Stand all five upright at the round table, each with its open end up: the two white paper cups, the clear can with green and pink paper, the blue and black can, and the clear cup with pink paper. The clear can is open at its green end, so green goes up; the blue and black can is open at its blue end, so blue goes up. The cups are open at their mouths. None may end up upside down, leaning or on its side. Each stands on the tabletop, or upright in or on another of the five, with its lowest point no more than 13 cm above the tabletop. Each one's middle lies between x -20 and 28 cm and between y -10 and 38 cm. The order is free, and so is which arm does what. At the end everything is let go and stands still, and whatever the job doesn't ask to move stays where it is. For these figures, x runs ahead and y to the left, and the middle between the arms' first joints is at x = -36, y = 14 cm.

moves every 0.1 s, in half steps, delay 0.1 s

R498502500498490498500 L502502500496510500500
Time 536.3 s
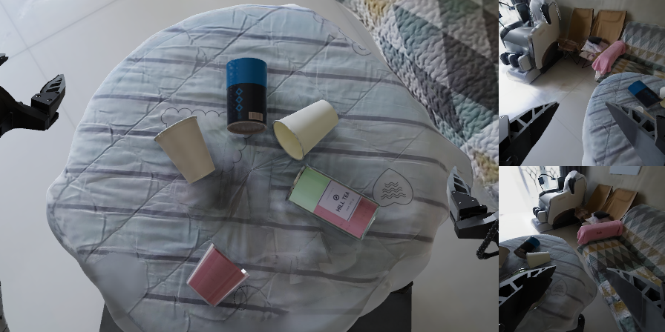C574 R572725314484556582598498520079e557715194 L424730349527560575594501466079e427723232

R496504502496482494500 L504504500494520502500
R493508509491474491500 L512504499492528505500
R481510514491468489500 L524508498490532505500
R485508511493478493500 L518506501492522503500
R485508511496484494500 L518506501494518502500
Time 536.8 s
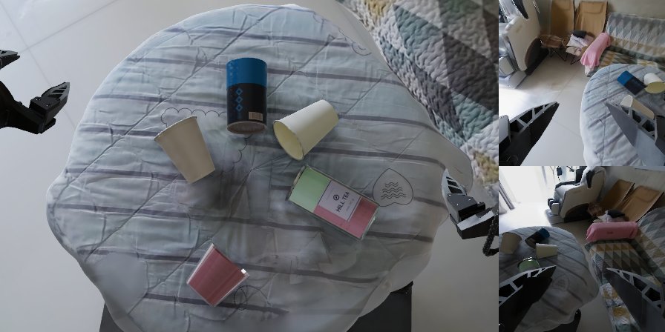C574 R570726316473561574592494538079e568712197 L427731348539565565586500448079e417720235

R479510514496482494500 L524506498496520502500
R475510516493480493500 L528506498496520504500
R479510514495482492500 L524506498494518502500
R479508514496484494500 L526506498496518502500e465482513
R477510514496484494500 L524506498496516504500e463480509
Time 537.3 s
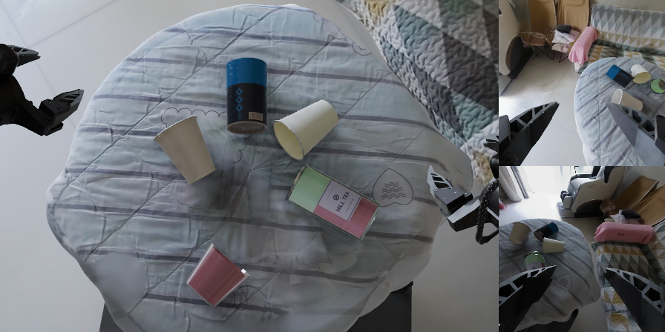C574 R564728319465566567585491553079e577710203 L433732347548569555576499435079e411717239

R477510516496484494500 L526510496497516506500
R475510516496486494500 L528508496496516504500
R479508516498486494500 L526506496496516502500
R477508514498486494500 L524506498496516502500e471480514
R477510516496488494500 L526506498498516502500e469478513
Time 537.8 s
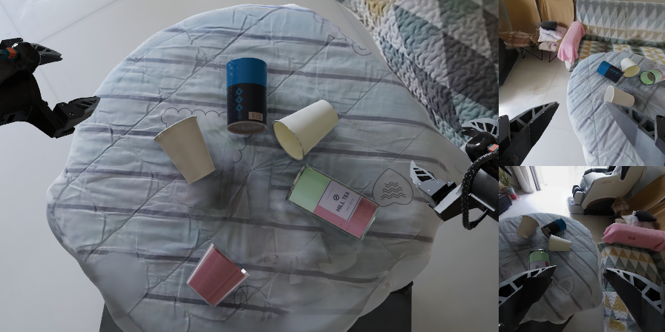C574 R559730323460570560577489563079e583708210 L439734346553572546566499425079e405713242

R475510516496486494500 L522508496498514504500
R477510516498486494500 L526508496498514504500
R477510516498488494500 L526508496498516504500
R481508512498490496500 L518506497498512502500e477480512
R481506512498490496500 L516506497498510502500e475478512
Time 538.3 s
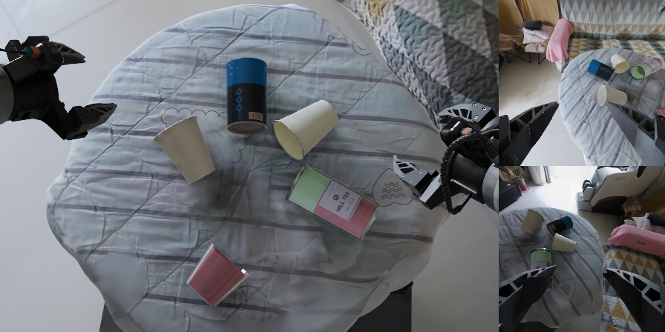C574 R553733326458573553569488572079e587706217 L445735345557573538556500417079e401710245

R479510514496488494500 L518510497498512504500
R477510514496488494500 L526508496498514504500
R477510516498488494500e499500534 L526506494498514504500
R477510516498488494500e497502536 L524508496498516504500e484480519
R479506514498490496500 L518508497498512502500e479478518
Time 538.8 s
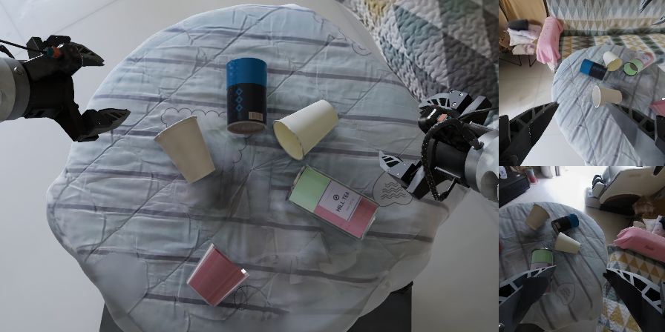C574 R548735329456577547560487579079e589705225 L451737344559575530546500411079e398707249

R479506512498490496500 L514508497498512504500
R479510512498488494500 L518508495500514504500
R477512514497486492500 L522508496500514504500
R477510516497486492500 L522510494498514504500
R475510516498488494500 L522508494498516504500e488478523
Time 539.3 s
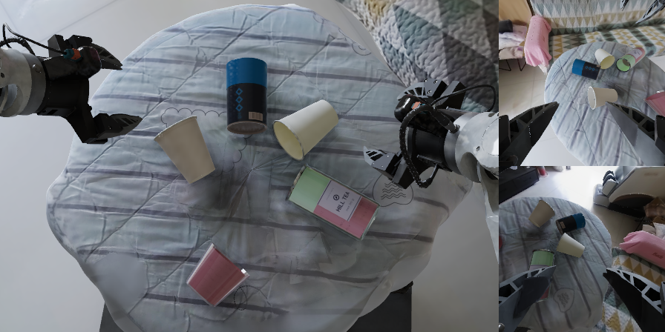C574 R542738332456580540551486585079e589704233 L456738343560577523536500407079e396703253

R485506511498492496500 L516506497500510502500e483478517
R483508509498490494500 L510508497500510504500
R479510512497488492500 L516510495500516504500
R473512514497486492500 L520510494500518504500
R475512514497486492500 L522510494500516502500
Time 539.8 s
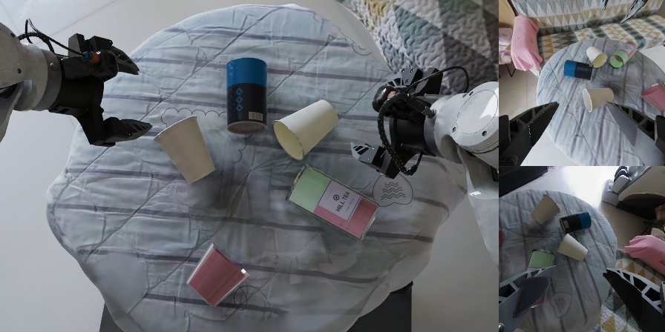C574 R537740335457583534542485590079e588703241 L460740341560578516524501403079e394700258

R479510512498488494500e503484532 L520508494500514502500e494482521
R479510512500486494500e505480534 L518510495500516504500e492476525
R481512514499484490500 L512512495500518506500
R479514514497484488500 L515512493500520504500
R477512514497484490500 L518512495500520504500
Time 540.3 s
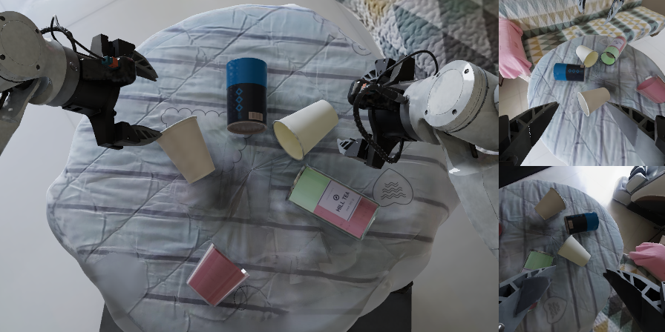C574 R532743338459587527529485594079e588699249 L465743339560580507509502400079e394697263

R475512512497482490500 L517512493500520504500
R475514512497482488500e494476543 L517512493502522502500e500478528
R477514512499482488500e494474543 L515514493502524502500e499474530
R489510509499486490500 L504512498500516506500
R489510507499486490500 L506510496500516504500
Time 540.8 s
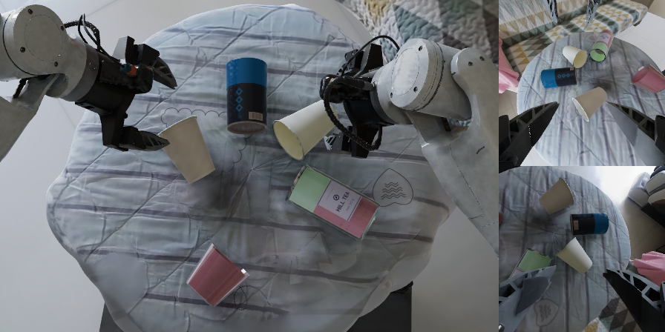C574 R526747340464591519513485598079e585695259 L469745338558581497490503401079e396694269

R485512507499484488500 L509512493502522502500
R482512505499482486500e491476537 L509514493502522502500e506482526
R486510505499486490500e497474530 L508508497502516502500e500476522
R493508507501486488500 L500510498502516504500
R495510506499486488500 L500512498502520502500
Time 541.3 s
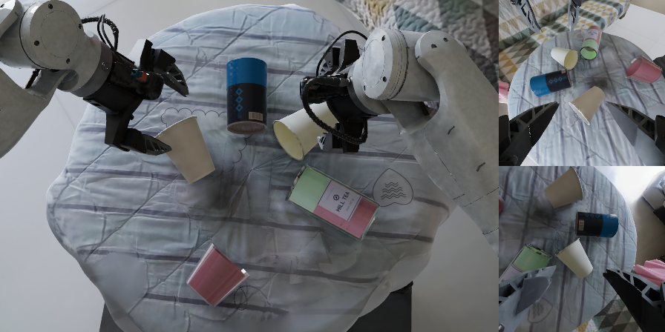C574 R523750342470595514498485599079e582691266 L471748336556582489473505404079e398691274

R488510503499484488500 L504512496502520502500
R492508505501486490500e494476525 L504508498502516502500e504480522
R492508501501486488500e496472524 L504508498502518502500e504476524
R500508504501486486500 L496510500502520502500
R496508502501484486500 L500510498502520500500
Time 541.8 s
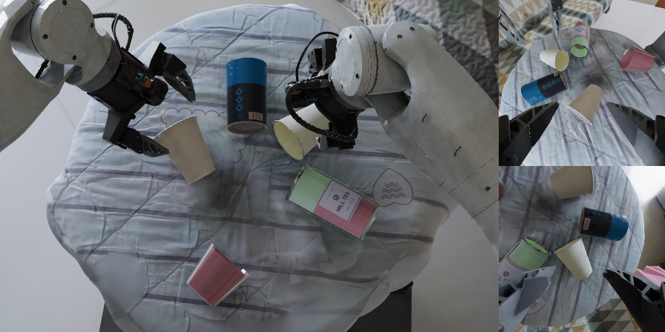C574 R521752342479597511484486598079e580687272 L472750335552583481457507410079e400687278

R494508502501486488500 L502510498502518500500
R494506500501484488500 L500510498502520502500e510478521
R496508500501482484500e490472525 L500510498502524500500e510474525
R496508500503480484500e490466527 L498510500504526502500
R500502504503488488500 L498506500502514502500
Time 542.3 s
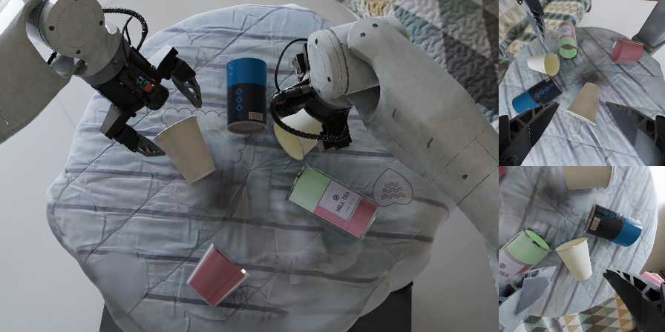C574 R520754342489599509468488594079e577684276 L472752334548583473440509420079e403684283

R500502502503486486500 L500506500502518500500
R500506502504480482500 L498510498504528498500e520478524
R498506500505482486500 L500508500502524498500e516474525
R500506500504478482500e490472521 L494508502502526500500
R500504500506472475500e486464525 L496508500504534498500
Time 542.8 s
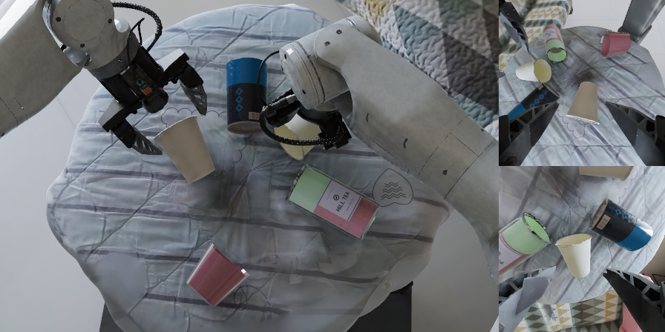C574 R521756342501599512454490588079e574680280 L472754333543583465425512435079e408681288

R498500502510474477500 L500506502504530496500
R498500502508480481500 L500502502502524498500e528478524
R498500498503490490500 L498500502500514500500e515478517
R498500498e499488506 L494500504
hold
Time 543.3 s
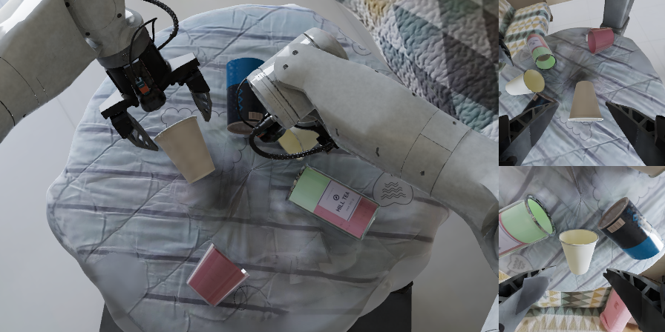C574 R520756343513598518439494579079e571676284 L472755333537583458414515452079e414679292

hold
hold
hold
R500512500 L504512498
R500522500 L505524494
R502532498 L507530489
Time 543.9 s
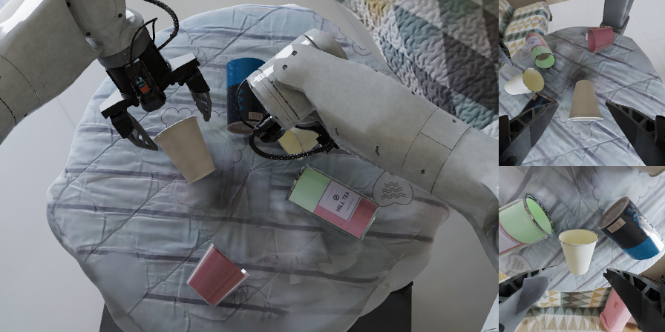C574 R520757343513597518439493579079e571675284 L472756333537583458414515452079e415679293

R500532498 L505532490e502492504
R500522498e496496504 L503520494e501484508
R500522498e496494504 L496520496
R504524504 L502524498
R504530502 L505532494
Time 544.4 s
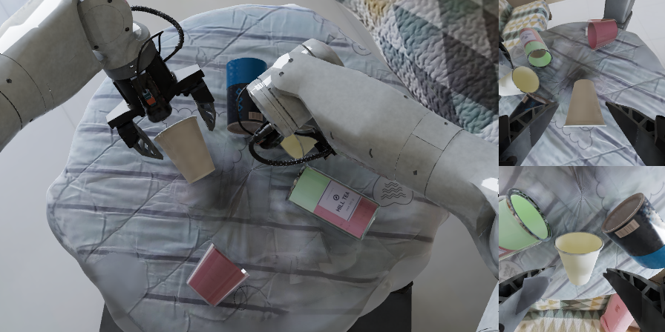C574 R520763343513598518439493579079e570676284 L474762332537583458414515452079e416678293

R504532500 L505532492
R502526500 L503528492e506498503
R502526500 L503528492e506496503
R500530502 L500528494
R502522500500498500494 L502518498500500500494
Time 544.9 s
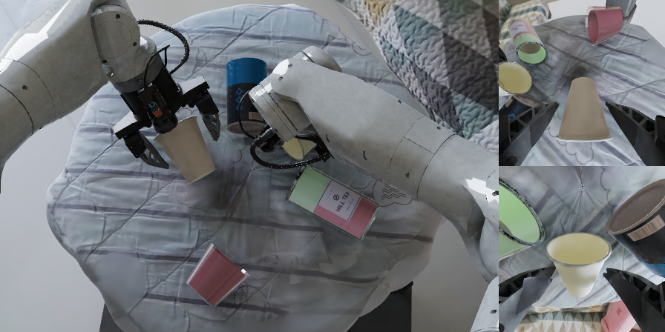C574 R521770343513597518439493579079e568678284 L475769330537583458414515452079e419680294

R502508498500498500494 L500508498500498500494
R502502500500500500488 L500502500500498500488
R500502500500500500488 L498502498500500500488
R500502500500500500488 L498502498500500500488
R500502500500500500488 L498502498500500500488
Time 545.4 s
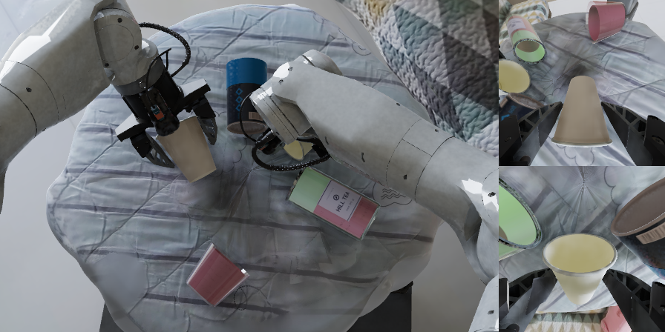C574 R521772343513597518438493579064e568679284 L475770330538583459414515451064e419680294

R500500500500500500488 L498502498500500500488
R500500500500500500488 L498502498500500500488
R500500500500500500488 L500502498500500500504
R500500500500500500494
R500500500500500500494
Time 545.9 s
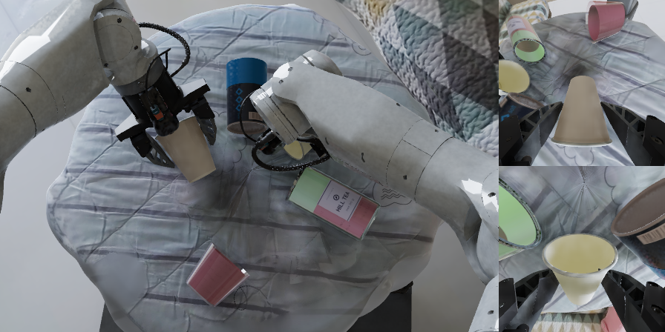C574 R521772343513597518438493579056e568679284 L475770330538583459414515451063e419680294

R500488498495504506494 L498492500506498505500
R500478498489508515504 L496480502513496509500
R504472504488512519500 L495470506517496511500
R508472505490514519500 L497470510519496510500
R508472505490514519500 L495470510517496511500
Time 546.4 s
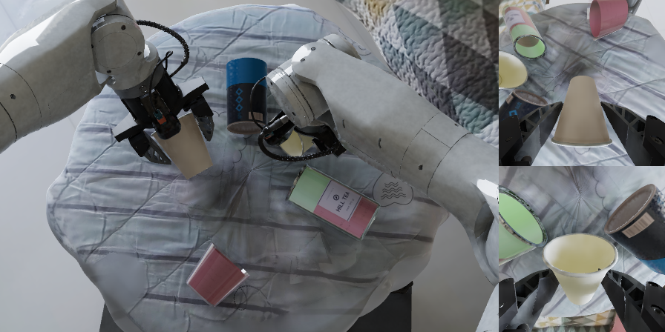C574 R521768342503599510444493582056e570678283 L474767331533589468415513449063e412676292

R506480505493508513500 L497478506511498507500
R508484505495508512500 L495480512512498505500
R508484501491510515500 L489482517515496509500
R512482503489512517500 L488478521515496511500
R508486503493510513500 L493482515513498507500
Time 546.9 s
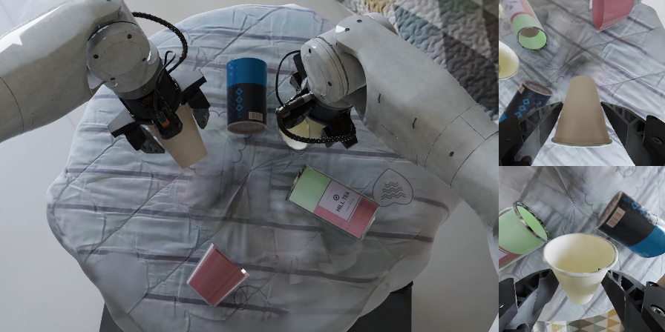C574 R522763343490599503452492587056e574678281 L472762335526595480415512448063e406672291

R510488503495510512500 L491486517513498507500
R508490501493510517500 L486488521513496511500
R512490505491512517500 L486484525515496511500
R510490503493512515500e512492495 L488486521513496509500
R510492503493512515500e514494495 L488490521513496509500
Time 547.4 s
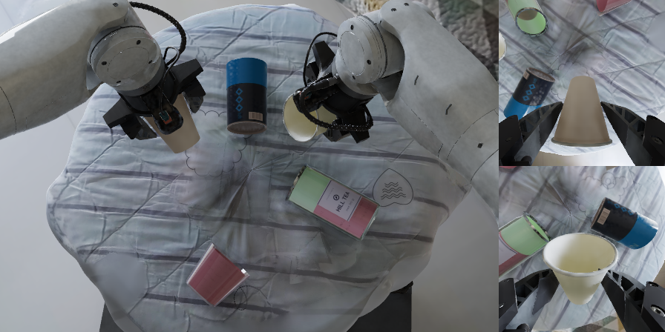C574 R523760343476597498461492592056e577678279 L469759340518598492416511447063e404669291

R516492505495510514500 L488490523513496511500
R514494505493512517500 L486490525515496511500
R510496503495510514500 L490492521513498509500
R510496505495512514500 L490494519511498509500
R510496505494514519500 L488494525515496511500
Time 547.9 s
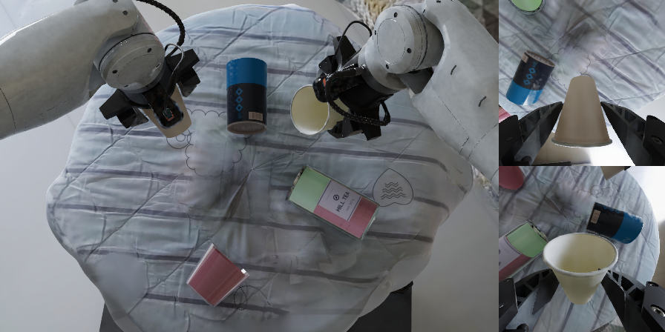C574 R526759344463593496471492595056e580678277 L465757345509599504417510445063e404667291

R512498505494514521500 L488494525515496513500
R510500503497510512500 L495496514509500507500
R508502503497512512500 L495498514511500509500
R506500503495512516500 L492500521515498511500
R512502503495514516500 L496500518513498511500
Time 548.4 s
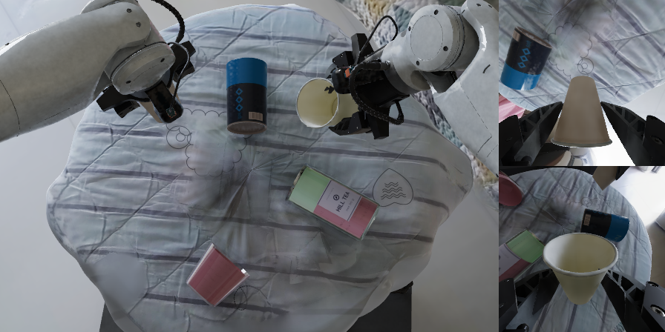C574 R527758345449586497482493598056e582680275 L462757351499599516418509444063e405666292

R508502503497510512500 L497500514509498507500
R506502503497510514500 L497500512511498509500
R504502504497512516500 L495502514513496511500
R508504503497514516500 L499502510511498511500
R508504503499512514500 L497502510511500509500
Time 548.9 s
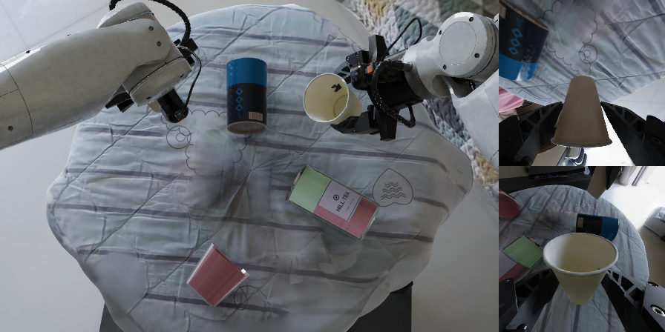C574 R528758346438578500492494600056e583683272 L460757355490596526419507442063e407666293

R506504503499512514500 L497502510511498509500
R504504502497512514500 L499504508511498511500
R506506501497514514500 L500504506511498511500
R504504504499514514500 L499506506511498511500
R504504502499508508500 L500504502504500506500
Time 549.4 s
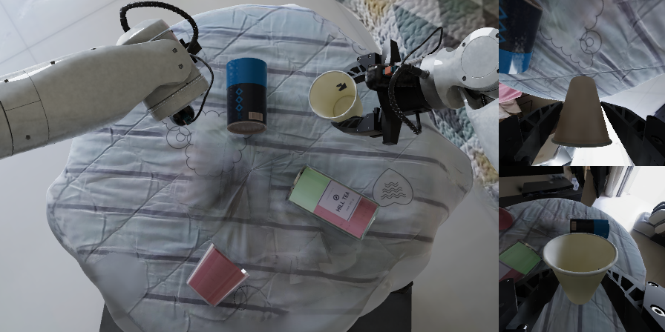C574 R529759347428569507504495600056e584686269 L459758358481591536419506441063e411666295

R504504502499508510500 L500506500507500507500
R500502504501514518500 L497506506513498513500
R502508502500518520500 L500508504513498515500
R506508498499510510500 L500506500507498507500
R504508500501514514500 L498506502511498511500
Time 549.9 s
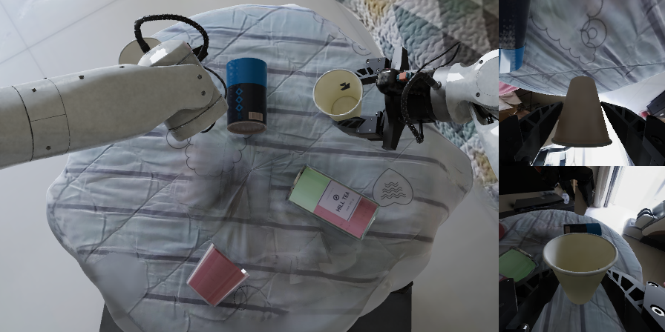C574 R530760347421560514515496599056e585689266 L459759359473586543420504441063e415667296

R502504504502520524500 L496508504517496517500
R504510496499516516500 L502510498511498513500
R504510500501518516500 L498508500511498515500
R498502502504524526500 L496504504518498521500
R502510496502522524500 L500508498516498519500
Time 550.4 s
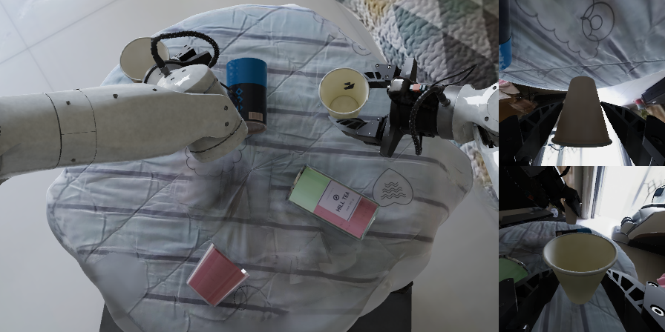C574 R530760349416546529531497595056e586693261 L458760360461575553421502439063e421669298

R501510494501518518500 L498506498513498515500e543494510
R500504498501510508500 L496502500507500507500e527488508
R500502496 L498496504
L498496504
hold
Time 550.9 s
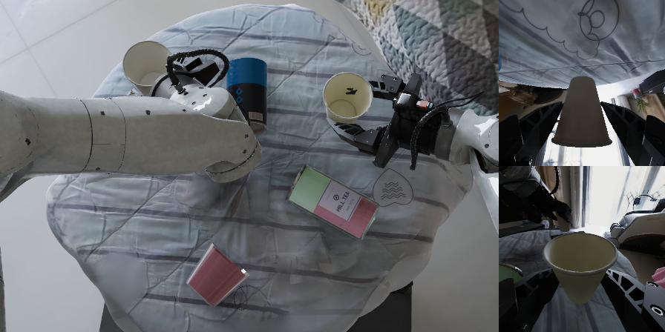C574 R530762348415537538541500591056e586697256 L458761360455568558421500439063e428669300

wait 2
R500510502 L500512500
R500522502 L500524500
R498530500 L500530498
R498528498 L500526498
R500524498 L500522500
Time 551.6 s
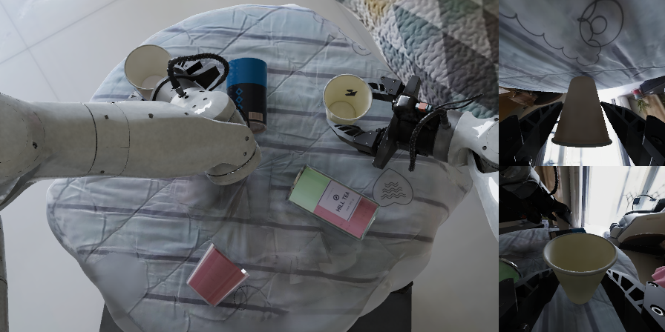C574 R530766349415537538541500591056e584698258 L458765360455568558421500439063e429671300

R500514498500500500523 L500514500502498500517
R498506498500500500523 L500506500502498500517
R498502498500500500515 L500502500500500500511
R498504498
R498504498
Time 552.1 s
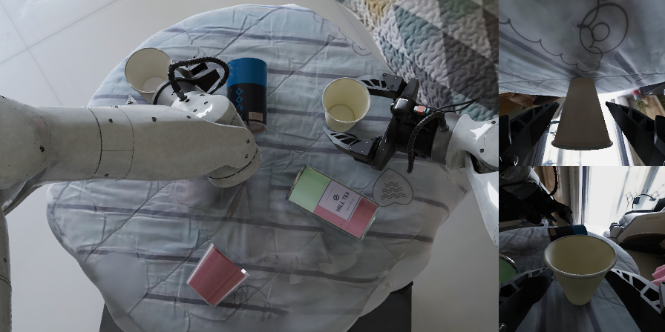C574 R530768349415537539541500591078e582699258 L458767360455568558421500438078e430673299

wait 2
R509498493 L507494491
R521494488 L513488483
R529492486 L518484478e515478509
R519494490 L515488485e517480509
R517494491 L515486489
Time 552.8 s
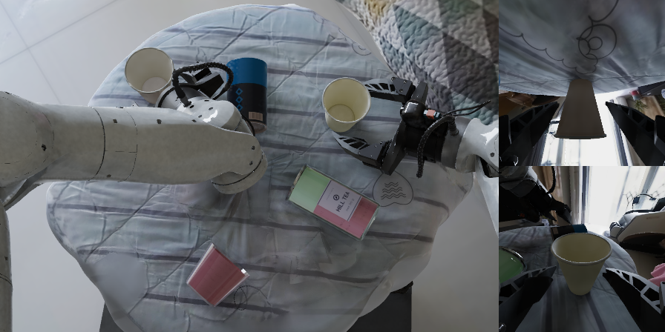C574 R534767347415537538541500591078e584698257 L460765357455568558422500438078e431671300

R521492490 L515488483
R529490490 L520486478
R527490488 L520484478
R525490488 L518484480
R521490488496502500500 L517482483496500498500
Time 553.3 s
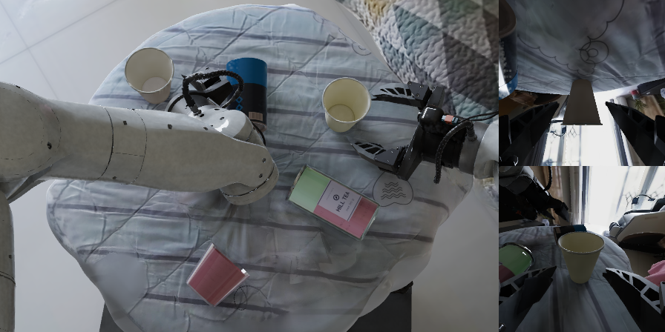C574 R540765344415537538541500591078e588696254 L464762352455568558421500438078e433667301

R519486490494504499500 L515478483492496497500e509468507
R517486493492504499500 L515474485490494495500e507462507
R517486493494504499500 L515472491494498495500
R511484491490508497500 L511474491487494493500
R507482491486510495500 L507472489481490490500
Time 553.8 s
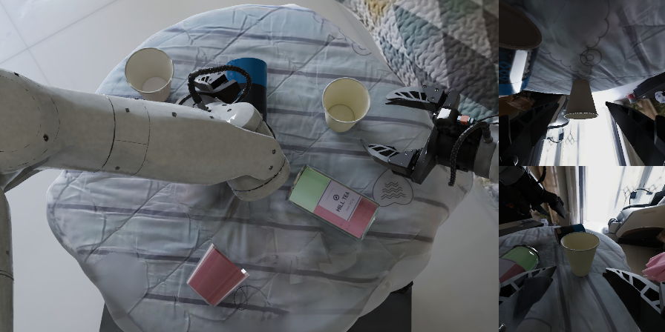C574 R544762342417541539545505589078e592693250 L467757348455574551423498436078e434661302

R501480490486510495500 L506468496481488488500
R500486494492506499500e512494481 L504478498489492491500e498466502
R495486490488506497500e512494479 L504478500487490489500e498462502
R493484489480512496500 L498472502479486488500
R491482491488508497500 L499476506485488489500
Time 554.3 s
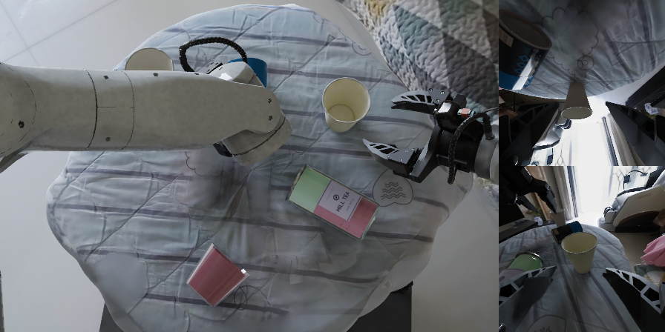C574 R545759340423549540553515583078e597690245 L468752345459585533429493430078e431655302

R491484487488508497500 L500478504487484487500
R489484483482512498500 L503478492479480484500e492476499
R489484489488508499500 L500482500487486489500e500472500
R489488487488506499500 L499480510491488491500
R486488481484510497500 L502486496483484487500
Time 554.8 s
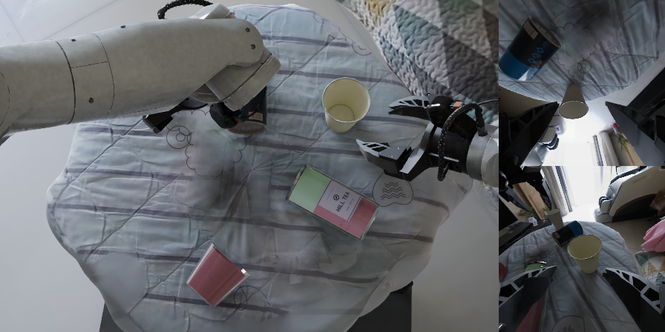C574 R542756337427556540560524576078e601686241 L468747345466593516438490423078e428651302

R487486485488508497500 L500484500487484487500
R485486483488508499500 L502490498489484487500e496486498
R484486481486510499500 L503492494485482487500e500484500
R484488481488506497500 L499486506489484491500
R484488481490506497500 L502490502491484489500
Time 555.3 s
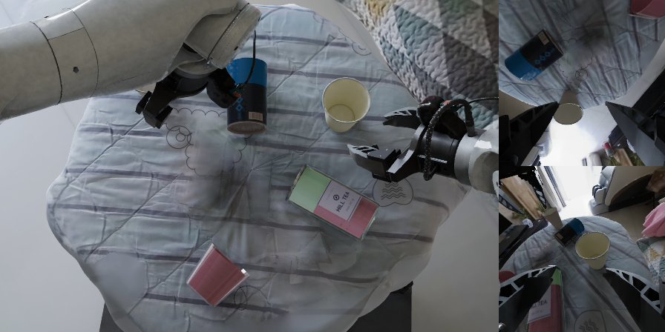C574 R539753333432563538567532567078e603684238 L469744344476597499448486416078e426649302

R482488479488508499500 L506492498489482487500
R482488477488508499500 L504494496489482487500
R482490479488508499500 L506496498491482487500e496492498
R480490480488508499500 L506496498491482487500e496490498
R480490478488508499500 L498494504493484489500
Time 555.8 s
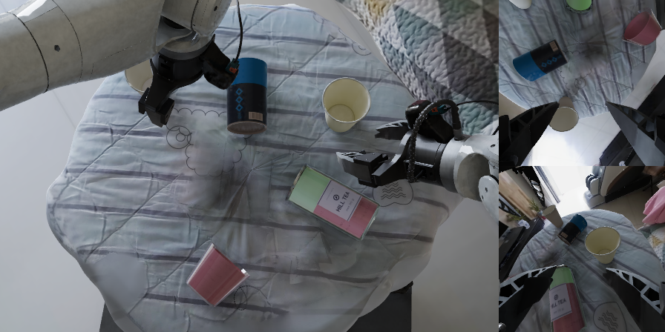C574 R535751328436568536573538557078e604682236 L471743343489599487459483410078e424650301

R487492485494504500500 L500498502495490492500
R487494485494504500500 L504500500495488492500
R484494481490506499500 L510500497493484489500
R478492478490506499500 L506498500493482489500e494498499
R485492485494504500500 L504500502495488492500e500492500
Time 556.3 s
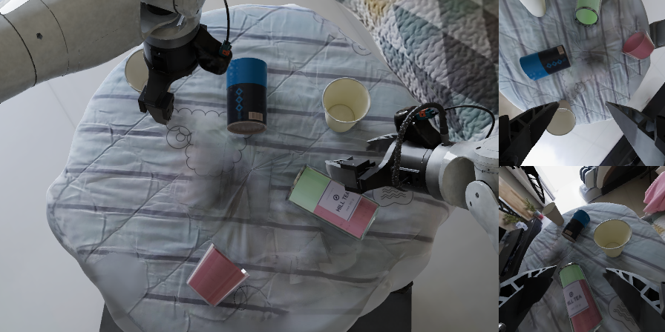C574 R531749324439572534576542549078e605682235 L472742343500598481469482407078e422650301

R485494483494504500500 L500500504498488494500
R484494481492506499500 L506500501495484490500
R478494478490506499500 L506502501495482488500
R483494483492504499500 L504502502497486492500
R481494484494504500500 L506502500497486492500
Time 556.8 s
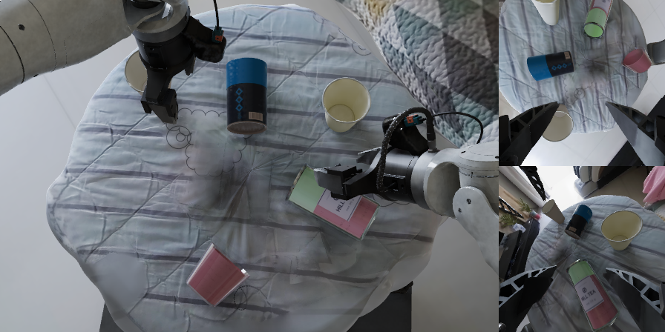C574 R527748320441575531579545542078e605682234 L473742343510597478479480404078e420651300

R480494482492506501500 L510502499495484490500
R476494476490508501500e502492504 L510504499495482490500e490504497
R481494484494506500500e504488506 L508504501497486492500
R485496483494504499500 L502504504498486494500
R482496481492506499500 L508504501497482492500
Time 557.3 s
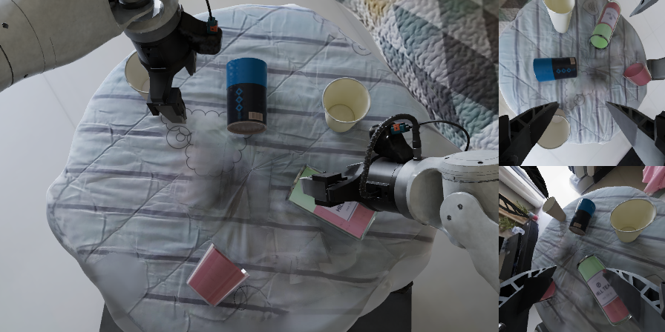C574 R523747315443577530581547534078e605682234 L475743343520595477490479403078e417652299

R476494478492506499500 L510504501497480490500
R478496482494504500500 L510504499497486492500
R478496482494504500500 L510504499500486494500
R478498480492506499500e501496508 L512504501499484492500
R474496478492506501500e499496510 L512506499499482490500
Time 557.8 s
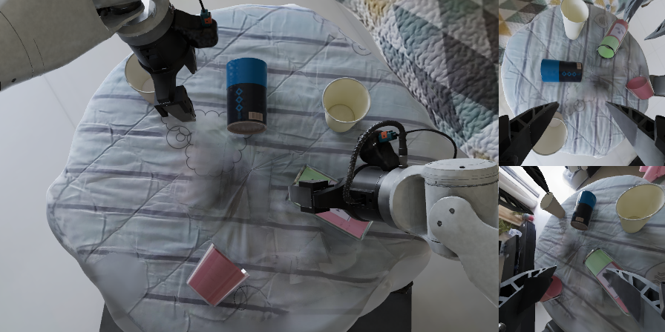C574 R519747311446579528584548526078e604683235 L477744344530593480504478402078e414655298

R483496485494504500500 L510506499497486492500
R483496483494504499500 L512506499498486494500
R478496482492506499500 L514504503500482494500
R472496478492506501500 L514506501499482492500
R481498484496504500500 L512504499500488494500
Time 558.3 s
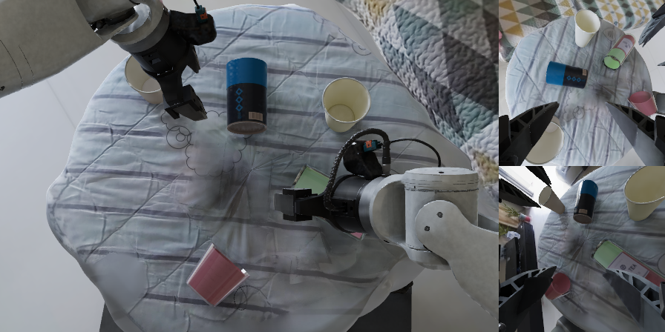C574 R514746306448582525585549517078e603684236 L480745346538591485517477404078e410659296

R480498482494504500500 L510506499500486494500
R478500480492506499500 L514506503500482494500
R472498478492506499500 L514508501500480494500
R479496484494504500500 L512504499500486494500
R481496486494506500500 L510504499500486494500
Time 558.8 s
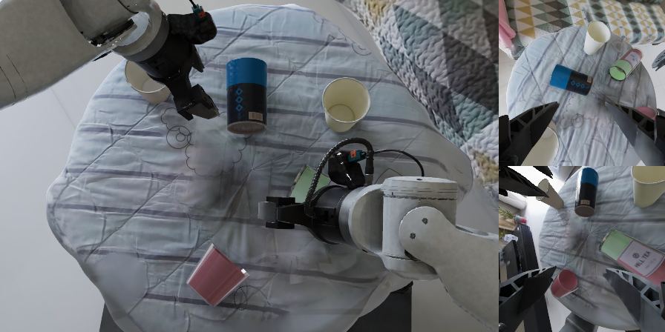C574 R509746302450584523587549510078e602687238 L483747347544589492530477408078e407663294

R479500484492508499500 L514506503501482494500
R472498478492506499500 L516508501501480494500
R481498486494504500500 L512506497500488496500
R481498486494504500500 L512504499500486496500
R481502484492508499500 L514506505502480496500
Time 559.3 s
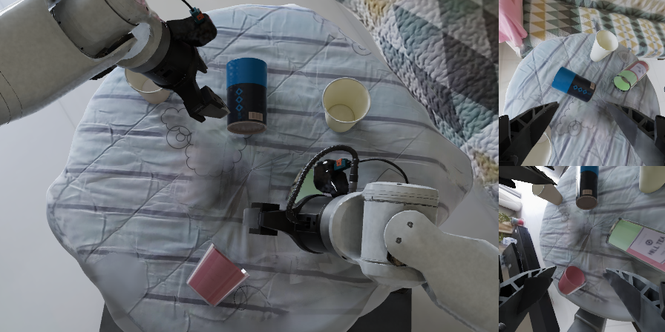C574 R505746299453586521588548501078e599690240 L485748348548588500543477413078e404667291

R474500480492508499500 L516508501502478496500e491510493
R474500480490508499500 L516508501502478496500e493508493
R472500478490510499500 L512508503502478498500
R474500482492508499500 L514508503500478498500
R474502480490508499500 L516508501500476498500
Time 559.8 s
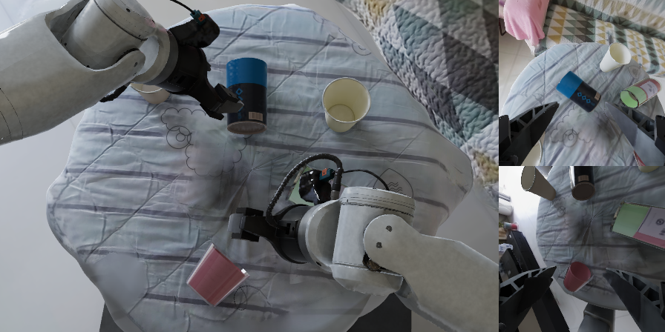C574 R500747294456588518588546489078e595694242 L488750351549586513560477423078e402671289

R474504482488510497500 L518508502502474498500
R479502486490508499500 L518506499502480496500e500506498
R479502488490508499500 L516504501502480498500e502502502
R483506487488512497500 L508506505502478502500
R481504488490510499500e490498525 L514506501500480500500
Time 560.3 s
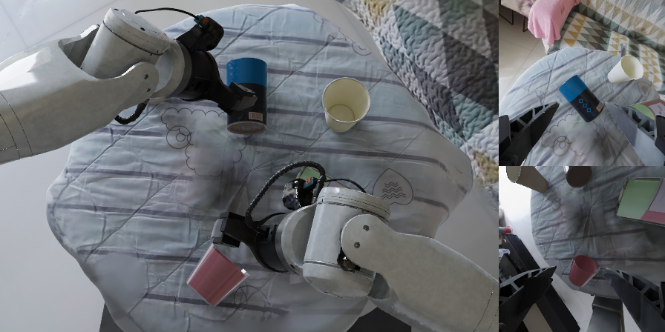C574 R495748290460591513588542477078e590699246 L490752353545585525575478438078e402674288

R483506487490508499500e494490529 L518504499500480500500
R489506491492508497500 L516504501500478500500
R487506493492510497500 L516504499500480498500
R490504495494506499500 L512502497500488498500
R491504493492506499500e498488524 L512502497498488500500
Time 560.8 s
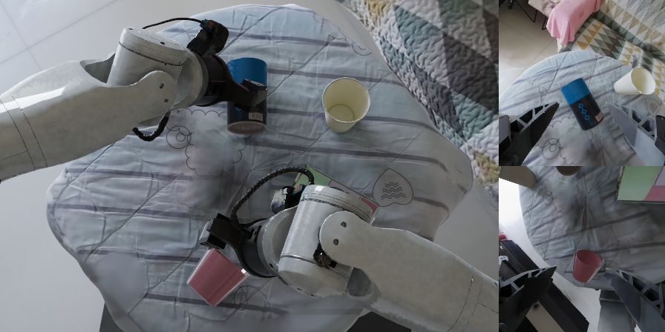C574 R491749288462592509586538466078e587700250 L492753354539585534586479453078e404678287

R493506493490508497500e500482530 L512500501498482502500
R494506499492508497500 L514500499500482500500
R492504499494508499500 L512502499500484500500
R494506495492508499500 L510504497498484500500
R494508495490508499500e498486524 L510500499498484500500
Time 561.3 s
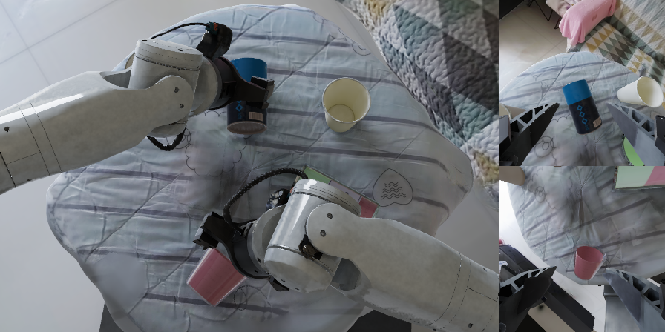C574 R489750287464593504584534457078e585698255 L493754355532586539593481468078e407681288

R494508495490508497500e500480528 L508500499498482502500
R498506500494508495500 L510500499498482502500
R496506498490510497500 L510502499496480500500
R496508496488512499500 L506502500496478500500
R496510500488512499500e500484520 L506502500496478502500
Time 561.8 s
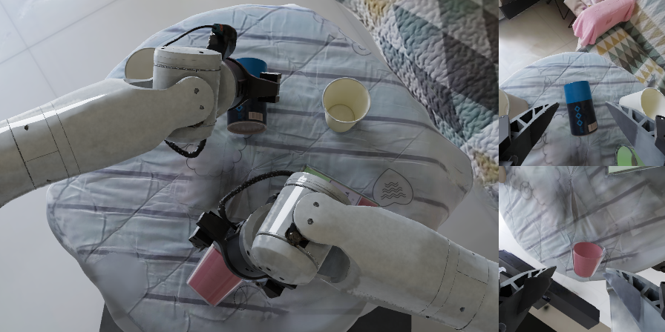C574 R488752285466594499580528447078e584697259 L494754355523588542597482485078e412683289

R498508498492508499500e502478524 L506500500498484502500
R504506506494508497500 L506500500498484500500e520518498
R502508500490510497500 L502502500496478500500e524520498
R500506500492508499500 L506502498496486500500
Re501492508 L506500500
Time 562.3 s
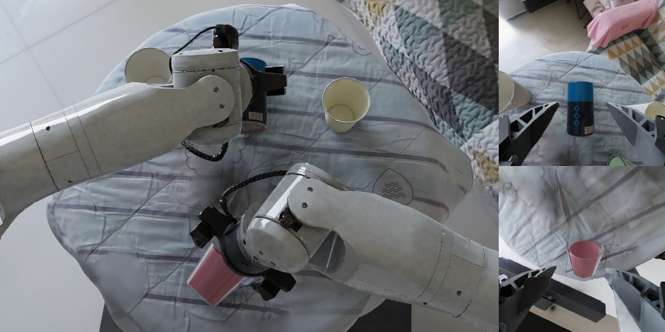C574 R488754285467594493576522438078e583695262 L494755355513589544599484502078e416686289

Re503490508
hold
hold
hold
hold
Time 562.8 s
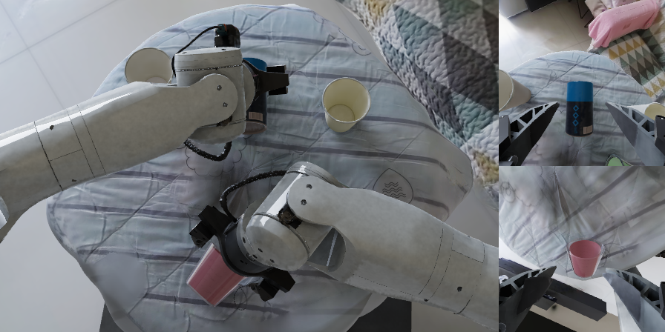C574 R487754285467594493575521437078e583694263 L495755355513589543599484503078e417687290

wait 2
R498510500 L500512502
R496522498 L500524504
R496528494 L500532502
R495528492 L500534500
R496522494e499496506 L500526502
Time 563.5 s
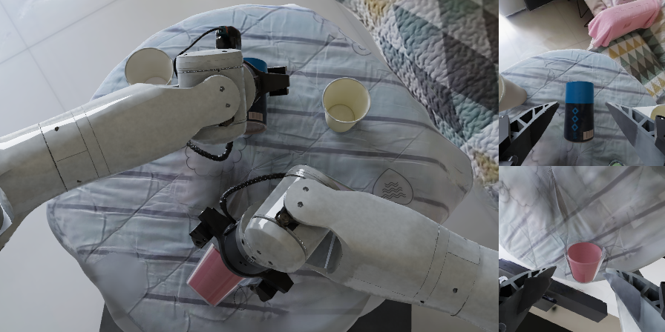C574 R487758285467594493575521437078e583695262 L495759356514589543599483503078e419688289

R494524495e497496506 L498526502
R496526500 L500528504
R496528498 L500534504
R496530496 L500534504
R496526494 L500528502
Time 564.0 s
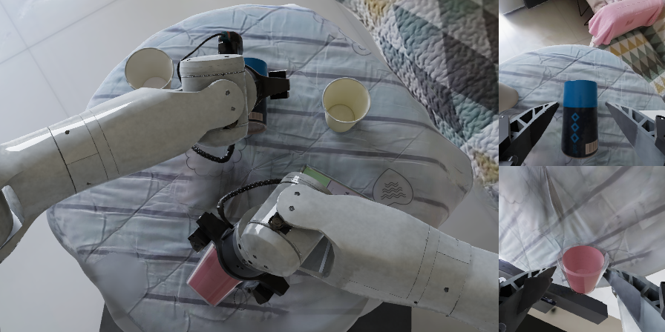C574 R486765285467594493575521437078e582696263 L496765357514589543599483503078e421690289

R494526495 L500528502
R494526497 L500530504
R496518496500500500494 L498522502500500500494
R498506496500500500494 L498510498500500500494e501512492
R498500498500498500488 L498502498500500500488e500510494
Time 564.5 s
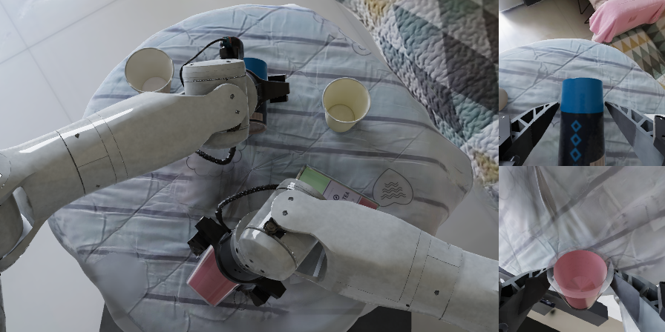C574 R485770284467594493575521437075e580697262 L496771358514589543599483503075e423691289

R498500498500498500488 L500502498500500500488
R498500498500500500488 L502500500500500500488
R500500498500500500494 L502500500500500500488
R500500498500500500494 L500500500500500500488
R498500498500498500494 L498500500500500500494
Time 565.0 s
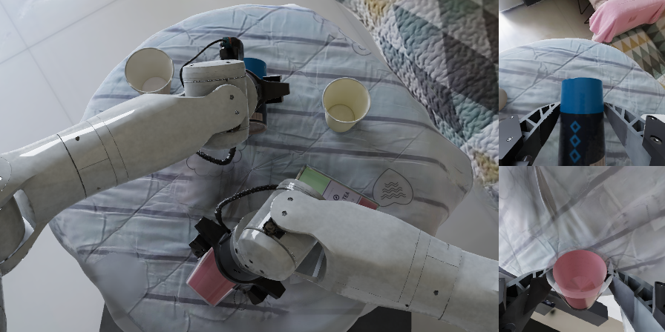C574 R485770284467594493575521437069e580697262 L496771358514589543599483503062e423692288

R498500498500498500504 L498500500500500500494
R500490500506492498500 L498488498500502502494
R502482500510486495500 L498476498499504506504
R500484498508488497500 L500478500
R502482502510486495500 L500476500500502502500
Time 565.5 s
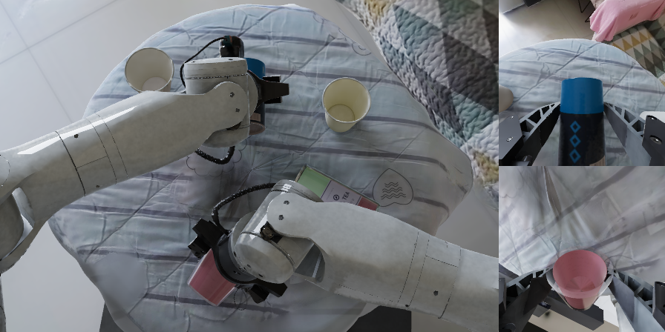C574 R486768284470595495578522442069e580696263 L495769358512590542599486502062e423691289

R506480501513482493500 L499474492498502504500
R504474504516480495500 L496466496500504506500
R502484500508486497500 L498478498
R506486505510486495500e502476520 L494480495500502504500
R513484507515482493500e506470524 L491478489499502506500
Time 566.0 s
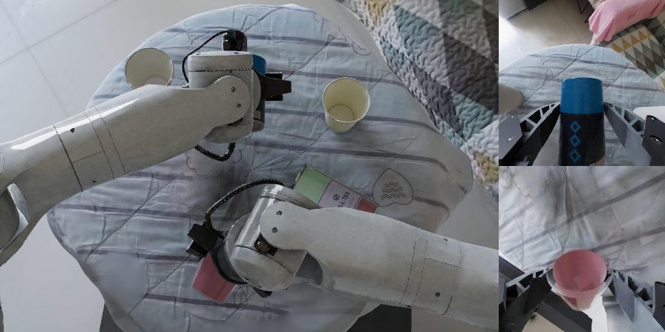C574 R487764285474597500586523455069e580693266 L495763356510591541599490500062e422689290

R513482511518482495500 L493476491
R515484509516480495500 L491478489500504504500
R517484511517478493500 L487480483500504506500
R515486509516482495500 L491482485
R515490509516482497500 L489488483498504504500
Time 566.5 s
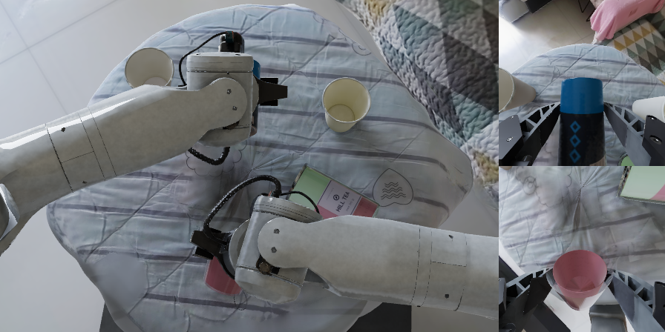C574 R491761288479597511593523473069e582687269 L493759353506591540600494498062e419688290

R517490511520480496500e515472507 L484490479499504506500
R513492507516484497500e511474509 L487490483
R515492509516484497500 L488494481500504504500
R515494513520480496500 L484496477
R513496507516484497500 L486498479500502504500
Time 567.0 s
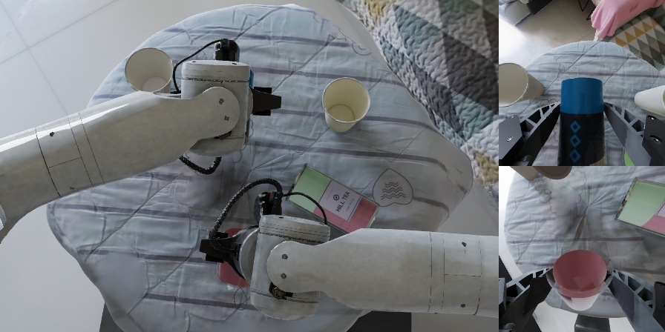C574 R495759291479595523597523492068e585683270 L489756348504592539600497495062e416687289

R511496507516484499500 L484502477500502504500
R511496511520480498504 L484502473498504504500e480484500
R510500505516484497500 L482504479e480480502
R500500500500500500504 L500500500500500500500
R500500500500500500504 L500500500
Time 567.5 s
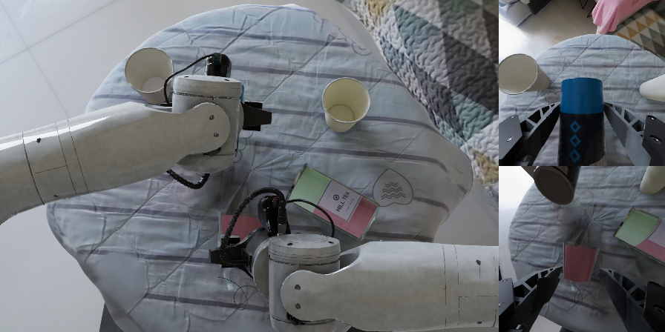C574 R497759293478592533597521507058e589680268 L486756343503592538600500493062e412685289

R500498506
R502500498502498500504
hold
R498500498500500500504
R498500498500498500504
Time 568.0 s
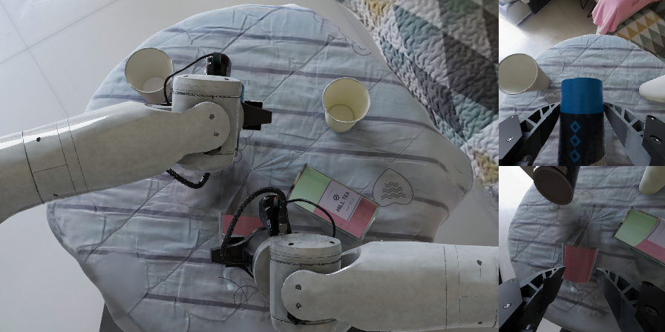C574 R498758294478591534597521507049e589680268 L486756344503592538600500494062e412685289

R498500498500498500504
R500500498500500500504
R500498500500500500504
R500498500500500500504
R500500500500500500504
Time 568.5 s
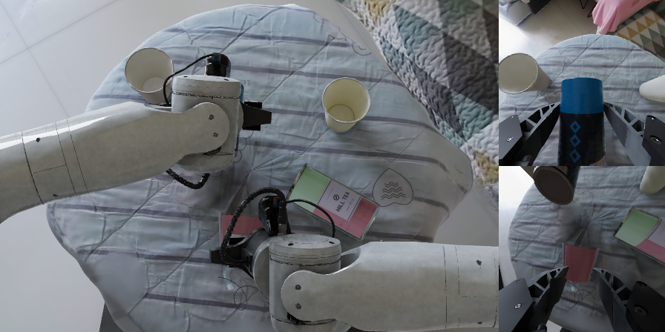C574 R498759294477591534597521508038e589680268 L486756343503592538600500494062e412685289

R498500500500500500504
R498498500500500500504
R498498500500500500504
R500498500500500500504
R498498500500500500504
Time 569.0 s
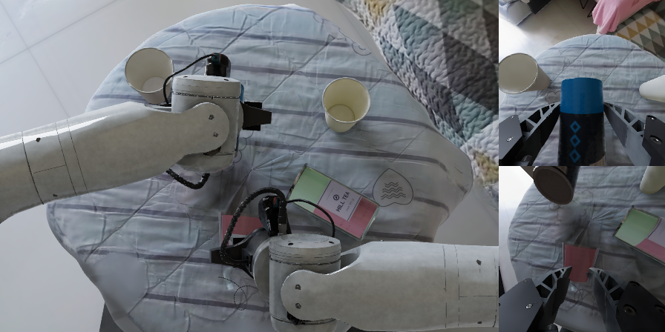C574 R498759294478592533597521507028e589680268 L486756343503592538600500494062e412685289

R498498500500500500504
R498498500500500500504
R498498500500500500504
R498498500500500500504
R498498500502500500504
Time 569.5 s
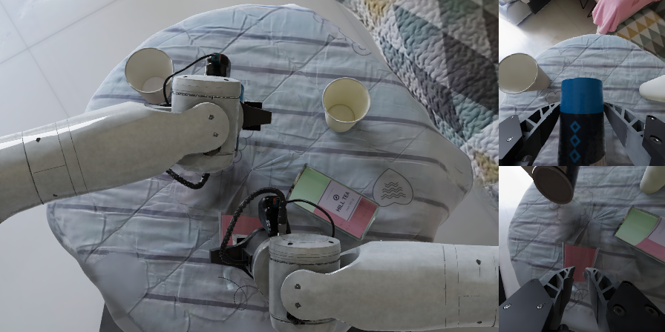C574 R498759294478592533597521507018e589680268 L486756343503592538600500494062e412685289

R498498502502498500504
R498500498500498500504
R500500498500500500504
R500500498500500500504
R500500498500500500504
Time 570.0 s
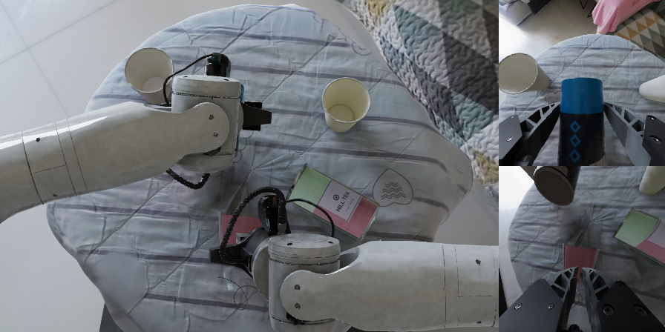C574 R498758294478591534597521507008e588680269 L486756343503592538600500494062e412685289

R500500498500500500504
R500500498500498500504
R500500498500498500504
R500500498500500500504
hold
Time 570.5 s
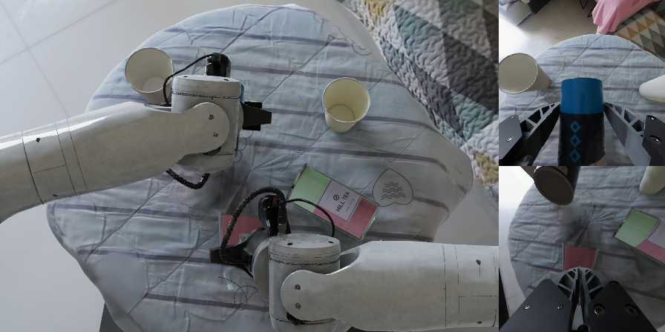C574 R498758294478591534597521508000e589680269 L486756343503592538600500494062e412685289

hold
R498494498500498500540 L493502491500504502500
R498488498500498500540 L484504481502504504500
R498486500500500500540 L482504477502504504500
R500484500500500500540 L482508475500504504500
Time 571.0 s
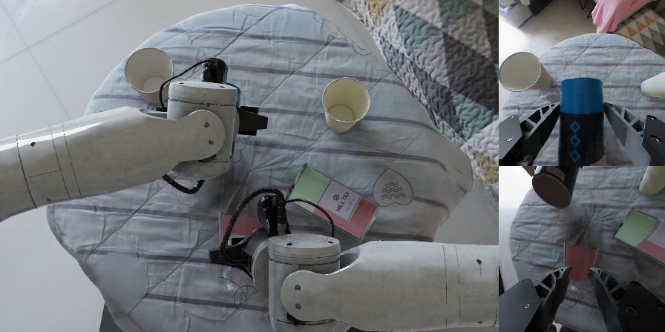C574 R498757294478592533597521508037e589680269 L484756341502592539600501492062e410684288

R500480500500500500535 L482510477e482488498
R500484502500500500520 L487508483500502502500e488486501
R498492502500500502507 L487508485500504502500
L485510483
L487508487
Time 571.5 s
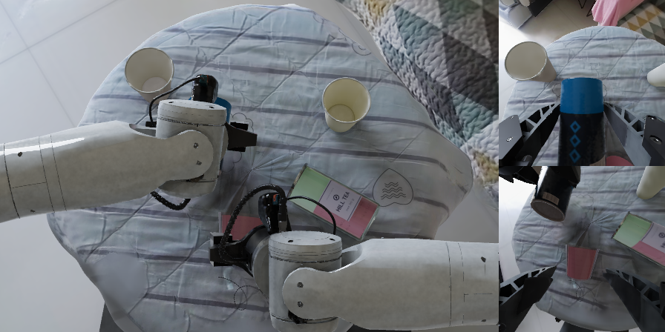C574 R498755294478592533597521507078e589679269 L481758337502592540599503490062e406682286

L489510487500504502500
L489512485
L486518481500504500500
L487516483e485492493
R500500502 L487516487502502500500e486490495
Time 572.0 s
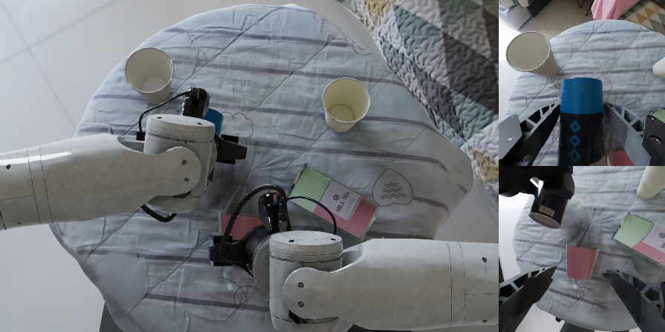C574 R497754294477592533597521508078e589679269 L478761334503592540599503487062e403683284

R500500502498500500500 L491512493502504500500
L494512495502504498500
R500500504498500498500 L494510495
Re495490510 L496510494502502498500
R500500506498500500500 L500508496
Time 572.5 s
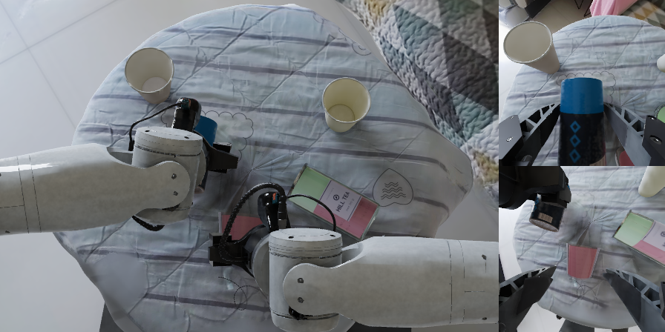C574 R497754294477592531597521507078e589678269 L476764332505591542599501485062e400681283

R500502504496500500500 L498514496
R502502504 L500518498498500498500
R500500506 L498520500
L498518500
R500500502498500498500 L500516498498500502500
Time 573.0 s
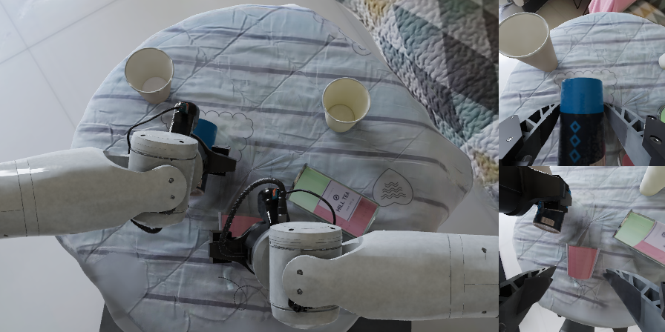C574 R497755294477593530597522507078e589677270 L476767332507591542599500485062e400682282

L500512498
R500498506 L500512500
R500500504498502500500 L500514498496502500500
L500514498
R500500504498500500500 L498512500
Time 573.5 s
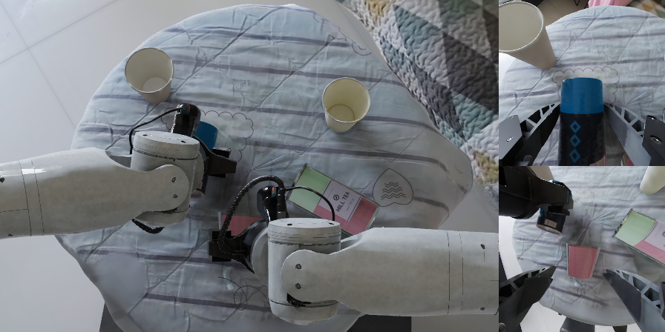C574 R497754294477593528597522506078e588677270 L476769332507591540599500484062e401683282

L500510498
R500500506496500500500 L502506498500500502518
R500500504492502499500 L502504500500500502518
R499500508492502499500 L500502500490500503512
R497498508492500501500 L498504500482500501500
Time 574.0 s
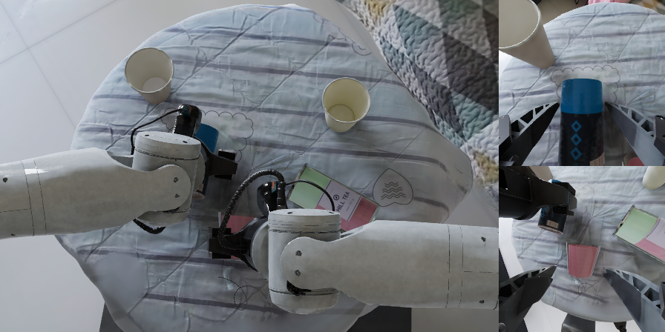C574 R497755294477595523597522505078e588677271 L476771331506592538599500484078e402683283

R499498508490500501500 L499496510478498502500
R499500508490502499500 L501498508472498502500
R499500510488502499500 L501496512470500504500
R499500508486500501500 L499496514468500505500
R499498512486502501500 L499496514468498505500e540502523
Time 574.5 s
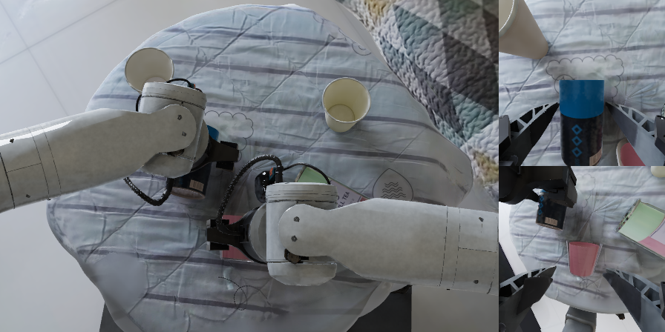C574 R496755294477597512597523503078e587676273 L476771330504599513599498483078e407682287

R497498510486502501500 L497498514470498504500e544500522
R497498510484500499500 L501500510470500502500
R499500510480500500500 L497498510470500504500
R497500514480502502500 L497500508474498504500
R497500514478502502500 L497500508478498504500
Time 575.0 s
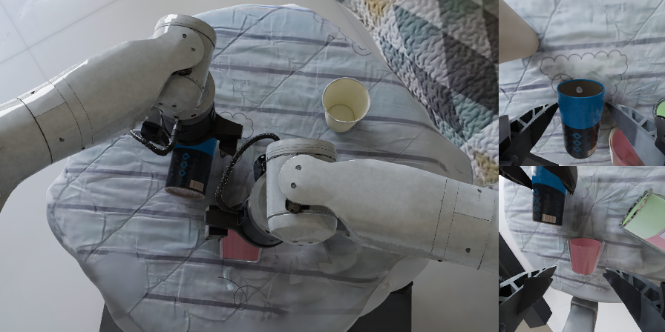C574 R495755295476597496597524499078e584675275 L476771331502599484599496484078e418681293

R499500510488502501500 L494502504488500503500e527484516
R501500510 L497502506e511484509
L496502502
hold
hold
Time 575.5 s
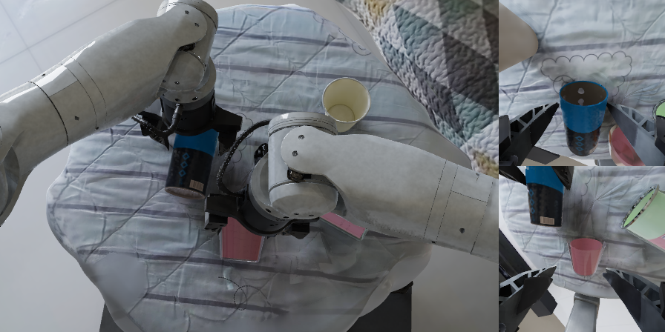C574 R495755296475596489597525496078e583675276 L475771331500597477599496484078e423678296

hold
R500512500 L500500498
R498524500 L500500496500502500500
R498532496 L498502494
R498532494 L498502494500504500500
R498524494 L496502494e499484506
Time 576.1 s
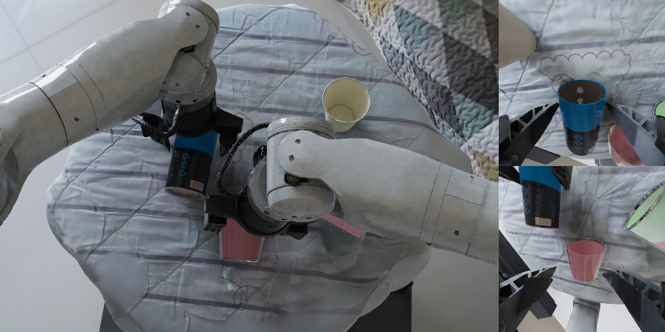C574 R495759297475596490597525496078e582677276 L476771331500597477598496483078e422678296

R498524494 L498502496e500482506
R498528496 L494500502
R498532496e491526493 L498500500
R498534496e491526493
R496526494
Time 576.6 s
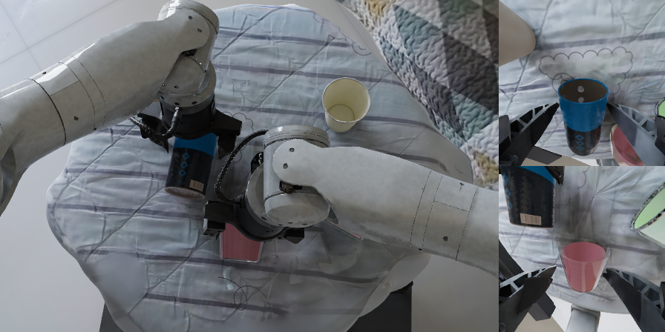C574 R494765296475596490597525496078e580681276 L475771330500597477598496482078e422676296

R498526496
R498528496
R500520496498500498494 L500500500500500500494
R500508496498500498494 L500500500500500500494
R500504498500500500488 L500500500500500500488
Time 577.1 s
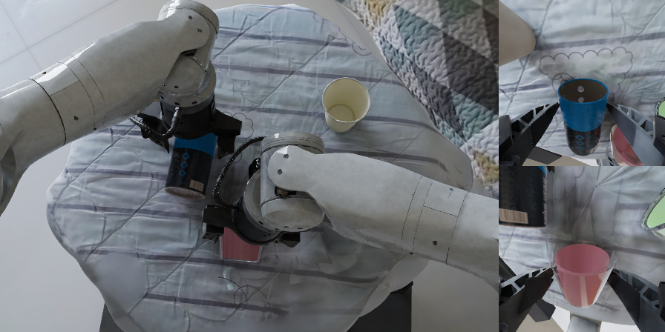C574 R493770296475596489597524496075e579683275 L475771330500597477598496482075e422676296

R502504498500500500488 L500500500500500500488
R502502498498500500488 L500500500500500500488
R502502496498500500488 L500500500500500500488
R502502498500500500494 L500500500500500500488
R502502500500500500494 L500500500500500500494
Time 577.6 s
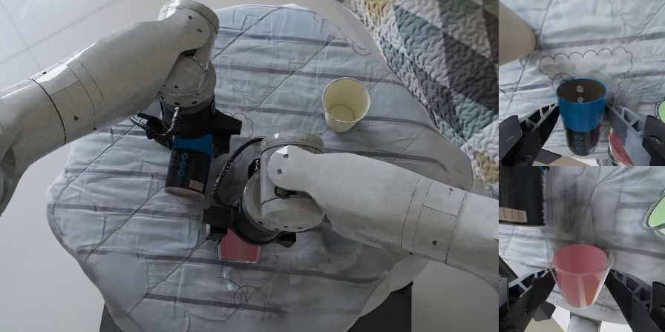C574 R493770296475596489597525496066e579684275 L475771330500597477598496482062e422676296

R502502498500500500494 L500500500500500500494
R500494498508496501504 L500488502510500499494
R502484500518492502500 L500476504520502496504
R502480498522490502500 L500468504524504494500
R504480500522490502500 L502468506523504492500e453476488
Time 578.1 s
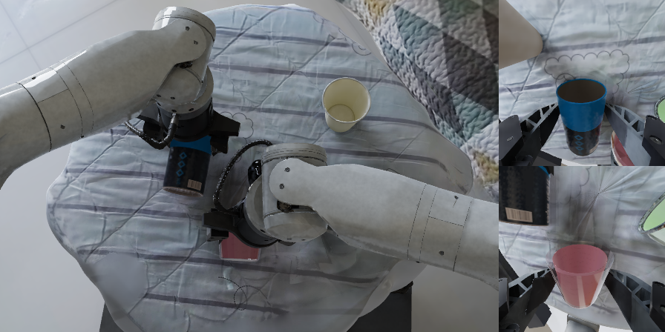C574 R494768296474597497597526502066e581683274 L475769331501599486598497482062e417675295

R502480498522490504500 L502468506523504492500e455478488
R502488498512494503500 L498478504516504497500
R504490496514494503500e516504481 L500480504516504497500
R506488503522492504500e524504474 L501476512524502494500
R504488496519492506500 L501474510523502492500
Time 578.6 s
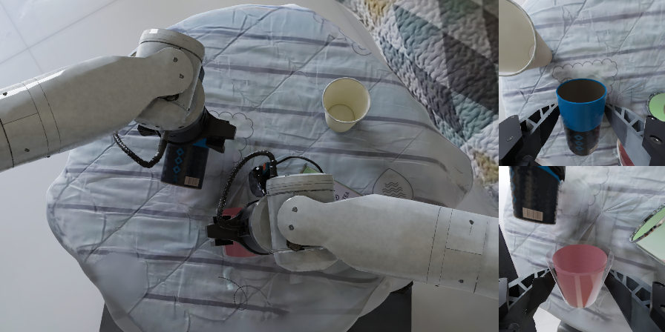C574 R494764298472595514595527514066e586682270 L475763333505600505598496479062e408671292

R504490496518492504500 L501478510523502492500
R504494498520492504500 L501480510526502494500
R503496494520490504500 L500482506524504494500
R505500494510494503500 L502490500512504495500
R503500494512494503500 L498494502514502495500
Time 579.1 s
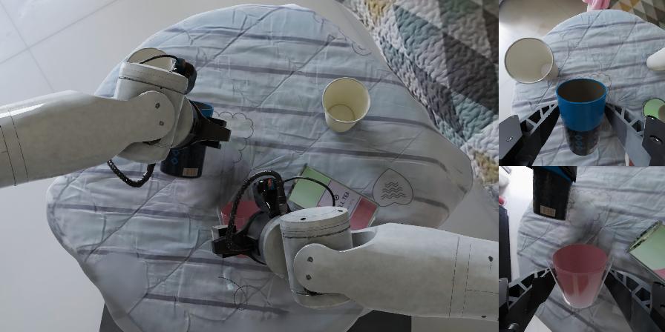C574 R495761299466590529593527526066e591681265 L475757336511596525597495476062e400670287

R502498500518492504500 L497492508522500494500
R503500492518492504500 L498492502522502494500
R503502492510496501500 L500498498512502497500
R501504490512494503500 L500498500516502497500
R500502498521490506500 L499494506526502494500
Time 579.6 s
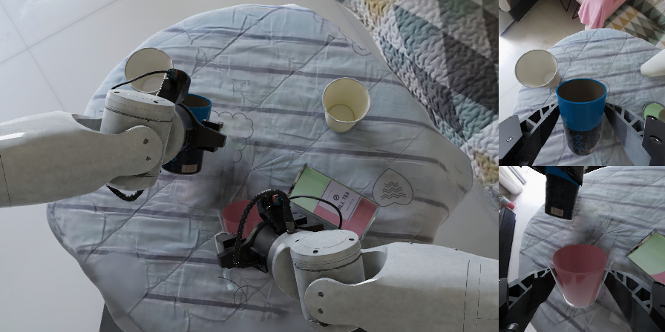C574 R495760299461583540590525535066e594681261 L475755339515590541596495474062e395671283

R503506490516492505500 L498498498520502494500
R501508490520492504500e514510471 L498500496524502494500e482520471
R497506492527488508500e513514465 L500496502531502491500e479526468
R499514486527486510500 L501502494531502489500
R503518488529486508500 L500502496533502491500
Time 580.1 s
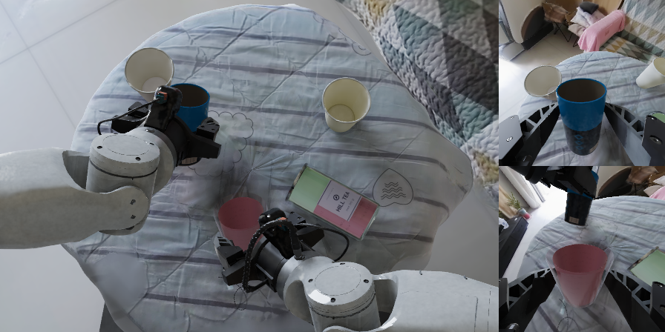C574 R494759300451569554584522549066e597683255 L475752341522575563596496471062e391674277

R503520486529486506500 L497508490534502493500
R501518486527486508500 L499510490533502491500
R501516490514492505500 L497512490518502495500
R503516492516492503500 L493512493518502497500
R498508496529486508500 L496500502532502493500
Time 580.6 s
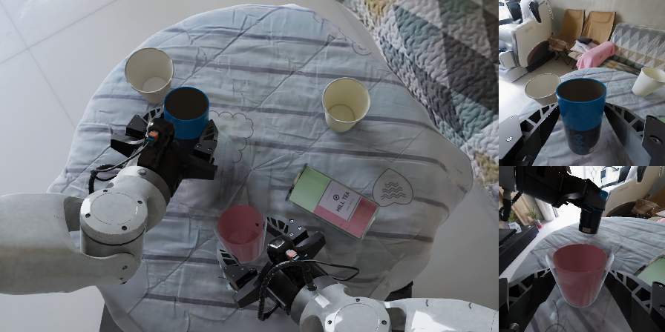C574 R493761298440551562577514563066e598685251 L475752341528553580595497468062e389680273

R499518490531482509500 L494512495534500493500
R501520492531482507500 L496512494534500493500e512546479
R503516494525486506500e493520487 L496512494528502496500e512542481
R504514496518488504500e495518486 L494512497522500496500
R504510498510494503500 L496506500512500497500
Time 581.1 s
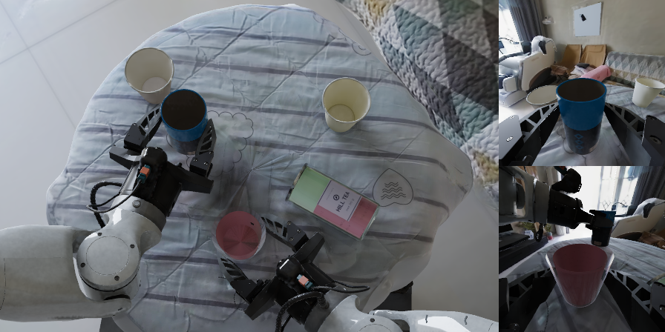C574 R492762297428528563566501575065e597688249 L475751341532525591594500466062e391687269

R502508500 L498510498
hold
hold
hold
hold
hold
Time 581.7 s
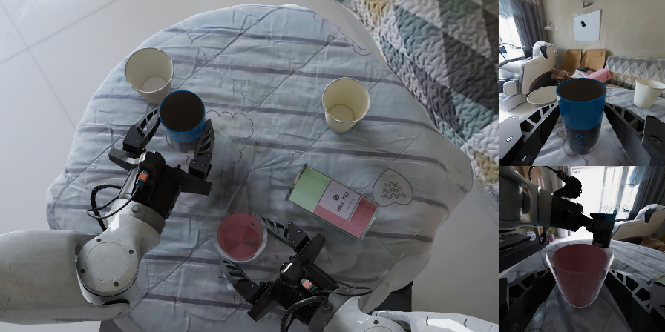C574 R493763297427526563565499576065e596690249 L474752341533522592594501466062e392689269

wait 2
R500510500 L500510500
R500522500 L500522500
R500528500 L500530500
R500526498 L500528498
R500524498 L500524498
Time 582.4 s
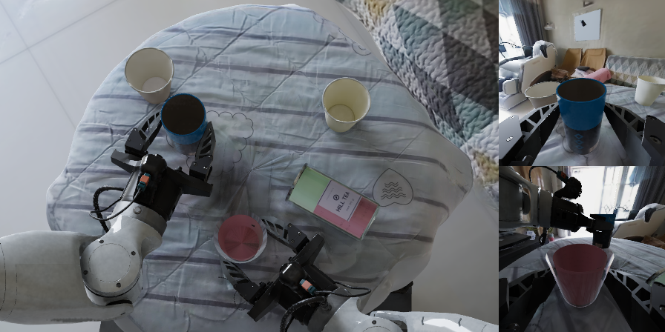C574 R493767297427526563565499576065e594692249 L475756341533522592594500467062e394691269

R500514498498500500514 L500514498500500502518
R500506500498500498514 L500506500500500502518
R500500500500500500510 L500502500500500500512
hold
hold
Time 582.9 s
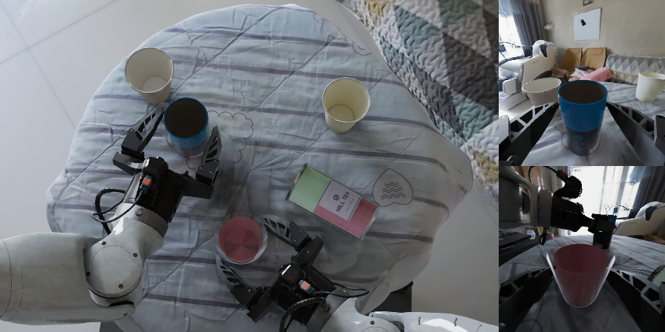C574 R493769297427526563565500576078e593693249 L475759341533522592594501466078e395692269

hold
hold
R509498493 L495498488
R519496484 L492496477
R524496478 L487496469
R517496483 L490496479
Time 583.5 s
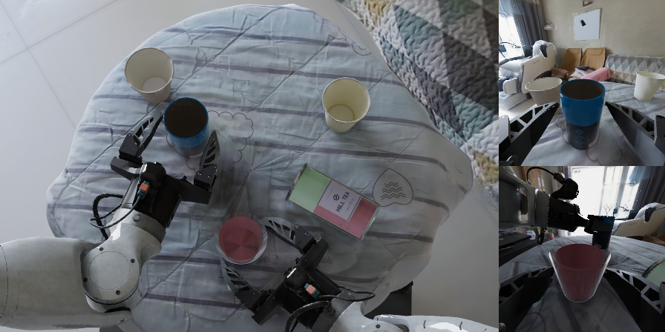C574 R495768296426526563565499576078e595692248 L474758338533522592594501466078e394692268

R517496485 L490496479
R519494482 L490492475
R522494478 L489496469e484500477
R522494478 L490494471e484500475
R522494480e516488475 L488494475
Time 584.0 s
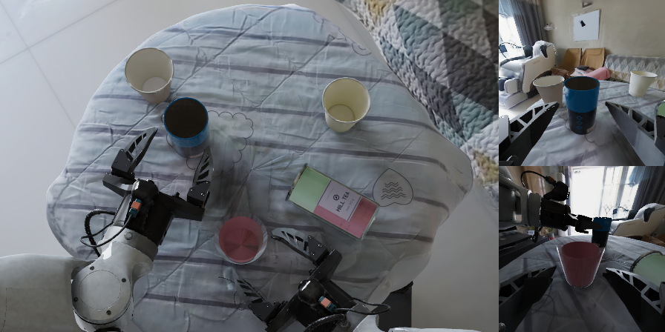C574 R499767292426526563565499576078e598689245 L472757332533522592594501466078e391691265

R521490482496502494500e520482474 L490486479
R517484487493502493500 L490480481
R513476491493502493500 L492478479
R515476493493502491500 L490478479
R509482493496502494500 L495484484
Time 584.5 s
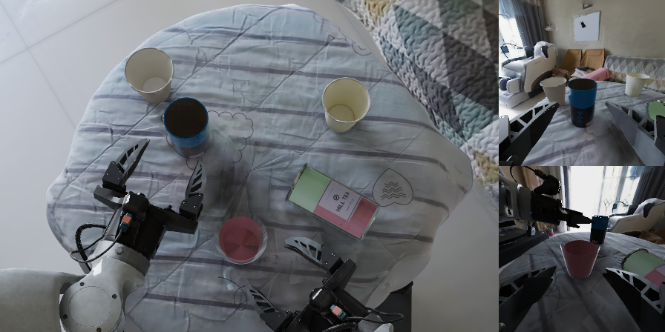C574 R504764288429533562566499575078e603684240 L470753327533522592594500466078e387689262

R506484500496502494500 L495482488
R506484503493502491500 L495476490
R507478507491502491500 L495470490
R507476507491502491500 L495468492
R507474509493502489500 L495468490
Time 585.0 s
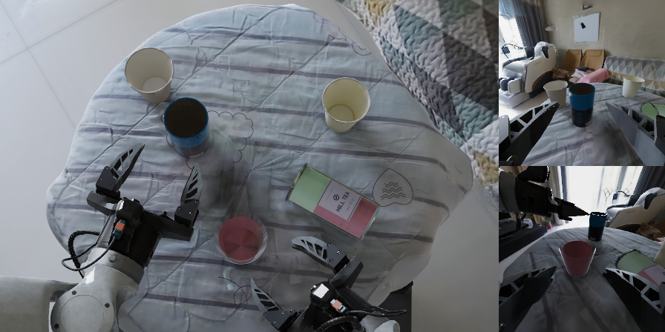C574 R506761288433542561567499574078e606678238 L469748324533523592594500466078e384686260

R505478508495502492500 L495474492
R505478514493502491500 L498474496
R508480519491502487500 L498472498
R506472526491502487500 L498470500
R506474524491502487500 L496470500
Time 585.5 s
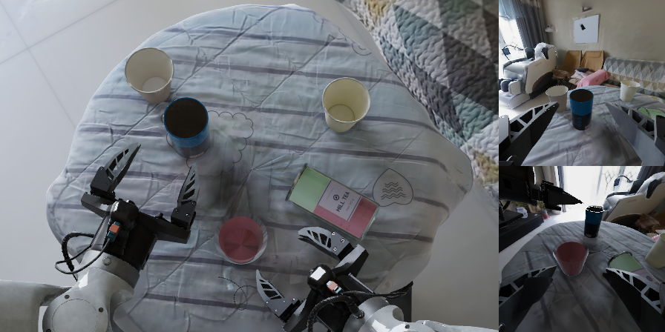C574 R508757291440554558568497573078e608673237 L469742322533523592594500466078e382683258

R506476526491500487500 L496480502e491496487
R508478527491500487500 L498490502e495500488
R508478529491502487500
R508480527491502487500 L498496500
R508480527493500487500 L498496502
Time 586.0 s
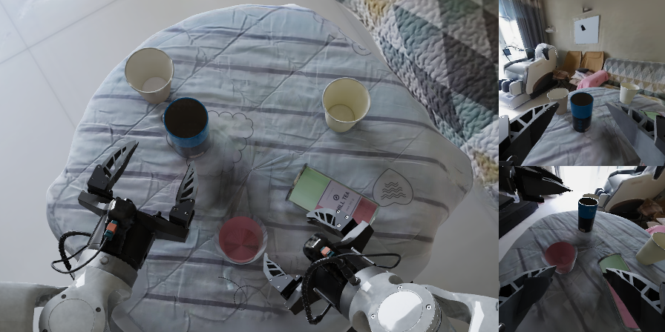C574 R511753296449568552569496572078e608669239 L468739322533523592594500466078e380682256

R508482529493500487500 L498496502
R509484531491500485500 L500496502
R506484528493500487500 L500496502
R510486529493500487500e493508517 L500496502
R514490527489500485500e490510521 L500496502
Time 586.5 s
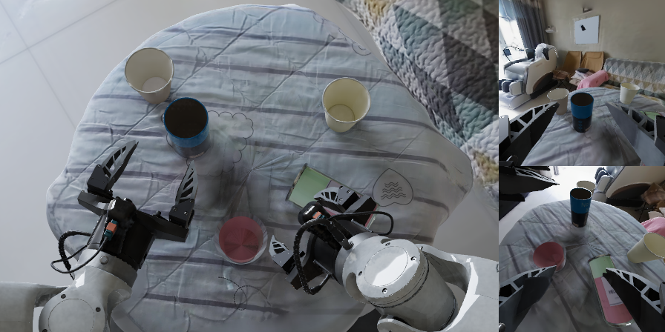C574 R514751302459579546568493573078e607669244 L468739322533523592594500466078e380682256

R512492529489500483500 L500496502
R508492523495500488500
R508492521495498488500
R514498519489498483500
R512494525491500483500
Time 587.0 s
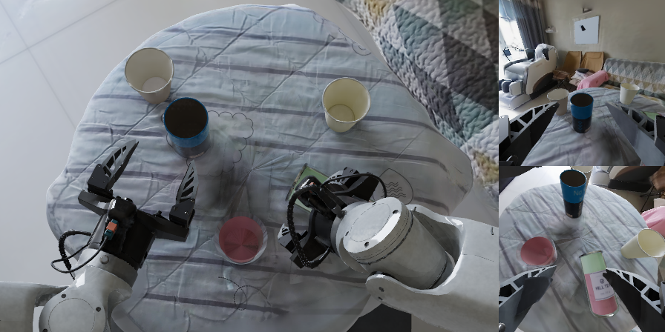C574 R518750306470588537567492574078e605670250 L468739322533522592594500466078e380682256

R506494520495500490500
R507498515495498488500e487484535
R511502513491498485500e482478546
R513498517493498483500
R509498513495498486500
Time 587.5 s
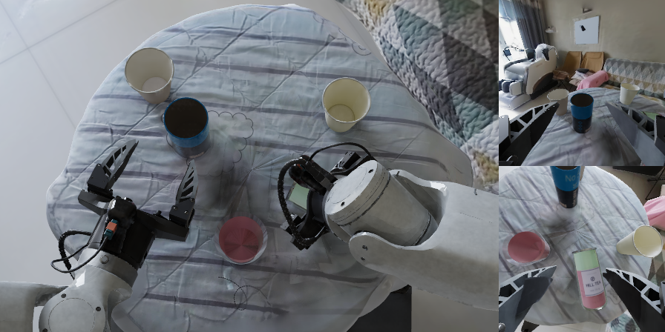C574 R520750310481594530565489575078e600668259 L468739322533522592594500466078e380682256

R507502509493498487500
R509504507491498485500e476472544
R507502509493498485500e474462548
R511498513495496484500
R509500509495496484500
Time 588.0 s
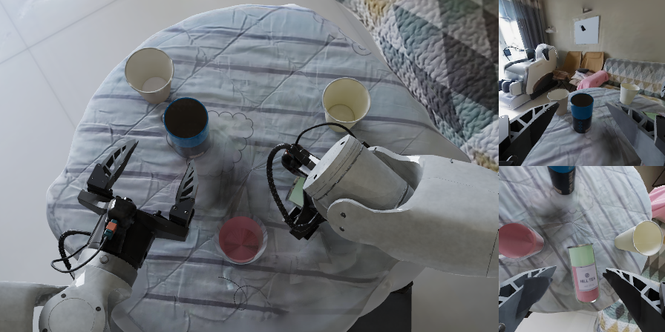C574 R522751311493597522563487577078e595664269 L468739322533522592594500466078e380682256

R508504505493496483500
R508506503490496481500e458454548
R509502507497496486500
R509502507497496484500
R508506499492496481500e451458542
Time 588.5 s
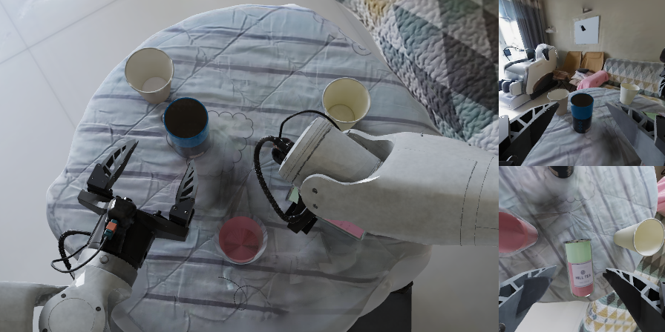C574 R524752312506599516558484580078e586657278 L468739322533522592594500466078e380682256

R506504503492494481500
R509504507494492476500
R508508503492492473500
R506504503494494480500e431454534
R506500505497496484500
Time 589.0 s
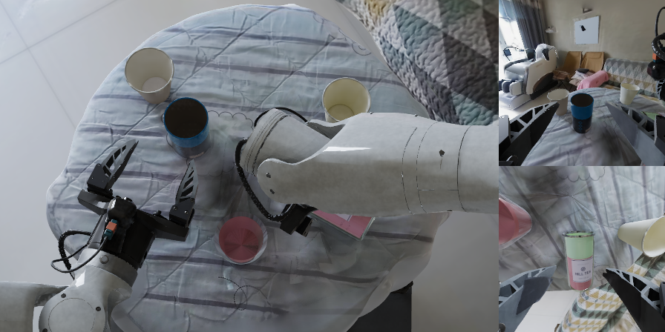C574 R525754311523597509551480584078e572648288 L468739322533522592594500466078e380682256

R506500505497494482500
R502502504499496488500e459480513
hold
R504498500
hold
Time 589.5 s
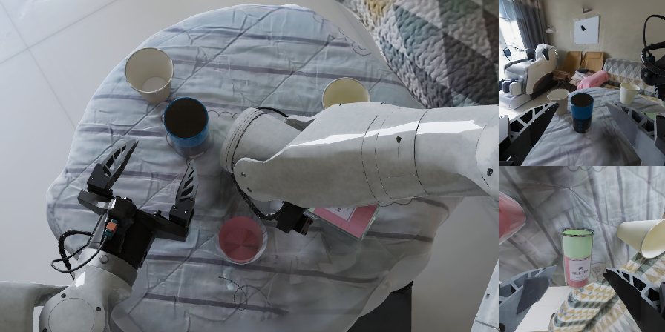C574 R525755312531595508547477585078e562644291 L468739322533522592594500466078e380682256

hold
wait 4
R504512502
R504524502
R506532498
R506532498e472492506
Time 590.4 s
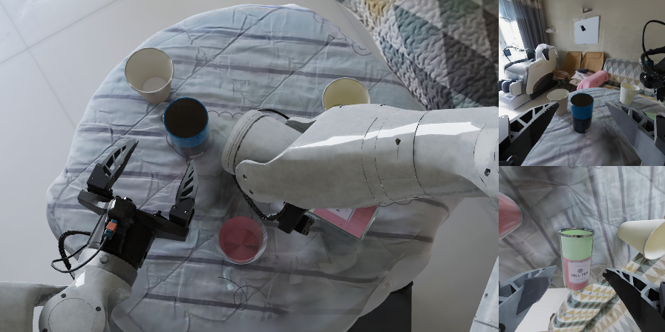C574 R526757312532595508547477585078e562645291 L468739322533522592594500466078e380682256

R504524498e464478507
R509518507
R509524507
R506532501e472500506
R504532498e464494507
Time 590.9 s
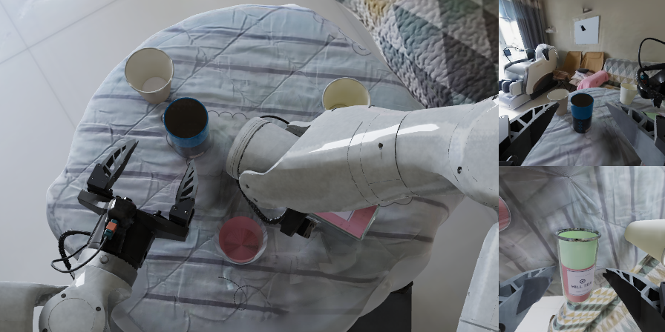C574 R527764312531595508547478585078e557645293 L468739322533522592594500466078e380682256

R508520505
R508522505
R504528502e474504504
R502520498498500500494e476498504
R504504502500498498494
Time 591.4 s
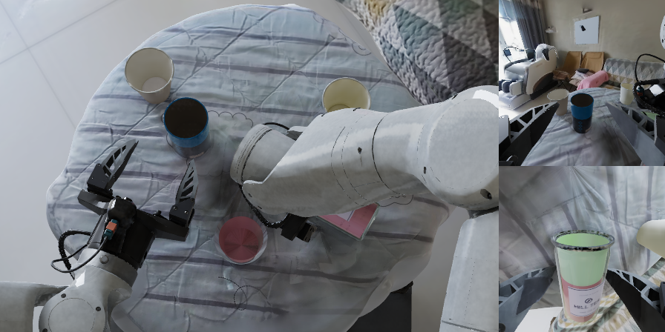C574 R528771312531595507547478585078e551645294 L468739322533522592594500466078e380682256

R502498504500500500488
R500500502500500500488
R500500502500500500488
R502500502500500500488
R502500502500500500488
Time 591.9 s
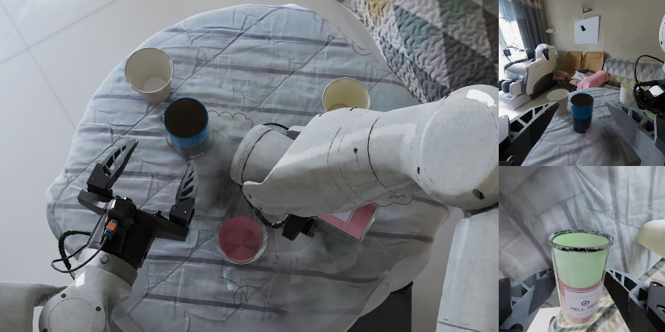C574 R528771312531595508547478586062e550645294 L468739322533522592594500466078e380682256

R502500500500500500494
R500500500500500500494
R500488502505500510494
R498476504507500517504
R502480502505502512500
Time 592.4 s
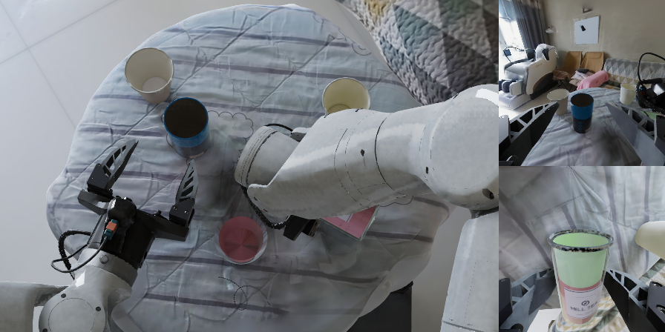C574 R528769312527596510547478585062e552643293 L468739322533522592594500466078e380682256

R498480504505500514500
R495476506508500519500e535466485
R497470508508502521500e545464480
R503476508505500514500
R501478508507500517500
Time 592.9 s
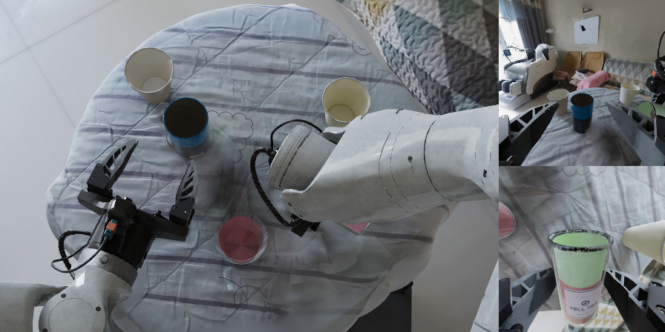C574 R527764314513598515551480584062e562637290 L468739322533522592594500466079e380682256

R495476512510500521500
R499474512510502523500
R495476514512502525500
R495476514512502527500
R497482510508500521500
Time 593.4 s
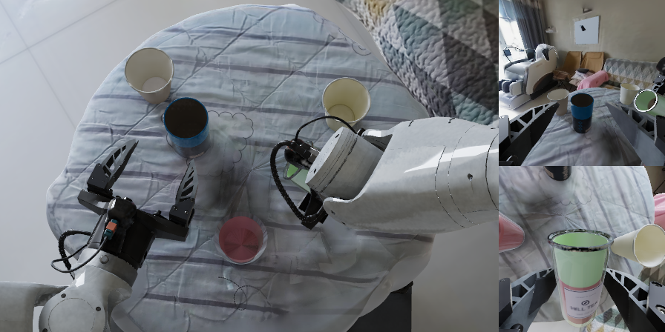C574 R525758317493597525554483582062e574633284 L468739322533522592594500466079e380682256

R499484510510502523500e555510467
R493484513517502531500e565518458
R493488509517502535500
R492492505515502535500
R496496500515502533500
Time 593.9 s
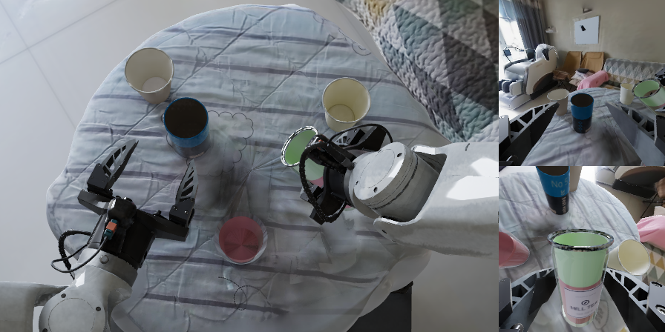C574 R523753321468587538558486580062e588636275 L468739322533522592594500466079e380682256

R496500498517502533500
R498504494517504533500
R500506494515504533500e541552460
R504508496515504533500e535556463
R502508498517504533500
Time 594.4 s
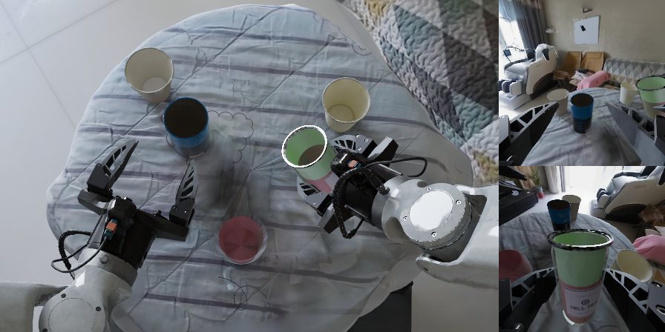C574 R520752322445566551562491578062e598646266 L468739322533522592594500466079e380682256

R504510496519502531500
R504512496519502531500
R506512498517504531500
R506512496517504531500
R504510496514502525500e501558486
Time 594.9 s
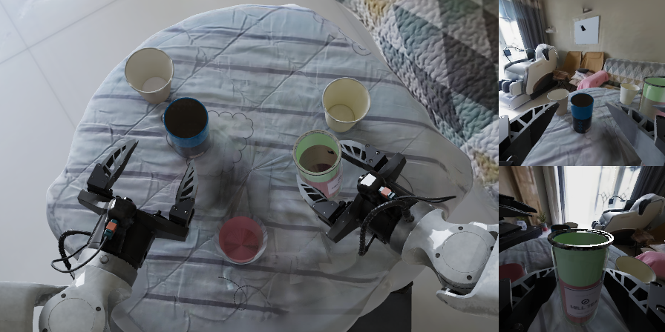C574 R520751322430536562566497575062e600658263 L468739322533522592594500466079e380682256

R502512496512502519500e501554482
R504506500507502511500
R504508498
hold
hold
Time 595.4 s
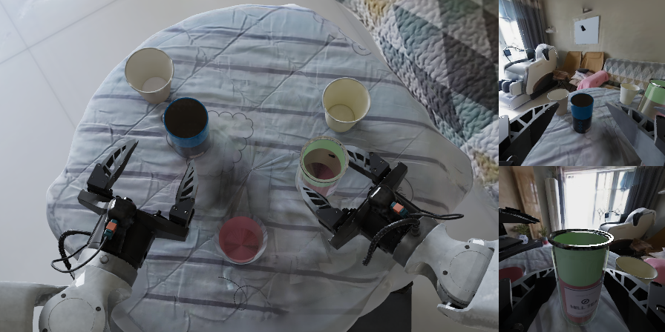C574 R520753321427523565566500575062e600667261 L468739322533522592594500466079e380682256

hold
R500514500
R500524500
R500530500
R502526500e501526486
R500522500e504526480
R504514500498502500518
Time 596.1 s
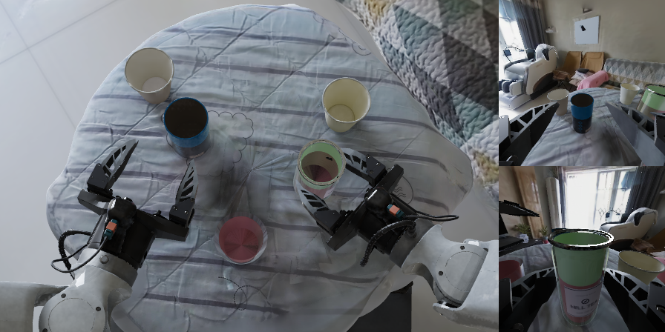C574 R520758322427523564566499575062e598671261 L468739322533522592594500466079e380682256

R502506498498502498518
R502502500500502498512
hold
hold
hold
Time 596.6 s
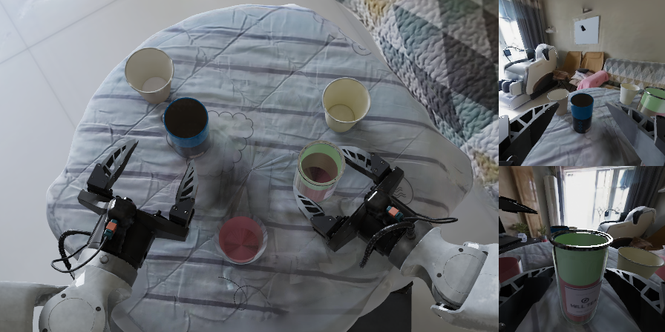C574 R520759322428524565567499574078e599673259 L468739322533522592594500466079e380682256

hold
R509498493
R517494485
R522494478
R517496485e517500468
R517496485e517502464
R521496484
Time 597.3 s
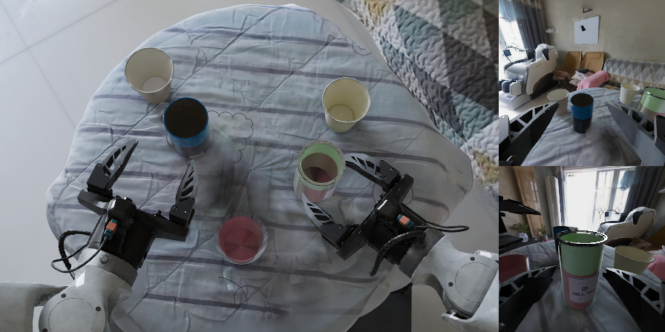C574 R524758318428524565567499575078e602671255 L468739322533522592594500466079e380682256

R522496480
R522494480
R522494478
R521488482e517494462
R517482485e519490458
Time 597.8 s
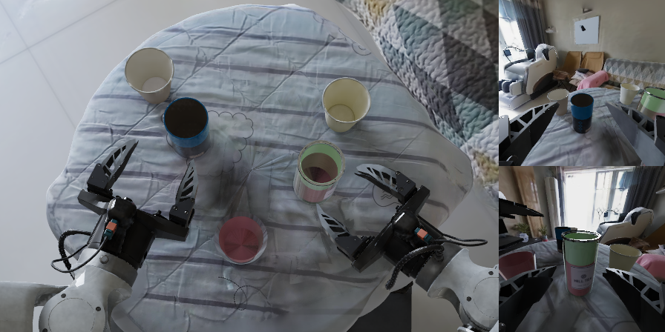C574 R529756314428524565567499575078e605670249 L468739322533522592594500466079e380682256

R519478486
R517478485
R511484491
R507484493
R507478491
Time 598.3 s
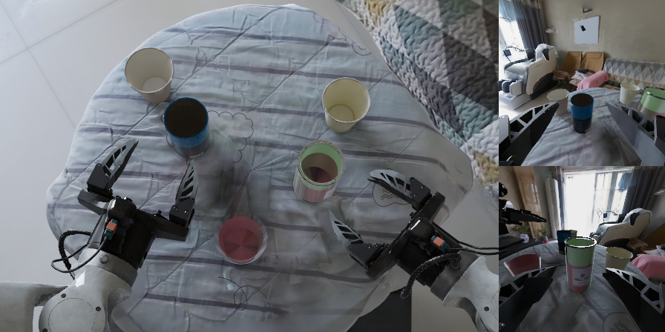C574 R532751311428524565567499574078e609666241 L468739322533522592594500466079e380682256

R509472491
R509470493
R507470493
R508476495
R504476498
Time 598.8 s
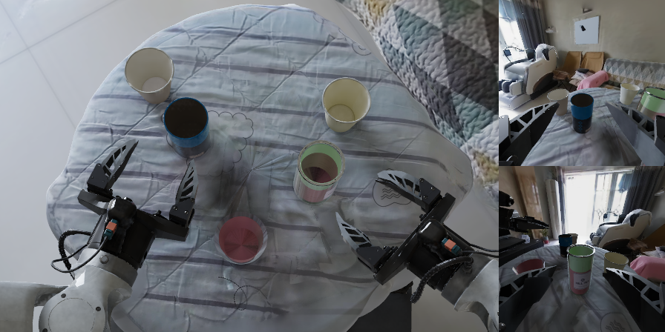C574 R534745309428524565567499574078e611662235 L468739322533522592594500466079e380682256

R504472498
R502468500
R502472502
R502484502
R502494502
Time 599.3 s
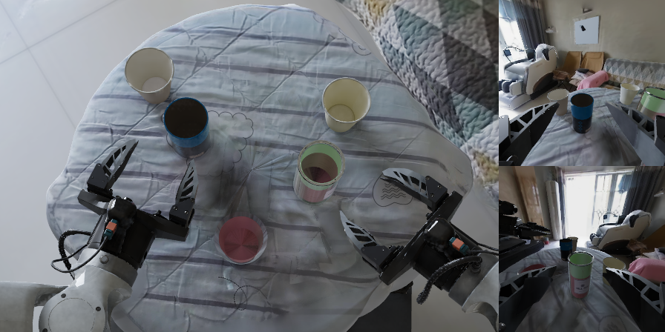C574 R535739308428524565567499574078e612659230 L468739322533522592594500466079e380682256

hold
hold
hold
hold
hold
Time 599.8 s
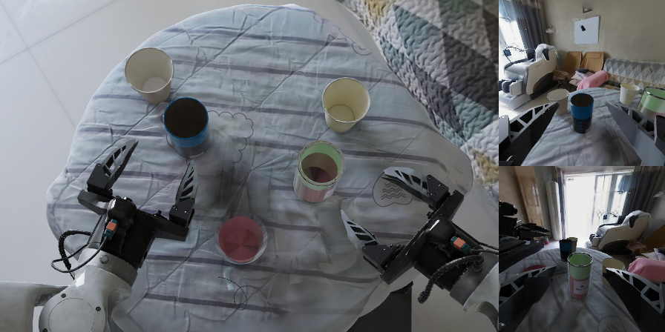C574 R535739308428524565567499574078e612659229 L468739322533522592594500466079e380682256

hold
hold
hold
hold
hold
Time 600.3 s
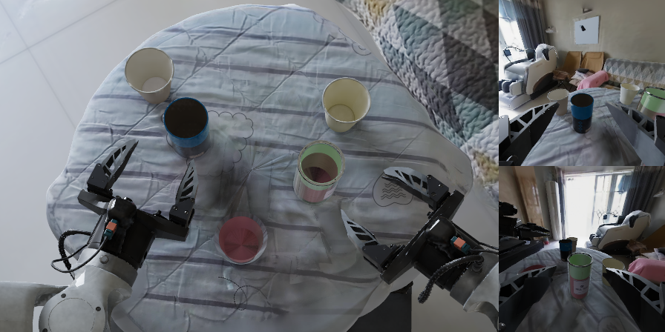C574 R535739308428524565567499574078e612659229 L468739322533522592594501466079e380682256

hold
hold
hold
hold
hold
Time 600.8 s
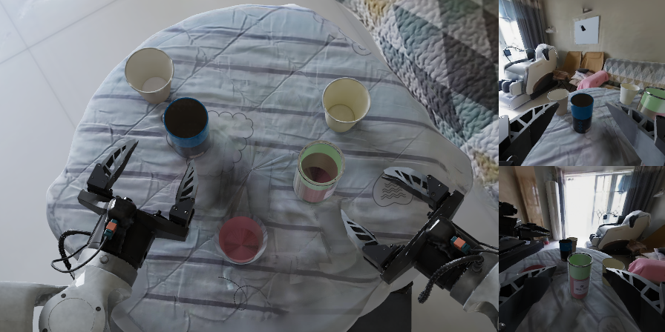C574 R535739308428524565567499574078e612659229 L468739322533522592594501466079e380682256

done
